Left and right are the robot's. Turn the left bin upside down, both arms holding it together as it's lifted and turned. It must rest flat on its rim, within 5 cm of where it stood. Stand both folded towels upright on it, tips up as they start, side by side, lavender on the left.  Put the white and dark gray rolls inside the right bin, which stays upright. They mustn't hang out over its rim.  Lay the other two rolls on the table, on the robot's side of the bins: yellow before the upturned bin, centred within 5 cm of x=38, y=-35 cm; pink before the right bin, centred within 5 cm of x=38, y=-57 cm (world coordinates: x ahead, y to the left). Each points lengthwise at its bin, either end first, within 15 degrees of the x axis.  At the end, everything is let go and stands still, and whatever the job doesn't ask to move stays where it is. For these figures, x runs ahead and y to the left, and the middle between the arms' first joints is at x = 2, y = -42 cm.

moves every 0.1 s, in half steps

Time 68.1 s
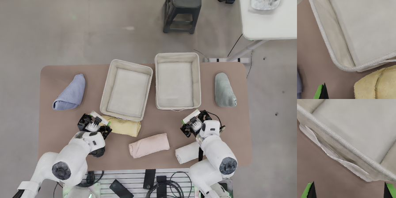C586 R555745249478583551577482562087e607639124 L446740245519584551586511450086e400637116

R501500492500508502500 L495500491498494500500
R502500486498516502500 L492500485494486499500
R504498472498528502500 L484498469490476499500
R505496464497536504500 L481494463486470498500
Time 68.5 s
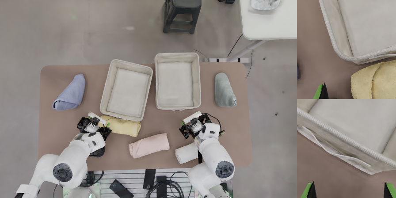C586 R555745246484584552586486549087e604640119 L444740241514587548592507461086e401638112

R506496460497538504500 L478496458486466498500
R506498460497538504500 L478496460486466498500
R505496464495538503500 L478498458486466498500
R505496464497538504500 L478498458486466498500
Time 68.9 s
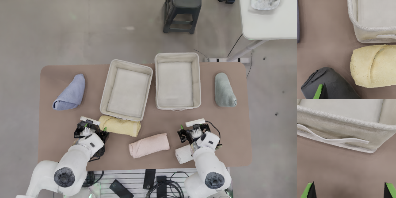C586 R556744238495585553597491524087e597642107 L440739233505591541599501485086e403640102

R505496464497538504500 L480496459486468498500
R506498462497538504500 L480498461486468498500
R506498462495540503500 L480496461486466498500
R506496462495538503500 L482496461486466498500
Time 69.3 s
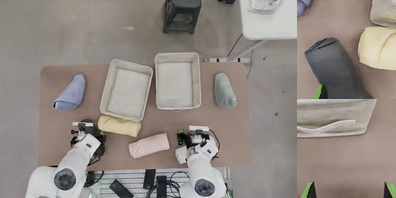C586 R557744231506586550600494499087e593646098 L436739225499594533600499506086e404641096

R503496464495538503500 L488496470490476499500
R503496464497538506500 L492496483494486499500
R503498464497538506500 L494498487494490497500
R504498462497538504500 L494498487494490499500
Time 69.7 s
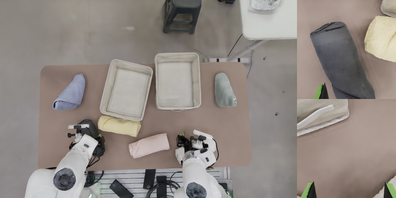C586 R558744222517588544595498468087e589651089 L434739220496596526598499521086e405642093

R504496462495538503500 L492496487496488499500
R503494464495538503500 L494496487496488499500
R503496464495538505500 L492498485496488499500
R503498464497538506500 L494498485494488499500
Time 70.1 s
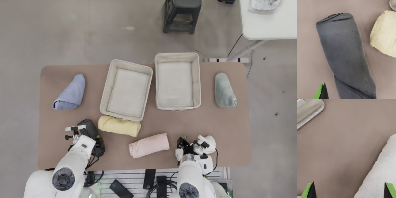C586 R559743214525590535581500442087e586654085 L432739217494597522596499529086e406643092

R504498462497538506500 L494498487494490499500
R504496462495538503500 L494498487494490499500
R501496464495538503500 L494498487496488497500
R501496468495536503500 L494496487496488497500
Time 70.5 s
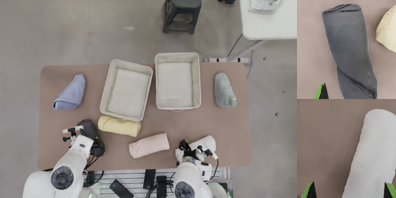C586 R559743207530592524562500421087e584657082 L431739215494598518593499537086e406643091

R501498478497522504500 L495496491498494500500
R501498482500516502500 L497498493498496500500
R501498482499518504500 L499500494498494500500
R501498480498518502500 L497498493498494500500
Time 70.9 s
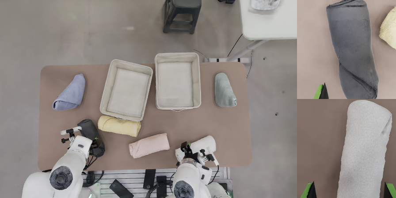C586 R560743202531593519550501413087e583658081 L430739213493598516591499541086e407644090

R500498484498516502500 L497498493
R501498492500510502500 L499498496
R499498490500510502500 L499498494498496500500
R500498486500514502500 L497498493496492499500
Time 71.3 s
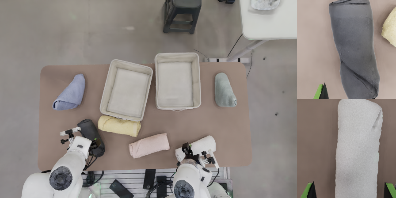C586 R560743200532594515542501409087e582659080 L430739212493599515590500543086e407644090

R502500484498516502500 L495498491496492499500
R501498492500508500500 L499498496
hold
hold
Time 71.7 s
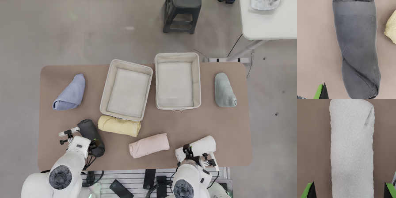C586 R560742199532594513537500407087e582659079 L429739212493599514589500545086e407644090

hold
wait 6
R504514501500502500500 L498514502
R508526501 L497526506
R514548504500504500500 L494550511
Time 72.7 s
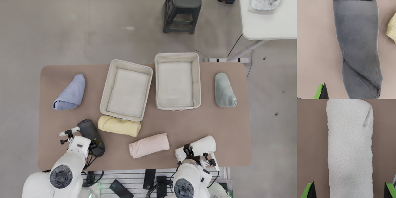C586 R562746198533594513536500407087e581659080 L429742212493599513589500545086e408644091

R515560506 L496564514
R519568509 L494572513
R519566511 L496570514
R517560509 L496562514
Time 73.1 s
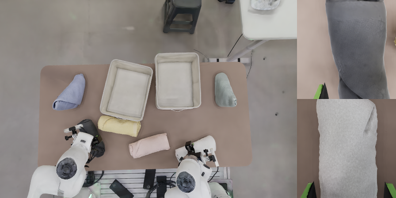C586 R566759200533594512535500406087e579657084 L428756214493599513589500545086e409641100

R515554508 L496558512
R509538507 L497542508
R505528505 L497528506
R500514502 L499514504
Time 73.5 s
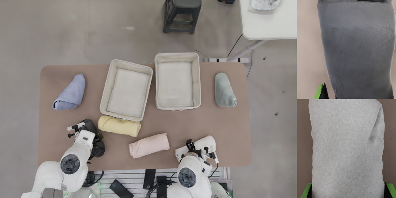C586 R568766201533594512535500406087e578655088 L427763215493599513589500545086e410639107

R500510502 L499510504
R498504502500500502460 L500506502502500500460
R498504502500502502460 L500504502502500500460
R498502500500500502460 L500502500500500500460
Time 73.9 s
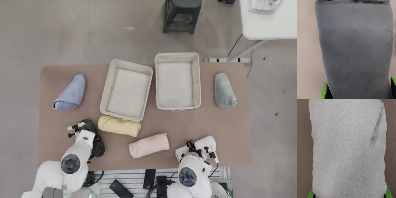C586 R568767201532594512535500406074e578655089 L427764216493599514589500545075e410639108

R498504498500500500460 L500502500500500502460
R500506498500500500460 L500506498498500502460
R500506498500500500460 L500506498498500500460
R500496498500500500460 L498496498498500500460
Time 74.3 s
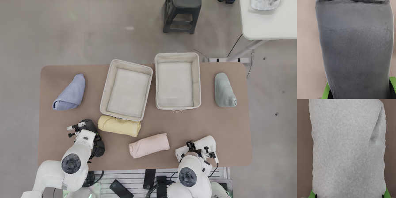C586 R568767201532594512535500406070e578655088 L427764216493599514589500545069e410639108

R500486498 L498486498
R500458498 L500456498
R498432500 L502430500
R496406497e508526457 L502404500
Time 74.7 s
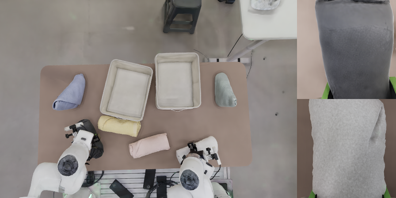C586 R568757201532594512535501406070e579657084 L427754216492599514589501546069e409640102

R498398498e508524463 L502398498
R502410500 L502412500
R502430500 L502432498
R502468500 L502470500
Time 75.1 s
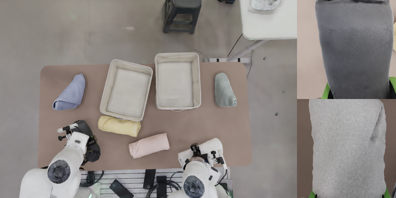C586 R568742201532594512535500406070e580660079 L427739215492599513589501546069e408643094

R500486500 L502488500
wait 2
R500496502 L502496502
R500496502 L502496502
hold
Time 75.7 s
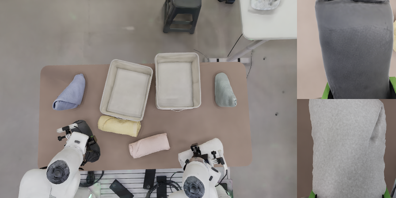C586 R568741201532594512535500406070e580660079 L427738215493599513589501545069e408643093

hold
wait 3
R496494512500496500490 L506498503502502498490
R492488523502490502490 L509494505
R483480546501482504490 L513494508
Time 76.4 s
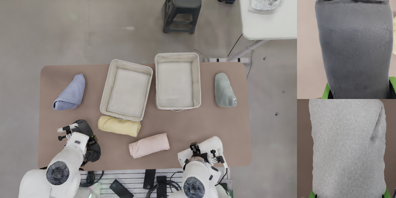C586 R567739204531594515540502408070e581659080 L428737216494599515590499544069e408643093

R481476560503478507490 L511494508
R478474567503478507490 L517494511500502498490
R478474564503476507490 L520492513
R477474561503476507490 L524490516500502498490
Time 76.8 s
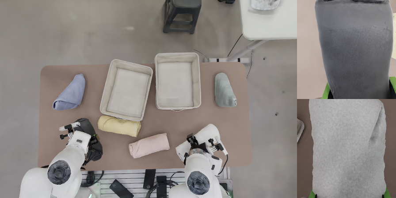C586 R562733217523595522555506417070e581654089 L432736218495599516590498543069e407642095

R479474562503476507490 L524490518500502498490
R481474562503478507490 L526488516501502496490
R476474563505478507490 L524488516
R476474563505476507490 L526488516500502498490
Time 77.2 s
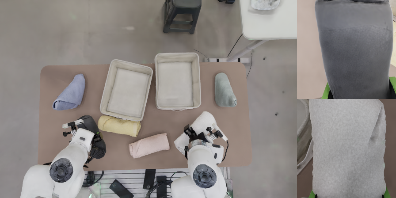C586 R557727230514595528568511428070e583648098 L436733221497599517591496542069e407641098

R477476561503476507490 L526490516500504498490
R478480564503476507490 L526490516
R476480565503476507490 L524490516501502496490
R476484565505478507490 L526490516
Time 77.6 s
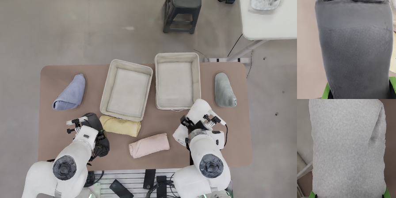C586 R553723242504594533579517441070e586644109 L441730225499599517592494540069e408640101

R476484565503478507490 L524488516501502496490
R476488565503476505490 L526488516502504498490
R476492567503476507490 L526488516
R476494567505476507490 L526490518500502498490
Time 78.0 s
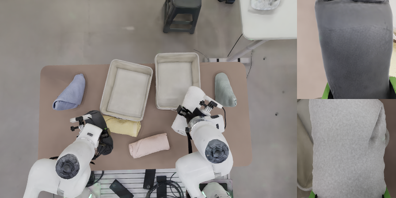C586 R548721256495593535587521456070e590641122 L447728228501598519592492537069e408639104

R476496567505476507490 L523490520501502496490
R474498567505476507490 L524490518
R474500569503476507490 L526490516500504498490
R476502569503478507490 L526490516500504498490
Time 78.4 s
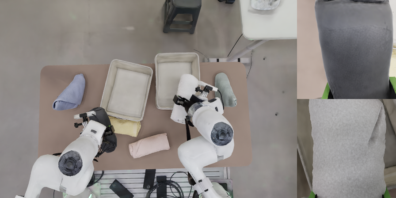C586 R543720269484592536593526473070e595640136 L451725231504598519593489535069e408639108

R474500569503478507490 L524492516500502498490
R474500567505476507490 L524492516501502496490
R474500567505476507490 L528492516
R474504565505478507490 L526492518503502496490
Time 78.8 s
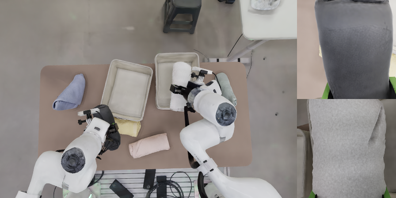C586 R538721283474590535595531490070e600643152 L456723234506598520593487533069e408638111

R475508561503480507490 L526492518
R477520547503484507490 L526494518502502498490
R481532536501488504490 L528494518500504498490
R483550518502494502490 L525494520
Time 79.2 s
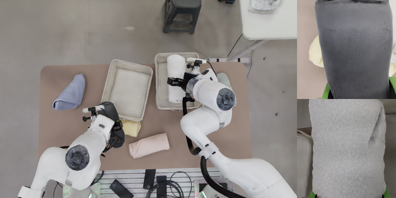C586 R534727291468589533594534500070e604647164 L461722237509597521594485531069e409638115

R484560510 L524494518500502498490
R489566504 L526496518502502498490
R490566502 L526496518503502496490
R490566502 L528498518
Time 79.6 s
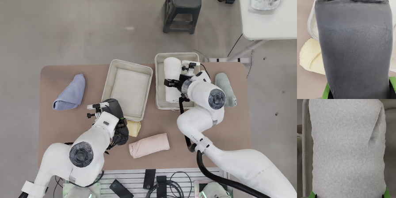C586 R532741292468589533594534501070e604651170 L466720241511597522594483529069e409637119

R491568503 L526498518500502498490
R491566503 L528498518500504498490
R491556503e489516523 L522498517
R491538503e488510514 L516498513
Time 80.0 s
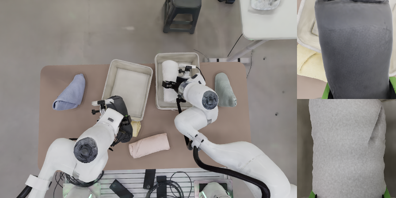C586 R531753292468589533594534501070e604654175 L471720243513597522594481527069e410637123

R492528501 L515498510502500498490
R498526502 L515500508
R499528504 L513502510500502498490
R495522503 L513502508
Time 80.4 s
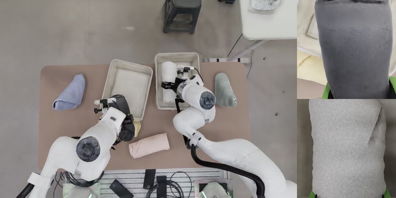C586 R530759292468589533594534501070e603656177 L474719245514596523594480526069e410637125

R496514501 L509500509
R498512502 L509500505
R498514502 L513500508500500498490
R498514502 L515500510
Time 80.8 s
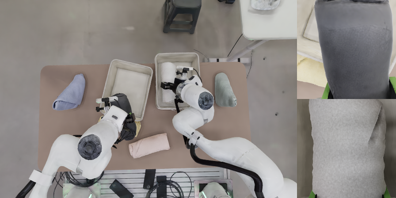C586 R530762292468589533594534501070e602657179 L475719246515596523594480526069e410638127

R500514502 L515500510500502498490
R500508502 L511502508
R498504502 L505500505
R498504500
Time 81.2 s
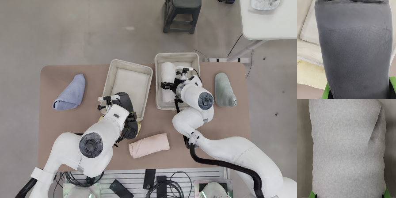C586 R530763292468588534594534501070e602658179 L477719247516596523594479525069e411638129

R498504500
hold
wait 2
R498502500500500500517 L513502508
R498502500500500500517 L524500514502502498490
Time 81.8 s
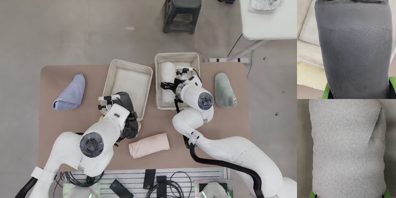C586 R530763292468588534594534501073e602658179 L478719248516596523594478525069e411638130

R500502500500500500517 L530500519
R502498502500500500510 L526500518503502496490
R509476493 L526500516
R515456484 L528500516501504496490
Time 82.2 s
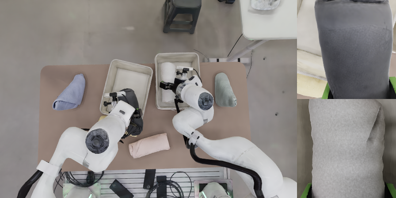C586 R530763292468588534594534501087e602658179 L483719252518595524594476523069e411638134

R522438475 L522500513
R524436473 L518498513
R522436473 L517500509502502498490
R513460480 L513500506
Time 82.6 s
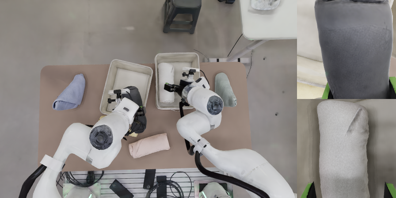C586 R535748287468588534594534501087e604650168 L488719254520595525594475521069e412639138

R511458481 L511500506
R511448483 L513500508
R519428479 L519498511500502498490
R511452479 L513502506
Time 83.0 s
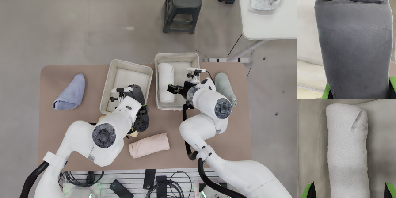C586 R538737284468588534594534501087e603645159 L490719256521595525594474520069e413640141

R509462477 L513500508
R516456476500498500500 L519498511500502498490
R518446472 L519500511
R519460456497500495500 L518502513500502498490
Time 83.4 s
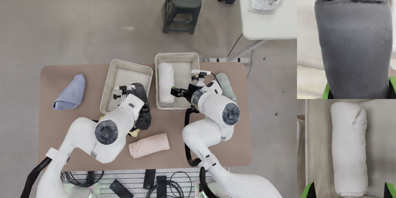C586 R541728279469589534594533501087e600642149 L493719258522594525594473519069e413641144

R524480451497500493500 L522500513502504498490
R531486440498500490500 L545498525503506496490
R528488431498498490500 L557500535503506494490
R528496431498498490500 L565498542503506492490
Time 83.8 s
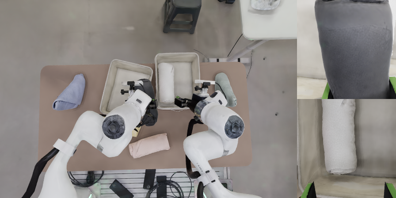C586 R546725269475591532596526501087e595640137 L501719263526593526594470515069e415643150

R530496436497500491500 L561498541503506494490
R528494435498500490500 L559496539503506494490
R526494433498500490500 L561498537503506494490
R528494435498500490500 L561498537503506494490
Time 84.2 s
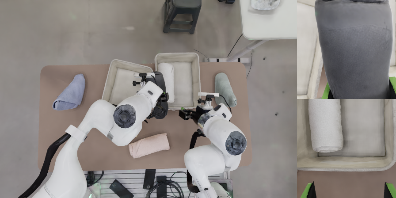C586 R552724256482593531598519500087e591641122 L513718271531591526593465510069e418649161

R528496435495498491500e496510435 L561498539503506494490
R528494435495498491500e498512435 L561496539503506494490
R528494435498500490500 L561498539503506494490
R530494434498500488500 L561496539503508494490
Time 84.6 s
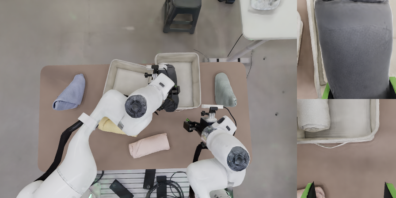C586 R559723241490595528599510501087e589644107 L528718280538588527591460504068e425658172

R528496431498500490500 L561498539503508496490
R521498455497500493500 L559498539503506496490
R512500475 L561498537503506494490
R506500487498500498500 L554508532503506496490
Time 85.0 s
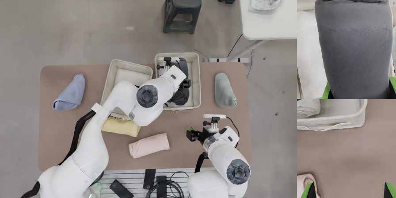C586 R562722233494596527600506500087e588647098 L539718287542587527590457500068e432669180

R509498483 L544518529
R507498479501498496500 L534536517
R507500481 L527548508501500504490
R509500483498500498500 L516562504501498506490
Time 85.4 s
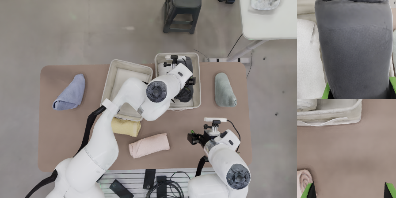C586 R564722230496596527600504501087e588648094 L546727291541587527591458498068e440681184

R509498483 L514564502501496506490
R507498483498500498500 L514566500501498506490
R505498482 L512566500503498507490
R506500485501500496500 L512566502501496506490
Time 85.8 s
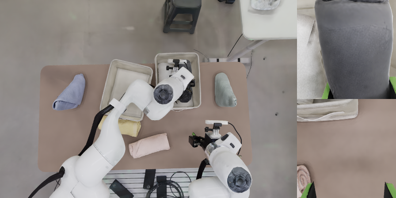C586 R565721227498596526600502500087e588650092 L548742291536589528593462500068e443687185

R506500485 L512568500501496508490
R506500485498500498500 L512562500501498506490
R504498484 L510558499501498504490
R503498490 L504542503
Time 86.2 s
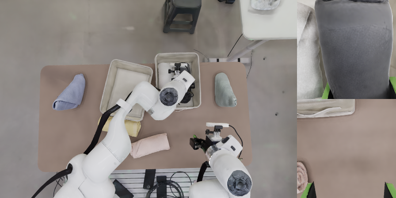C586 R566721224499597526600501500087e588651090 L550755291532590529594466501068e447693185

R501500496 L500532502
L502512498500500500514
L500502498500500500512
L500498498500500500512
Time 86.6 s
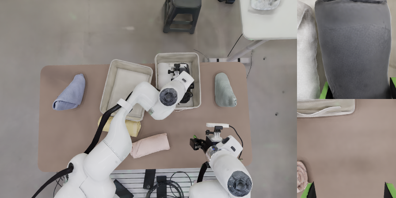C586 R566721224499597526600501500087e588651089 L550758291532590530594466502073e447694186

L500498498500500500507
L493482491
L486464486
L479442479
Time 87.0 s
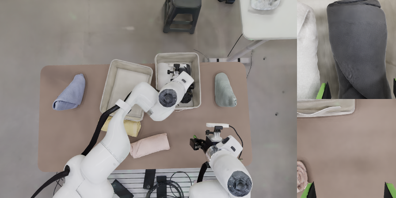C586 R566721224499597526600501500087e588651089 L548752290532590530594466502080e445689184

L478438474
L478440470
L487466480
L487466482
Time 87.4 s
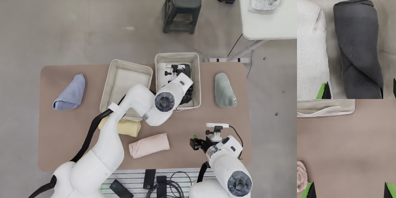C586 R566721224499597526600501500087e588651089 L544741286532590530594466502080e440677181

L489466480
L485452478
L485460480
L494480487
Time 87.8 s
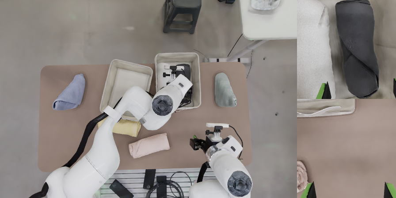C586 R566721224499597526600501500087e588651089 L542733283532590530594466502080e438671178

L498488490
L496484489
L494482489
L494486489
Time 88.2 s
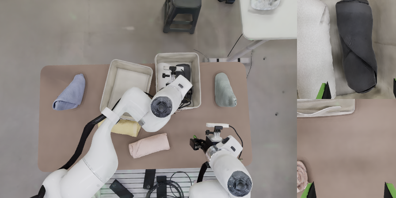C586 R566721224499597526600501500087e588651089 L541730282532590530594466502080e437669177

L497490491
L497490491
L495488491
L495490491
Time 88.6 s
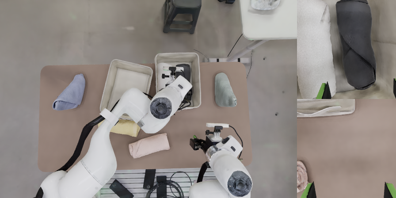C586 R566721224499597526600501500087e588651089 L540727281532590530594466502080e436667176

L499496494
hold
hold
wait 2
R490502497498506500500 L492494489498496498506
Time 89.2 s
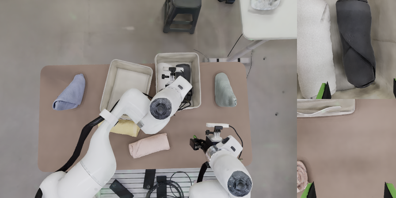C586 R566721224499597526600501500087e587651089 L540727280532590530594466502081e435666174

R481506493498512502500 L483484481498492498506
R465512489496518501500 L469470467499486496505
R459514490493524503500 L462462456499480494500
R453514489491528503500 L457466451499478492500
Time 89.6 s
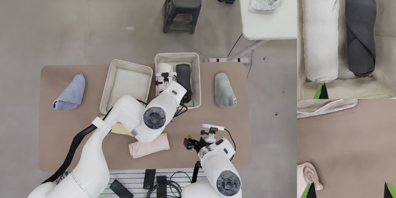C586 R559724221501597523599503485087e585651090 L534720273532589532592462514086e430657167

R451514489491530505500 L456472453499480492500
R449516488491530505500 L454484457499480492500
R449516486491528505500 L452494458499480492500
R449516488491528505500 L450506458499478492500
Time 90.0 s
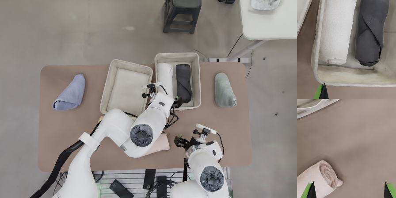C586 R550727219501598518594505466087e582651092 L526717265532588535587458526086e424648157

R449514488491530505500 L447512460499478492500
R449516488493530503500 L445518461499480492500
R449516488493528503500 L443522463499480492500
R449516486491528505500 L443524463499480492500
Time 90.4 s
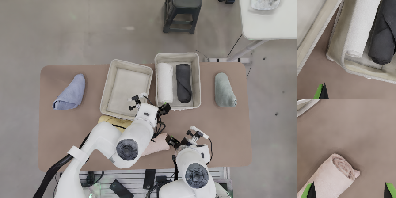C586 R539730216501599513584506446087e579651095 L515720257531587539579453539086e418642146

R449516486491530507500 L445524461499478492500
R449516488491530505500 L443524461499478492500
R449516488491528503500e492494525 L443524461501480492500
R447516488491528505500e494492525 L443524463499480492500
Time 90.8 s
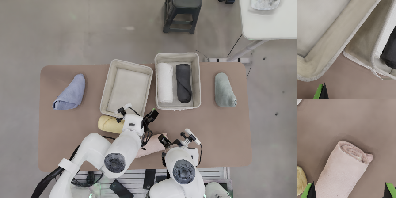C586 R529734213499600507570506429087e576651099 L504725250530585543569450551086e413639136

R449514488491530507500 L443524461499480492500
R449516488493530505500 L443522463499480492500
R447516486493528503500 L443522461499478492500
R459512490493522503500 L445522461499478492500
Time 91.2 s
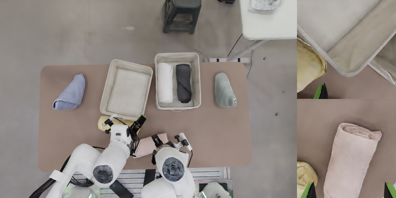C586 R518738209496600502551504414087e574650102 L491731241528584547556446563086e408637125

R475508494493514503500 L445522463499480492500
R478506497495512503500 L445522461499480492500
R477506494496512501500 L443524461499480492500
R477506494498512502500 L445522461501478492500
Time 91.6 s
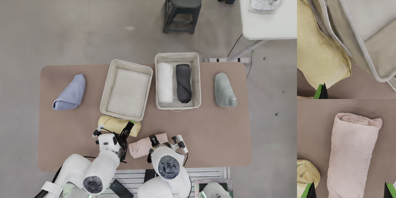C586 R513739208494600500543502410087e572650104 L479736233525583550542444572086e405637115

R476506496496512501500 L445522461499478492500
R480506497498510502500 L445522461499480492500
R484504498498508502500 L449520464499482494500
R492502499 L467512477501488496500
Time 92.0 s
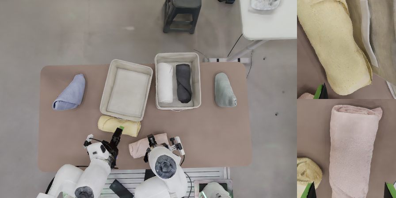C586 R510740207493600499537502407087e571650105 L469740226522582552529443577086e402639105

R492502499498504500500 L474510484501490496500
R492502499 L476510484499490496500
R490500499498504502500 L470512481501490496500
R492500499 L478506483501490496500
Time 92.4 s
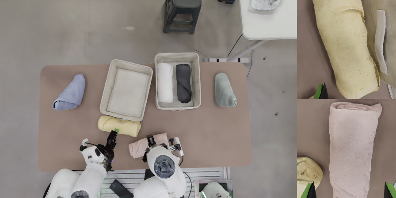C586 R509740207492600498534501406087e571651105 L463743223520582553522443579086e401640100

R496500499 L487504490500494498500
R496502499498502500500 L489504492500496498500
R494502499 L489502494
R492502499498504500500 L485504490500496498500
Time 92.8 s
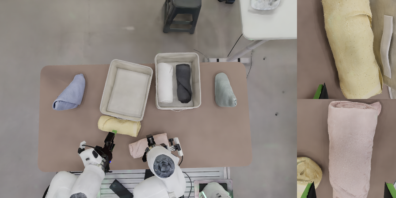C586 R508741207492600498533501406087e571651105 L461744221520582554519443580086e401641098

R492500499 L487504490500494498500
R492500499 L489504490500494498500
R494500499500502500500 L491504493
L494500497
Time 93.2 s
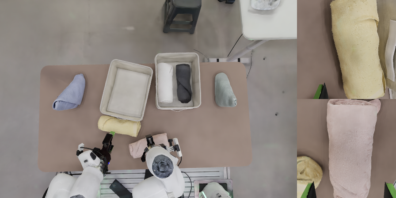C586 R507741207492600498531500405087e570651106 L459745219519582554516443580086e401641096

hold
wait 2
R498512500498506500500 L503508507500498498500
R496526497500510500500 L506520511500496498500
R495550495500512500500 L513542524500496500500
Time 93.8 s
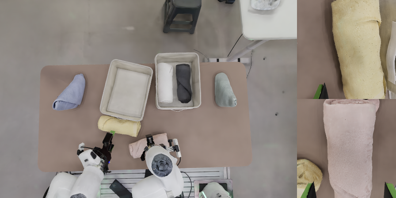C586 R506745206492600497527500404087e569651106 L459748221518582555514443581086e403641100

R495564495502512500500 L517552533500496500500
R494570497500506500500 L518554541
R494568501 L516552539
R492562501 L513550536
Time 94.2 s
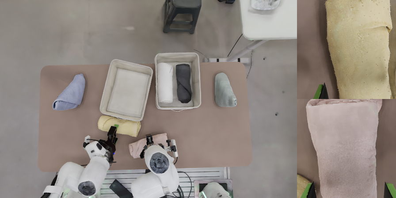C586 R505759205492600498523500403087e566653108 L462759228517582555513443581086e414638116

R494558501 L513552534498498500500
R494542499 L512540526490498501500
R496528499 L510530516481500503500
R496512501 L505522493469502505500
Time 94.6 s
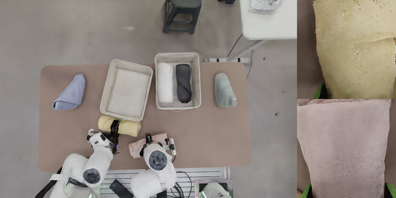C586 R505766205492600498523500403087e563653110 L464765233516585551513447584086e418639127

R498508500 L501514482463502505500
R498504500500500502460 L500510476461500504500
R498502500500500502460 L503504482465500505500
R500500500500500500460 L501498494477500505500
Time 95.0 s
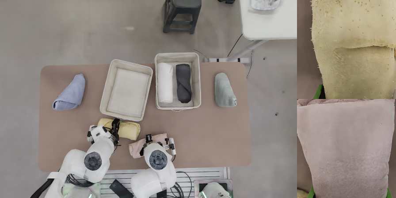C586 R504767206491600498522500402072e563653111 L463766229512596526515472595086e413638129

R501502496500500500460 L501500496483500504500
R503504496500500500460 L500502498490500501500
R503504496500500500460 L498502498492500501500
R503494496498500500460 L500502498496500499460
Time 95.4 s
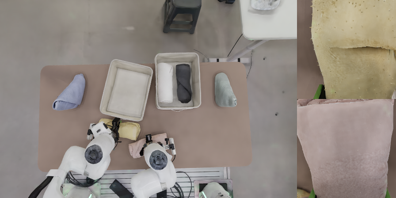C586 R504767206491600499522501402070e563653111 L463766229511597520515479597086e413638130

R503484496 L502502500498500500460
R501456496 L500502500500502500460
R498430502 L499506496500502500460
R498418500 L499508496500500500460
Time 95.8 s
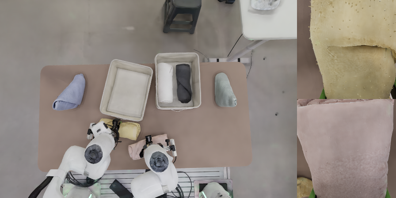C586 R504758205491600498522500403070e566652109 L464766229512597520515479596073e413638130

R502422500 L499506496498500500460
R502430500 L499506496498500500460
R502434500 L499496492
R502438500 L500486488
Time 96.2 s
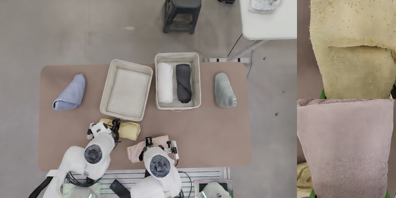C586 R504746205491600498522500403070e569652106 L463766229512597519515479597073e412638130

R502460500 L499460478
R500484500 L502434476
L500446484
R501496504 L500452484
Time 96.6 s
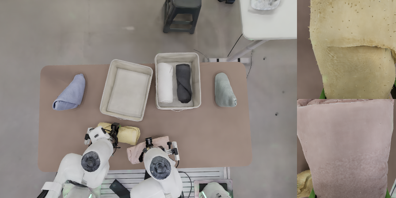C586 R505742205491600497522499403070e570651105 L463756224511598519515480597073e412638117

R499494504 L500456486
R499494504 L501442482
R500496502 L503448480
L503470490
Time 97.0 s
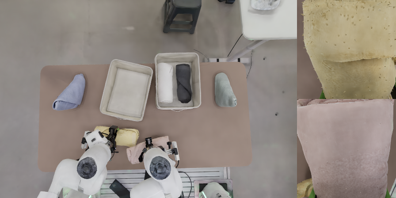C586 R504741205491600497522499403070e570651105 L463748221511598519515479597073e411639108

L505476493
L505472491
L505470491
L507476491
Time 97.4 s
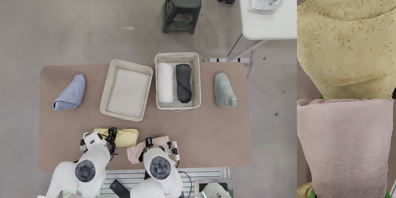C586 R505741205491600498522500403070e569651105 L463744220511597519515479597073e410639105

L507480493
L505480493
L505478491
L505482493
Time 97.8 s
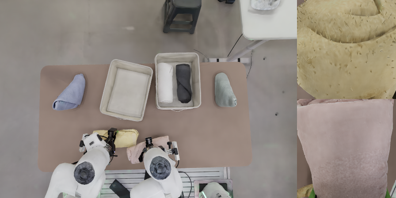C586 R505741205491600498522500402070e569651105 L463742219511598519515479597073e410640103

L505488495
L504490499
L504492499
L506492499
L506492499
L504492499
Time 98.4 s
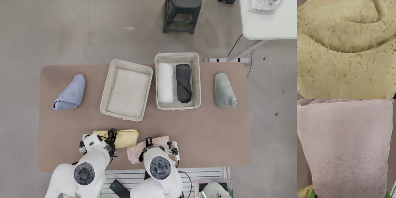C586 R505741205491600498522500402070e569651105 L463741218512598519515479597073e410640103

L504492499
L502496498
hold
hold
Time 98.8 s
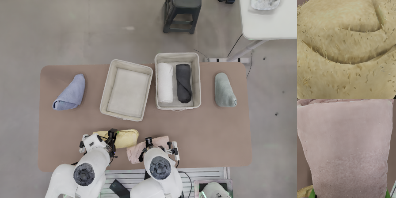C586 R505741205491600498522500402070e570651105 L464740218512597519515479597073e410640102

hold
R508502503500490500490 L502500498500502500490
R518504505500482500490 L502500498500504502490
R531510507500472500490 L502502498500506502490
R539512508500464500490 L502502498500506502490
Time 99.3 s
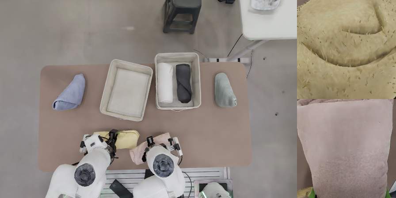C586 R509742207492600497538500408070e571650106 L464740217512598518518480596073e409640102

R542512506500462500490 L502502500500506500490
R540510506500462500490 L502502500500506500490
R540510506500462500490 L509504493497520504490
R539512508498462500490 L516506486495532505490
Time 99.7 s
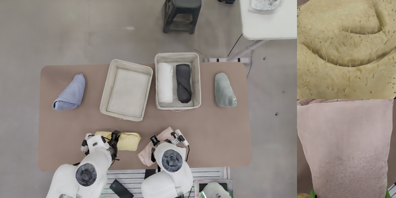C586 R517745209494600495563500422070e575647109 L466741215512598516530481594073e409640103

R539512508498460502490 L520504487495536505490
R539512508498460502490 L518504489495536503490
R540512506500462500490 L518506485495536505490
R540512506500462500490 L518506485497536506490
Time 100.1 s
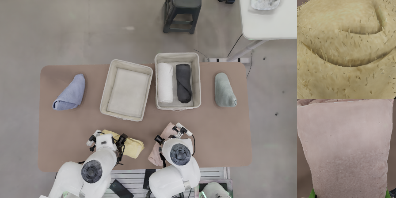C586 R525747211495600493581500441070e579645112 L470742212513599510552485584073e407639106

R540512506500462500490 L518506487497534506490
R542514506498462500490 L518506487495534505490
R539512508498460500490e525488520 L518506487495536505490
R537512508498460500490 L518504489495536505490
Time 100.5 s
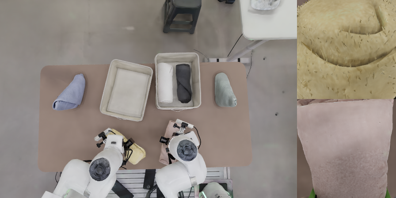C586 R534750213497600492595500470070e582644115 L475743208511599503575490565073e407638111

R537514508500464500490 L518506485497536506490
R538518506500466500490 L518506487497536506490
R526532502500474500490 L518506487495536503490
R518546501498482500490 L518506487495536505490
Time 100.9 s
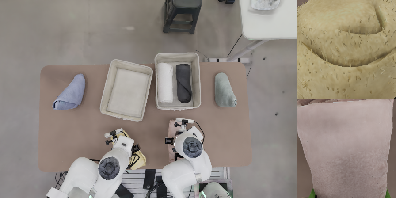C586 R541754214499600492600500492070e585642118 L480744203508600497590494542073e408638115

R506562501498492500490 L518504489497536506490
R502566500 L520506487497534506490
R498550500 L518506487495534505490
R500534500 L518506487495536505490
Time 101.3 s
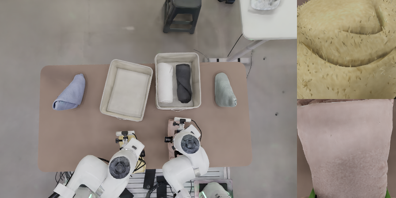C586 R541766214499600491600500493070e587641126 L484745199503600492599498517073e409637119

R500512500500500500517 L516518490497528504490
R500506498500500500517 L511530494499520504490
R501502496500498500517 L501548504500510502490
R501502496500498500510 L500556512
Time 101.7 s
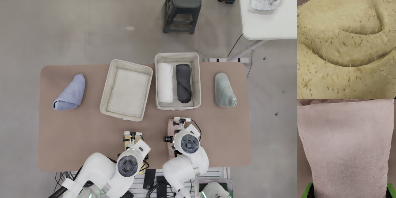C586 R541767215499600492600500494086e587641127 L486751197500600491600500504073e411638123

R501482496 L497550522
R500464498 L498538528
R500438500 L498528526
R502430502 L496526524
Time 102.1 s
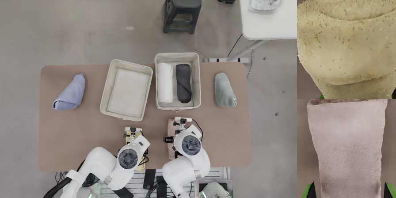C586 R541758215500600493600500494087e585642121 L486759202501600490600500505073e413638131

R504434503 L497522518
R512438504504492503500 L497526518
R521438505512484504500 L499530518
R518460499510490501500 L498522516
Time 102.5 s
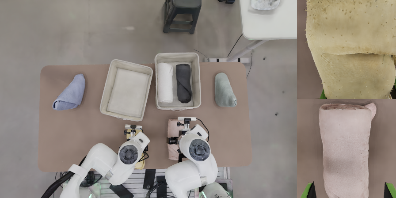C586 R544744217499600498600501500087e585644111 L486764204500600490600500505072e415639135

R523470497512486502500e513508453 L498516512
R531468507518478505500e520508450 L498512512
R547452513523476506500 L499512510502500500514
R542454502524474504500 L499510508502500500514
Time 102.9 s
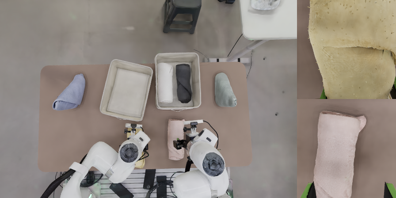C586 R551736220496599512599502516087e588646100 L486765205500600491600500505074e415639137

R538458506523474506500 L497510506502500500514
R541456508521476507500 L497506506500500500509
R541456508521474505500 L497480506
R539456508523474506500 L497456508
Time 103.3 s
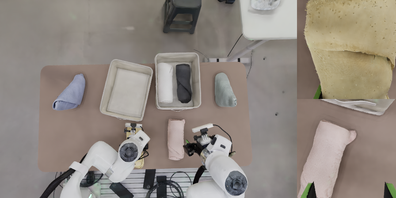C586 R559726222489596527594501535087e592650089 L486764206501600491600500505086e415639136

R530470504518482505500 L497432508502502500500
R520482501510488503500 L497428508
R512488504506490501500 L497432508500502500500
R508492503504494501500 L489442517508512499500
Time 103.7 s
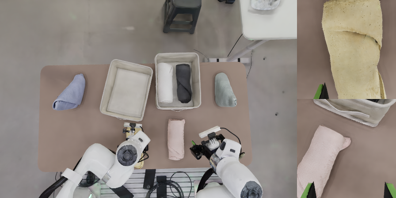C586 R564721223484593534591500542087e595653084 L486749208501600493600500502086e412638129

L484446528517520496500
R497504495 L475456531525524496500
L475462535525526496500
L475466535527526496500
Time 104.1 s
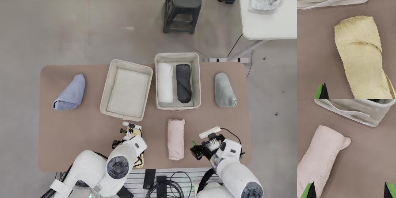C586 R563721223484593534590500543087e595653084 L482739215504599510599498483086e408637120

L477468533525526496500
L483482520514516498500
L487486516512512498500
L493484521512514498500
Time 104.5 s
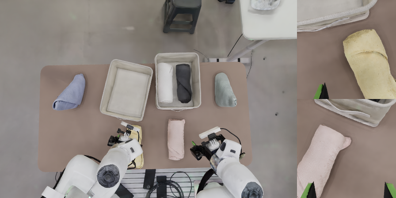C586 R563721223484593534590500543087e595653083 L479734220508597521596498471086e406638114

L487482518514514498500
L486488510510510499500
L493492509506506499500
L493494509506506499500
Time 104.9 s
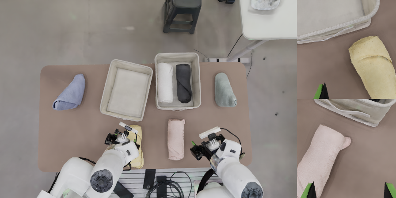C586 R563721223484593534590500543087e595653083 L477731222511596526593499464086e404638111

L495492509506508499500
L493492509508508499500
L493492509506506499500
L493494509506506499500
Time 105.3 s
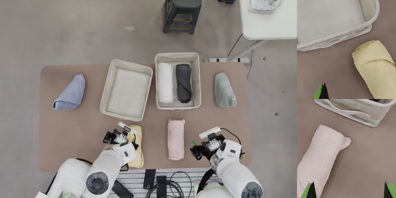C586 R563721223484593534590500543087e595653083 L476729224513594530591500459086e403638110

L495498503
hold
hold
hold
hold
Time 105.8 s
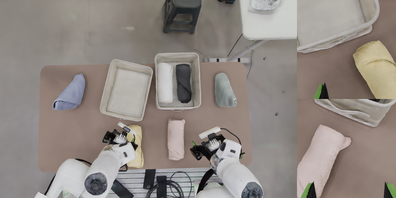C586 R563721223484593534590500543087e595653084 L476729224514594531591500458086e403638109

hold
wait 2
R493502509500496500500 L498500514500506500500
R485502518500490500500 L496502528500510500500
R471504534500484502500 L496504552498518500500
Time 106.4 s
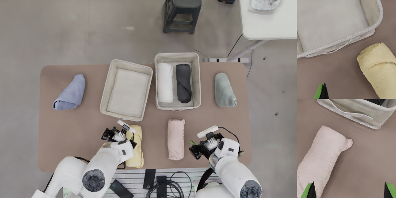C586 R561722225483593533588500547087e596651087 L475729228515594531588501453086e403638112

R463506545500480502500 L498504566498526500500
R458506548500476502500 L495502572498526498500
R459504546500476502500 L494502570498526498500
R461504547502478502500 L496500566498526498500
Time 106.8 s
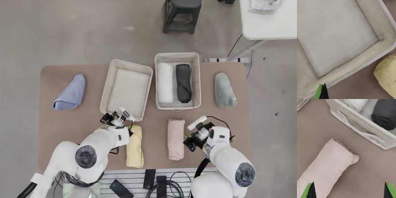C586 R553723234477593530579500562087e597644100 L473729243521594527578501437086e405637125

R461504547502478502500 L498500568498526500500
R461506547500478502500 L496502568498526500500
R461506547500478502500 L496502566498526500500
R462506549500478500500 L494502568498528498500
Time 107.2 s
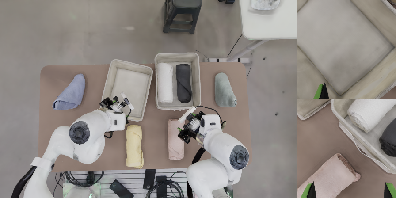C586 R545724242471592526568501574087e598641114 L471730257525594522564501423086e408639137

R461506547500478500500 L496500568498528498500
R461504547500478500500 L496500570498526498500
R461506547500476502500 L496500570498526500500
R463506545500476500500 L496500570498526500500
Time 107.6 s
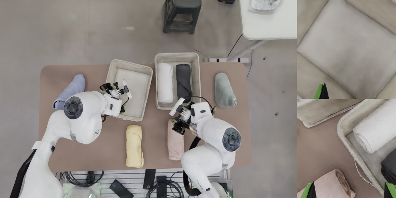C586 R536726251467592521554501584087e598640129 L469730271529594517547501412086e411643150

R463506547500478500500 L494500570498526500500
R461506547500478500500 L494504566498526500500
R461506547500478502500 L493506564498526498500
R463506547500478502500 L491520549498526498500
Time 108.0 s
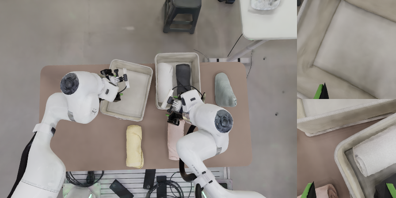C586 R528727260463592515540501592087e598641143 L467732284532594511529501404086e414649163

R463506547500478500500 L486530536498528498500
R461506547500478500500 L483546516498528500500
R461506547500478500500 L481554507498526498500
R465506547500478500500 L474556500498524498500
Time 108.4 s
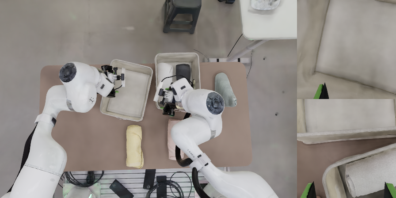C586 R520728269461592509524500597087e597645157 L462742288533594503509500400086e413654171

R463506547500478500500 L471552502500522498500
R461508547500476500500 L458528500500512498500
R463508547500476500500 L445510500
R463514543498480500500 L437490499500502498460
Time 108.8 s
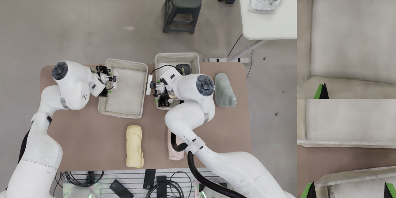C586 R512730277460592503507500600087e595652171 L452748288534594501502501400085e410655173

R466518537498484500500 L444480496498502498460
R472526526500490500500 L474454496499500494460
R479528519502494500500 L494434497499500492460
R482530513502494500500 L503424496499502492460
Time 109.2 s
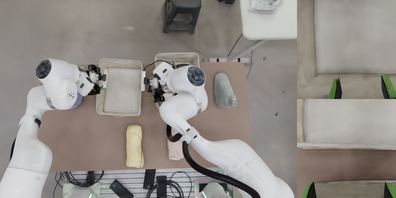C586 R506735281460591500500500600087e593659179 L446737288537593501501501400050e407652170

R476544511 L483448491498500490460
R474558508 L461468490498500488460
R473566506 L442492485500500486464
R475564506 L440500481500500486473
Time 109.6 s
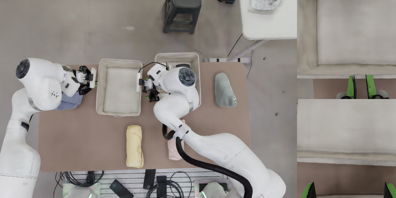C586 R500746282459591499498500600087e590663183 L437731286544590501502500400012e403650167

R475562506 L440508479500500486483
R475562506e475526519 L440506481500502488492
R475540506e476522513 L462518486500502488500
R473518504 L483534489500500486500
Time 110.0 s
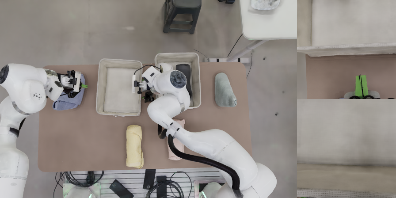C586 R495756282460592500499500600087e587667186 L426733282551586500501500400000e400649165

R479502505 L509558495500500486500
R487504506 L516566502502500488500
R493506505 L522566503502500488500
R499504504 L518558503502500488500
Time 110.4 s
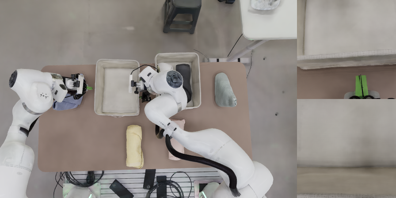C586 R491756282459591500499500600087e585669187 L429748282559581501501500400000e399651169

R503504505 L510536501499500490500
R503504505 L512526504499500492500
R501504504 L516524502501500494500
R502504502 L516530502501500494500
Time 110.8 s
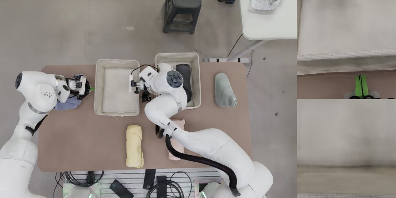C586 R492756282459591500499500600087e585669187 L431754281562578500501500400000e398653172

L510524501
L512508502
L516500502
L518498503
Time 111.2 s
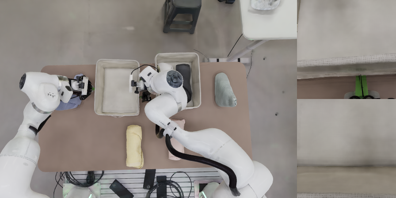C586 R492757282459591500499500600087e585669187 L434757282563578501501500400000e399654173

R494500501 L516500502
R490500501 L516500500
R486500500 L518500501
R488500498 L516500500
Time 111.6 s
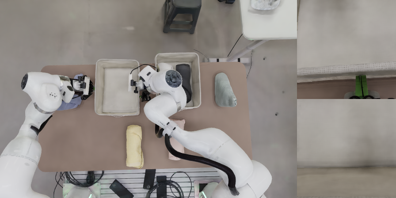C586 R491757283460592500499500600087e584670187 L435757282563578501501500400000e399654173

R488500496 L516498500
R486498496 L516498500
R488498496 L516498500
R488498496 L516498500
R486498496 L516498500
R486498496 L514498500
R486498496 L514498500
R486498496 L516498500
R486498496 L516498500
R486498496 L516498500
R486498496 L514498500
R486498496 L514498500
R486498496 L516498500
R479492495497500506500 L523490497499500496500
R473484494495500509500 L531482497
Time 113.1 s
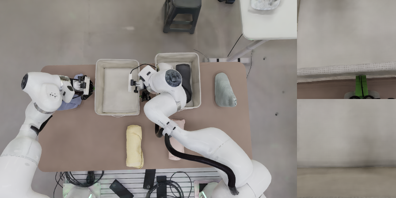C586 R491757283460592499499501600087e585670188 L435757282563578501502500400000e399654172

R472460488487500518500 L532460491499500494500
R470442483482500526500 L531440484499500492500
R470420473477502531500 L532416474498502490500
R470410469477504535500 L533406471498502488500
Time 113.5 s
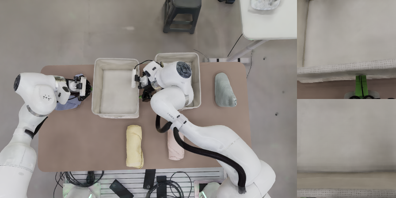C586 R491745280447584487499514599087e589669189 L435745279564576502502501400000e399650167

R471400465474506537500 L533402467498502488500
R471400463475508535500 L535402467498502488500
R471406463473508532500 L533404467498502490500
R469406465473510532500 L533402467498502490500
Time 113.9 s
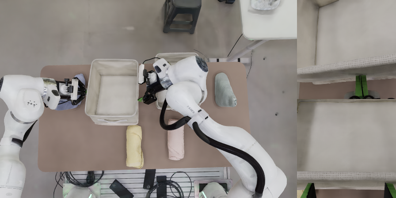C586 R490726274429566476499533594087e596665187 L435726274568574502502501400000e399645157

R472420470471512530500 L535416471499502492500
R472432472472514528500 L536430475499502492500
R471456479470514526500 L535454481497502493500
R472470484470514526500 L535466485497502493500
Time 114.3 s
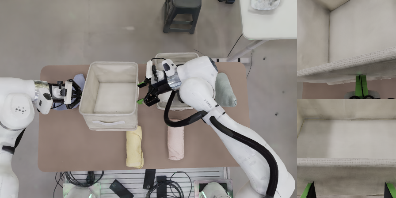C586 R489714270417547471499552585087e601664186 L435715270569573502502501400000e399642151

R473486490470516526500 L536478491497502493500
R473492492468516524500 L535486493499502494500
R471496492467518519500 L535488497
R473494494467518517500 L535488497
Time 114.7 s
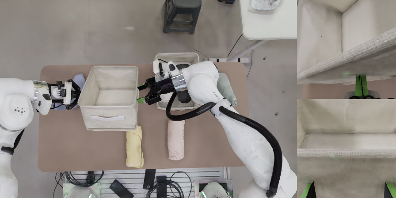C586 R488713270408527472499571570087e605665187 L435714270569573502502501400000e399642151

R473492494469518516500 L535488497499502494500
R474494496467518515500 L537488497499502494500
R474494498468520513500 L536488499499502494500
R474496496468520513500 L536488503499502494500
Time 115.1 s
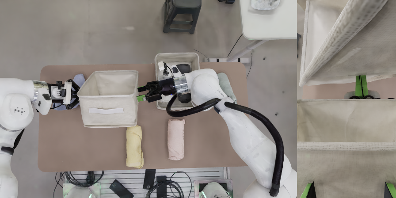C586 R488712271403511480499586551087e608664187 L435714270569573502502501400000e399642151

R474496496466518509500 L536486505499502494500
R474498496467518507500 L537486510497502493500
R474496500467518505500 L537488510497502493500
R474498498465516505500 L537488510499502494500
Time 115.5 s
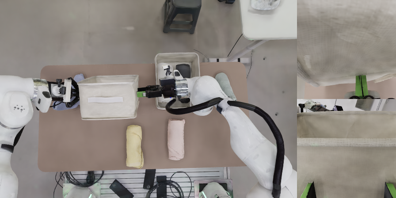C586 R487712273400502492500596527087e610663185 L435714272569573502503501400000e399643153

R474498496465516503500 L537488510
R476498496465516503500 L539488512
R478498497464516501500 L538490514499502496500
R480498497464514501500 L538488514497502495500
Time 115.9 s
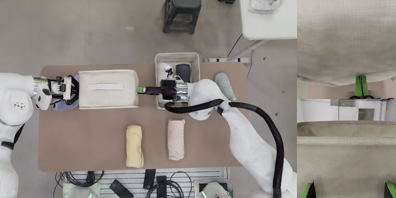C586 R487712276400500504500600500087e610661183 L435714274568573503503501400000e399644155

R480496499464514499500 L539488510497502493500
R478496497464512497500 L539490510499504494500
R478496497464512497500 L537492512499504494500
R478496497464512497500 L537490512499502494500
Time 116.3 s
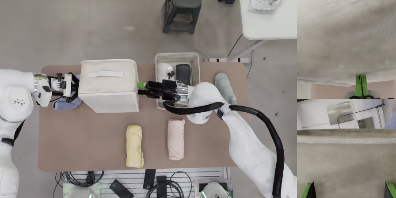C586 R488712278401503513500597477087e609658180 L435713277569573502502501400000e399645157

R478498497464512497500 L537490510497502493500
R479496495464510495500 L537492510
R479494495464510495500 L537492510
R479494495462508494500 L537492510
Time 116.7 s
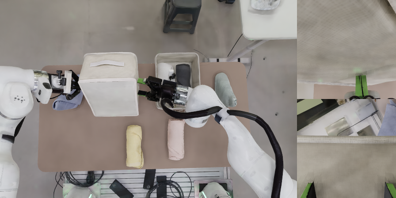C586 R488713281403512521500587451087e606656177 L435714279569572502503501400000e398646160

R479496495463508492500 L537494508
R479496493465506493500 L538496506
R479502491463506492500 L536502503
R477504489462504494500 L536504501
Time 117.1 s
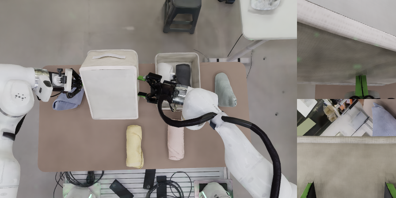C586 R488714282406523523500570429087e604654175 L435714281569572502503500400000e398647162

R479508491463504492500 L536508501
R479508489463502492500 L536510499
R480508487461502492500 L535512497
R480508487461502492500 L535510497
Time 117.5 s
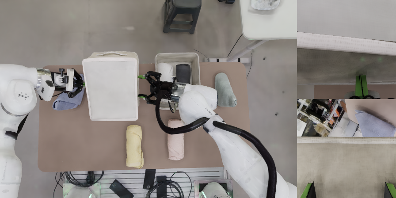C586 R489718282409537518500545410087e602654175 L435718282569573502502500400000e398648163

R479508489463502490500 L535510495
R479508489463500490500 L535510497
R479508489465500493500 L535510495
R481508491467500493500 L537506497
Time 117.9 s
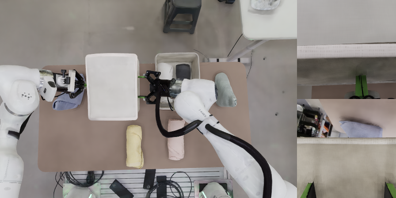C586 R489720281412546510500522403087e600655176 L435721281569573502502500400000e398648163

R479504491477500494500 L535502497
R477502491479498493500 L533502497
R477504491477500492500 L533504497
R479504493483498493500 L535502497
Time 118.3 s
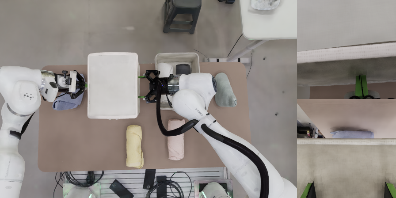C586 R489723281416554501501504400087e598657178 L436724281569573501502500400000e398648163

R479500493488498498500 L535498499
R479496491494500501500 L535492499
R477494492 L533490499
R477494492 L533490499
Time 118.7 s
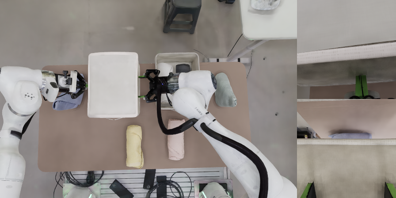C586 R489724281417555499501500400087e598658179 L436725281569573502502500400000e398648164

R477494492 L533492497
R477494492 L533492497
R477494492 L533490497
R477494492 L533490499
R477494492 L533490499
R477494492 L533490499
R477494492 L533490499
R477494492 L533490499
R477494492 L533490499
R477494492 L533490497
R479508493501500496500 L533504497500502498500
R479522491500500488500 L533516497
R479544491499500478500 L533542499500502502500
R479556493500500472500 L531554498497502504500
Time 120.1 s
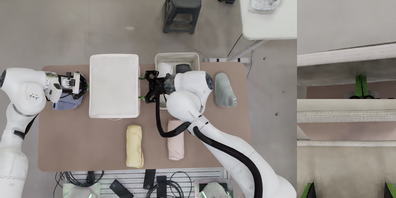C586 R490731280425566499501500400087e595659180 L436732281566575501502500400000e399649164

R481562495500500470500 L530562502499500508500
R481560495500500470500 L530556500499500506500
R481560493498498469500 L531554498499500506500
R481560495498500469500 L531558498499502504500
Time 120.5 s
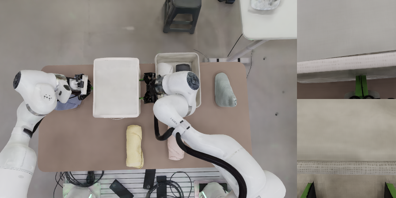C586 R491745280443582499501500400087e589662182 L436745281560580501502500400000e400650167

R481554495500500472500 L530556502499502504500
R479548495502500474500 L530550500499500504500
R479534495500500484500 L526534500
R481526495499500490500 L526522500500500500500
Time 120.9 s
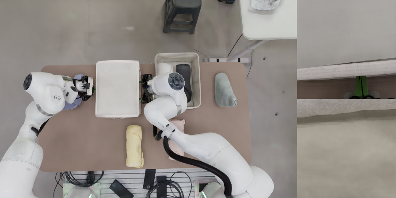C586 R492756280459591500501500400087e583666183 L435756281556583501502500400000e401652171

R482514495 L526512500
R482508495 L526508502
R487500494 L521502497
R493498495 L517496494
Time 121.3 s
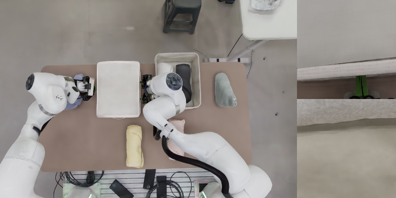C586 R492758280461592500501500400087e582667184 L436758281555583501502500400000e401653171

R509486495 L511496492
R521476497 L504496486
R531454497 L509496491
R533442495 L517498496
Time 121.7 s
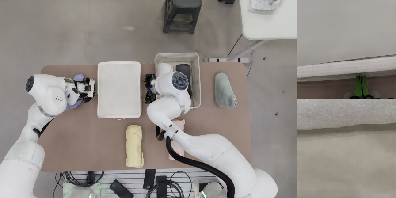C586 R497752280460592500501501400087e584664182 L437758279557582501501500400000e401652170

R529432494 L526498500
R519460495 L520500501
R521464497 L516496500
R525454498500498500500 L520490501
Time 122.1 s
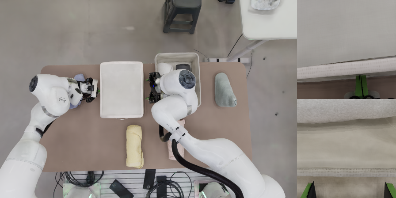C586 R501742280460592500501501400087e587660178 L441758279557582501501500400000e402652170

R535434495 L526488500
R538444491500492498500 L508464501
R537468493502488498500 L486442500
R537474495505490497500 L472424498
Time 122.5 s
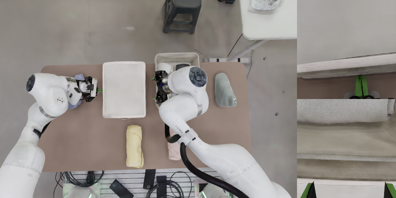C586 R509732280462592499507502400087e590656174 L441749279557582501502501400000e402650167

R550476491507484493500 L469432491498492502540
R561482483509476491500 L467444491496484501540
R542496488505484495500 L481468491498490502540
R544498490507484495500 L478480485497482504540
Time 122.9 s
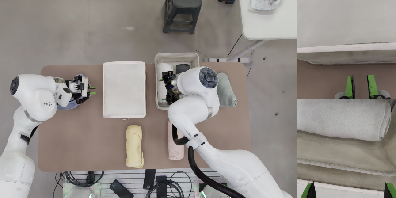C586 R519728278466594500520507402087e593652170 L435738278555583505511499401024e401646159

R550496487509476491500 L472488484495468505540
R573490485510474487500 L459480476497464506540
R571488482510474487500 L462474472495466505540
R565494483512472490500 L463482478495464505539
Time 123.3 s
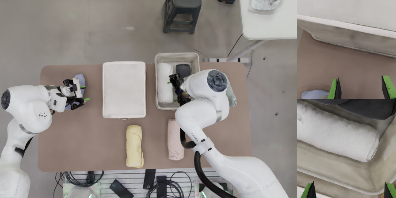C586 R532727276474597501540512409087e596649165 L427734274549585516536496407060e401641149

R567494484512472490500 L463482478495464505531
R571492486512474490500 L461480476495464505522
R567492486512474490500 L461480476495464507513
R565494483512472490500 L463482478495464507500
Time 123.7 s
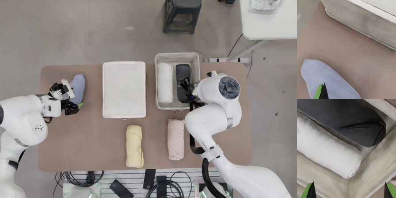C586 R546725273482598505558515420087e599645158 L418730269540588525561495421086e401639139

R567494486512472490500 L463482478495464507500
R567494486512474490500 L461480478495464505500
R569494486512474490500 L461480476495464505500
R567494484512474488500 L461482476495464507500
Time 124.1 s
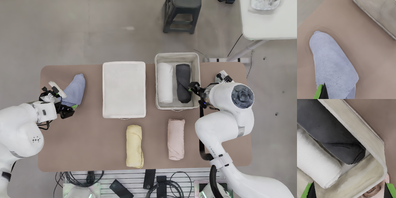C586 R559723271487599509573516433087e601642151 L411726265530590531578495437086e402637131

R567494484512472488500 L461480478495464507500
R565494485512472490500 L461478478495464507500
R569496486512474490500 L459480478495464507500
R569494486512474490500 L472486484495474505500
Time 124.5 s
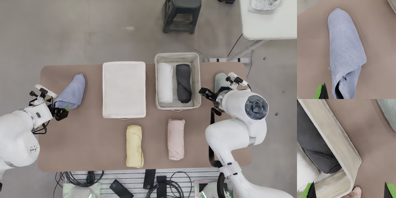C586 R575721268494598517587513453087e603640141 L401721260516593534593498462086e403637123

R565494485512472490500 L485492490497484504500
R567494486512472490500 L489496492498488502500
R567496486512474490500 L485494492498488502500
R565494485512474490500 L485492490498488502500
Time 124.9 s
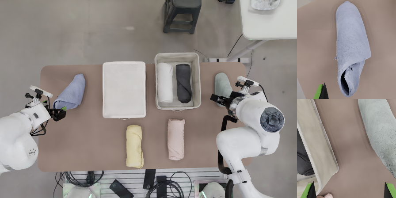C586 R587719267497597523595510470087e604639134 L399720259512593534596499470086e404637121

R561494485512474490500 L489494492498488502500
R538498489507484493500 L495496495500492502500
R532500491505488495500 L495498495500494502500
R529498494505486495500 L494498497498494502500
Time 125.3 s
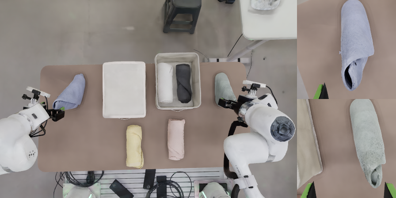C586 R597718265500596529599505486087e605639128 L397719258509594534597500477086e405637119

R535498493507486495500 L494498497
R526500490507488497500 L496498497498496502500
R515500494504492499500 L496498497
R515500494502494498500 L498498498500496500500
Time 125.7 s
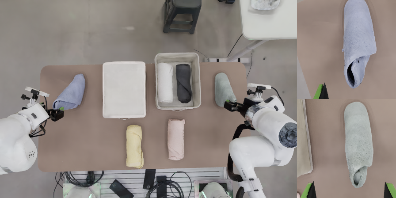C586 R603717264500595532600502493087e606639125 L396719257507594534598500479086e405637119

R513500496502494498500 L496496497
R513500494502494498500 L495496495500496500500
R515500494502494498500 L497498495498496502500
R515500494503494496500 L499498496498494502500
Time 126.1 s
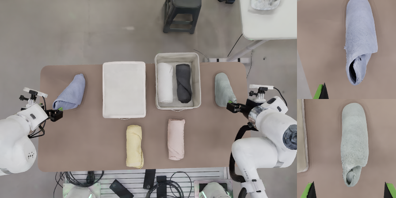C586 R605717263500594533600501498087e607639123 L395718257506594534598500482086e405637118

R511500496 L498498500
R505502497
hold
hold
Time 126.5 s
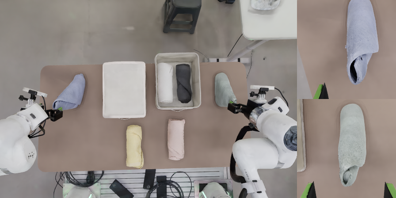C586 R606717263501594534600500498087e607639123 L395718257505594534599501484086e405637118

hold
hold
hold
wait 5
R501518508500498500495 L499520508500496500500
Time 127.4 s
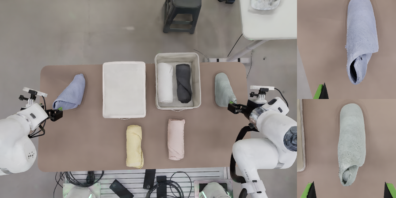C586 R606717263501594534600500499086e607639123 L395718257505594533599500484086e405637119

R502538516500498500495 L497538518500492500500
R502558527 L498558526
R500562528 L502560525
R500558524 L503558521
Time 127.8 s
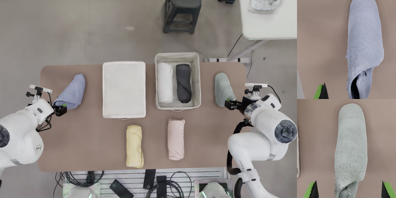C586 R607729267500594534600500499082e607639130 L394730261504594533599500487086e404637126

R499558522 L503558521
R499554522 L503554521
R499550522 L503550521
R502532516 L502532512
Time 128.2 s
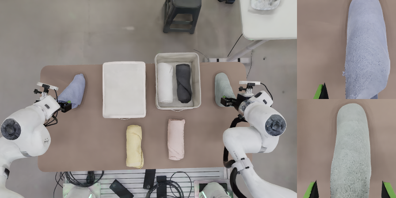C586 R607739271500594534600500499082e607640138 L395741265504594533599500487086e403638134

R501520510 L501520508
R499510504 L502508502
R499508504 L502506502
R499506504500500500460 L502504502502500500460
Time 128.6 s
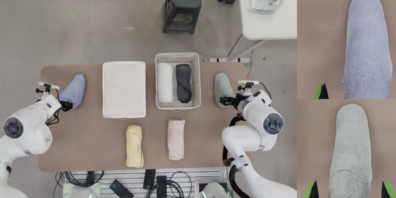C586 R607741272500594534600500499080e607640139 L395742266504594533599500487085e402638136

R500504502500500500460 L500504500502500500460
R500504502500500500460 L500502498500500500460
R500504500500500500460 L502500498500500500460
R500504500500500500460 L502500500500500500460
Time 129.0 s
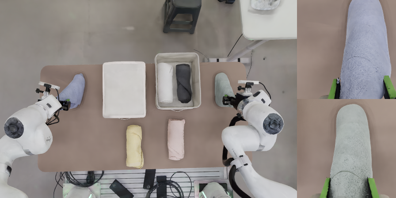C586 R607741272500594534600500499048e607640140 L395743266504594534599501487055e402638136

R500502500500500500460 L500500498500500500460
R500502500500500500462 L498502498500500500460
R500502500500500500464 L498502498500500500461
R500492500500500500464 L500492498500500500462
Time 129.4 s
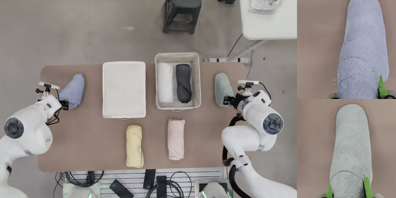C586 R607741272500594534600500499036e607640139 L395743266504594534599501487038e402638135

R500484500500500500464 L500482500500500500462
R500456500 L500456500
R500432500 L502434502
R500408498 L502412500
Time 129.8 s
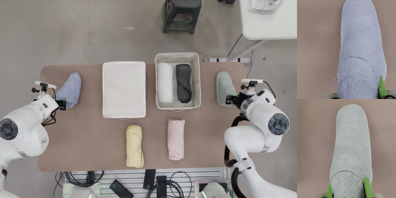C586 R607732273500594534600500499036e607639136 L395733266504594534599501487038e403638132

R500400498 L502402500
R500414498 L500416500
R498434498 L500434500
R498470500 L502472502
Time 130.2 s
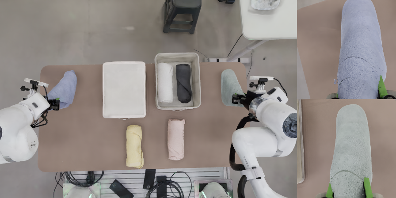C586 R607718272500594534600500499036e607639132 L395719266504594534599501487038e404637127

R498488500 L502488502
R500496498
R500494500 L502496502
R500492500 L501496504
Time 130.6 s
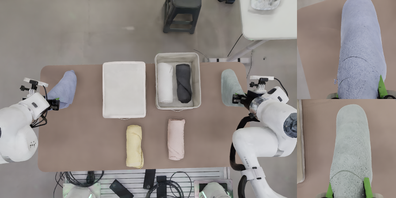C586 R607717272500594534600500499036e607639132 L395718266504594533599500487038e404637127

R500494500 L501496504
R500496498
hold
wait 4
R488482500 L516486498
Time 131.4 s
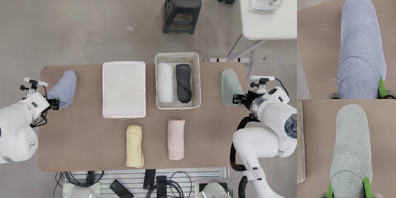C586 R607717272500594534600500499035e607639132 L395718266504594534599501487038e404637127

R476466500 L535472499
R458440498 L563448499500498500490
R452430497 L577434497502494500490
R446430498 L585432499
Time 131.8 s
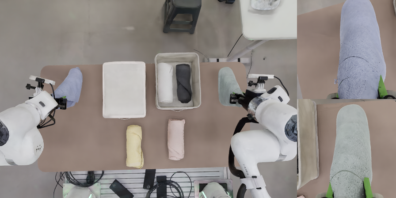C586 R597704272500594535600501500035e605639130 L409707267503594535599500489038e405637125

R446438498 L581438498500496500490
R449458501 L571456500500494500490
R453468501 L564468502
R469484503 L546484501
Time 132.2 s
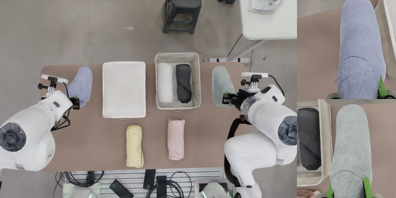C586 R587695271500594534600500500035e604639130 L424698266502593536600501492038e407637124

R461488504 L546488503500496500490
R451490503 L554492502
R437494501 L573496501500496500490
R443498500502500498490 L569500500500494500490
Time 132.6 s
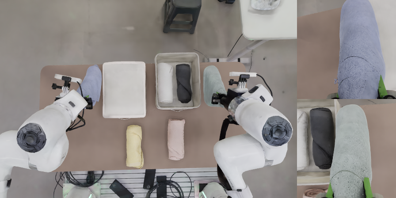C586 R576694271500594534600500500035e603639131 L437696267502593536600500495038e408637126

R447502502 L560500503
R443500504 L564500504502496500490
R441502503 L566500502502494500490
R443500504 L564500502
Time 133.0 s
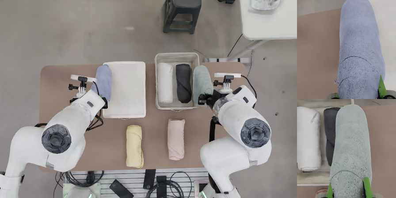C586 R563694270500594535600500501035e601639133 L451696267500593537600500499037e409638130

R443500502 L552514502500496500490
R441498501 L536526503
R441500501 L516542502
R443500502 L506546501500500500490
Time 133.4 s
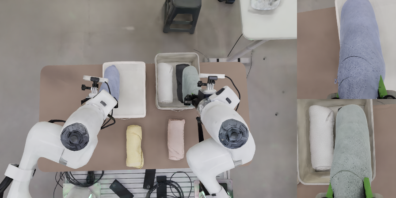C586 R551694270500594535600500501035e600640137 L457702267500593536600500500037e410638133

R443500504 L498536500
R441500503 L498520500498500500490
R441500503 L500506500498500500536
R443500502 L500504500500500500536
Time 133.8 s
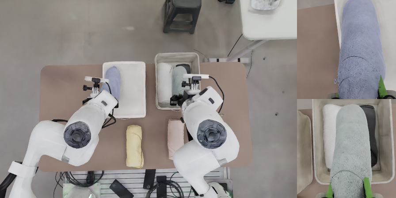C586 R538694269500594535600500501035e598641142 L457706267500593536600500500041e410638134

R443498502502502500490 L502502500500500500536
R441500501 L500502498500500500529
R441500503 L500502498500500502520
R441500503 L500502498500500500511
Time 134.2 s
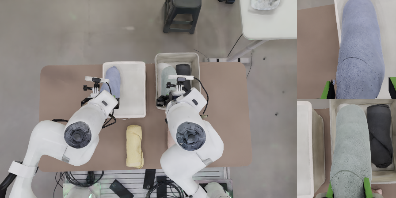C586 R527695269499593536600501500035e595642146 L457706267499593536600500500071e410638134

R441498503 L501482494
R441500501 L499460492
R447500502 L498436488
R453500505 L498430486
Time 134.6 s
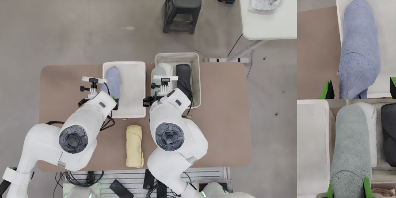C586 R514695268499593536600501500035e591645153 L457697266500593537600500501073e410638131

R457498506 L500432486
R445500502502500498490 L489438482
R435500500 L477440478
R429500502 L457460473
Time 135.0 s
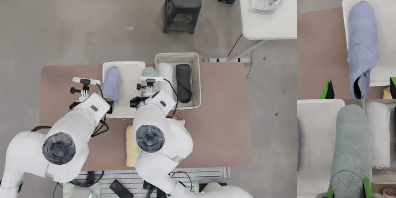C586 R501695267499593536600501501035e587648160 L453684262499593536600500501073e410638127

R431500504 L448480472
R431500504 L440494471
R431500502 L442492471
R443510504 L444490471
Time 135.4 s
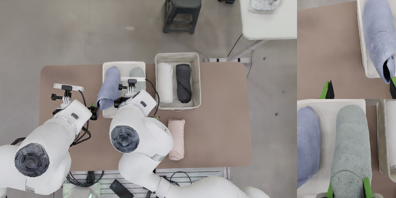C586 R489695267499593536600501501035e579654166 L443681257499593536600500501073e409637120

R455522505 L444492471
R477538505 L441492473
R493546503 L442490471
R503536505 L461494478
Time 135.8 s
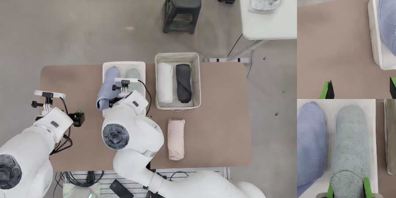C586 R483703267500593536600500501035e575658169 L429679251499593536600500501073e408638112

R502524502500500500490 L480498487
R500506502500500500530 L491502495
R500504500500500500530 L485500494
R500502502500502500530 L483496491
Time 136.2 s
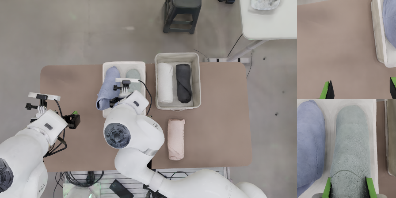C586 R483705267500593536600500501048e576657169 L426679250499593536600500501073e408638110

R500502502500502500522 L485496490
R500502502500500500512 L485498490
L485500490
R498486498 L483498489
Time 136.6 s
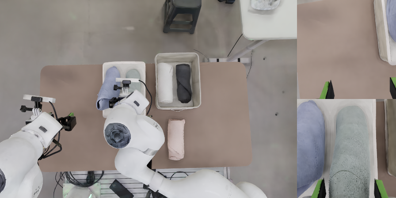C586 R483704268499593536600500500065e576657169 L423678248499593536600500501073e407639108

R499468494 L483496489
R499442490 L485498492
R502432488 L487498492
R500436488 L491500493
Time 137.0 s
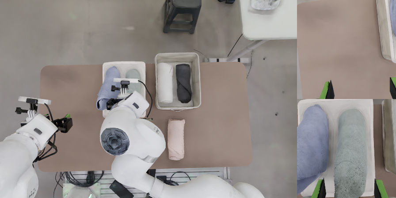C586 R483694266499593536600501500065e575657168 L421678247499593536600500501073e407639107

R503442482 L493498495
R505442479
R508444477
R513454470
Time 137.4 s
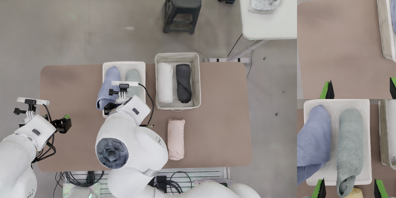C586 R484681261499593536600501500065e573657167 L420678247500593536600500501073e407639106

R513466468
R515470468
R512476473
R509486483
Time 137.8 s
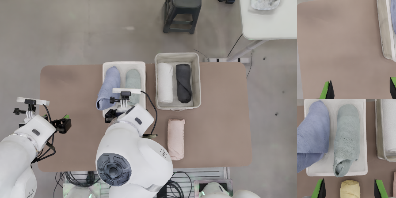C586 R486675255499593536600500501065e575654163 L420678247500593536600500501073e407639106

R506490487
R506490487
R506490487
R506490487
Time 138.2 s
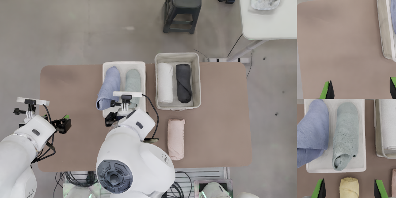C586 R487673252499593536600500501065e576653161 L420678247500593536600500501073e407639106

R506492489
R506492489
R505492491
R505496495
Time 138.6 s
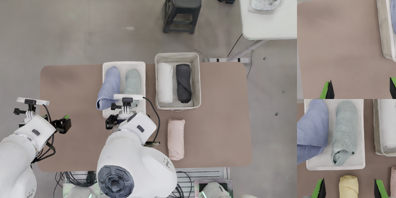C586 R488671251499593536600500501065e577652160 L420678247500593536600500501073e407639106

hold
hold
hold
hold
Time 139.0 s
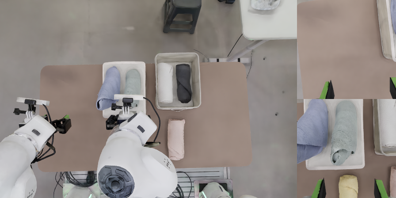C586 R488671250500593536600500501065e577652160 L420678247500593536600500501073e407639106

hold
hold
hold
hold
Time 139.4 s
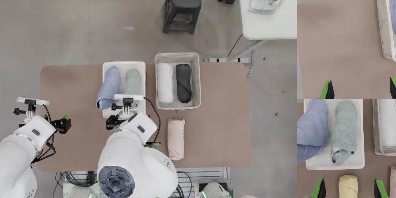C586 R488671250500593536600500500065e577651160 L420678247500593536600500501073e407639106

hold
hold
hold
hold
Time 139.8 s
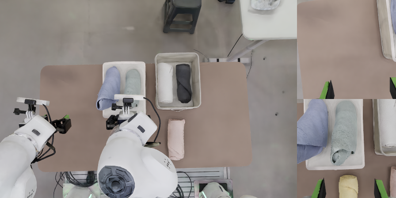C586 R488671250500593536600500500065e577651160 L420678247500593536600500501073e407639106

hold
hold
hold
hold
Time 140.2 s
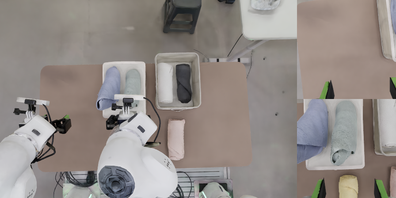C586 R488671250500593536600500500065e577651160 L420678247500593536600500501073e407639106

done
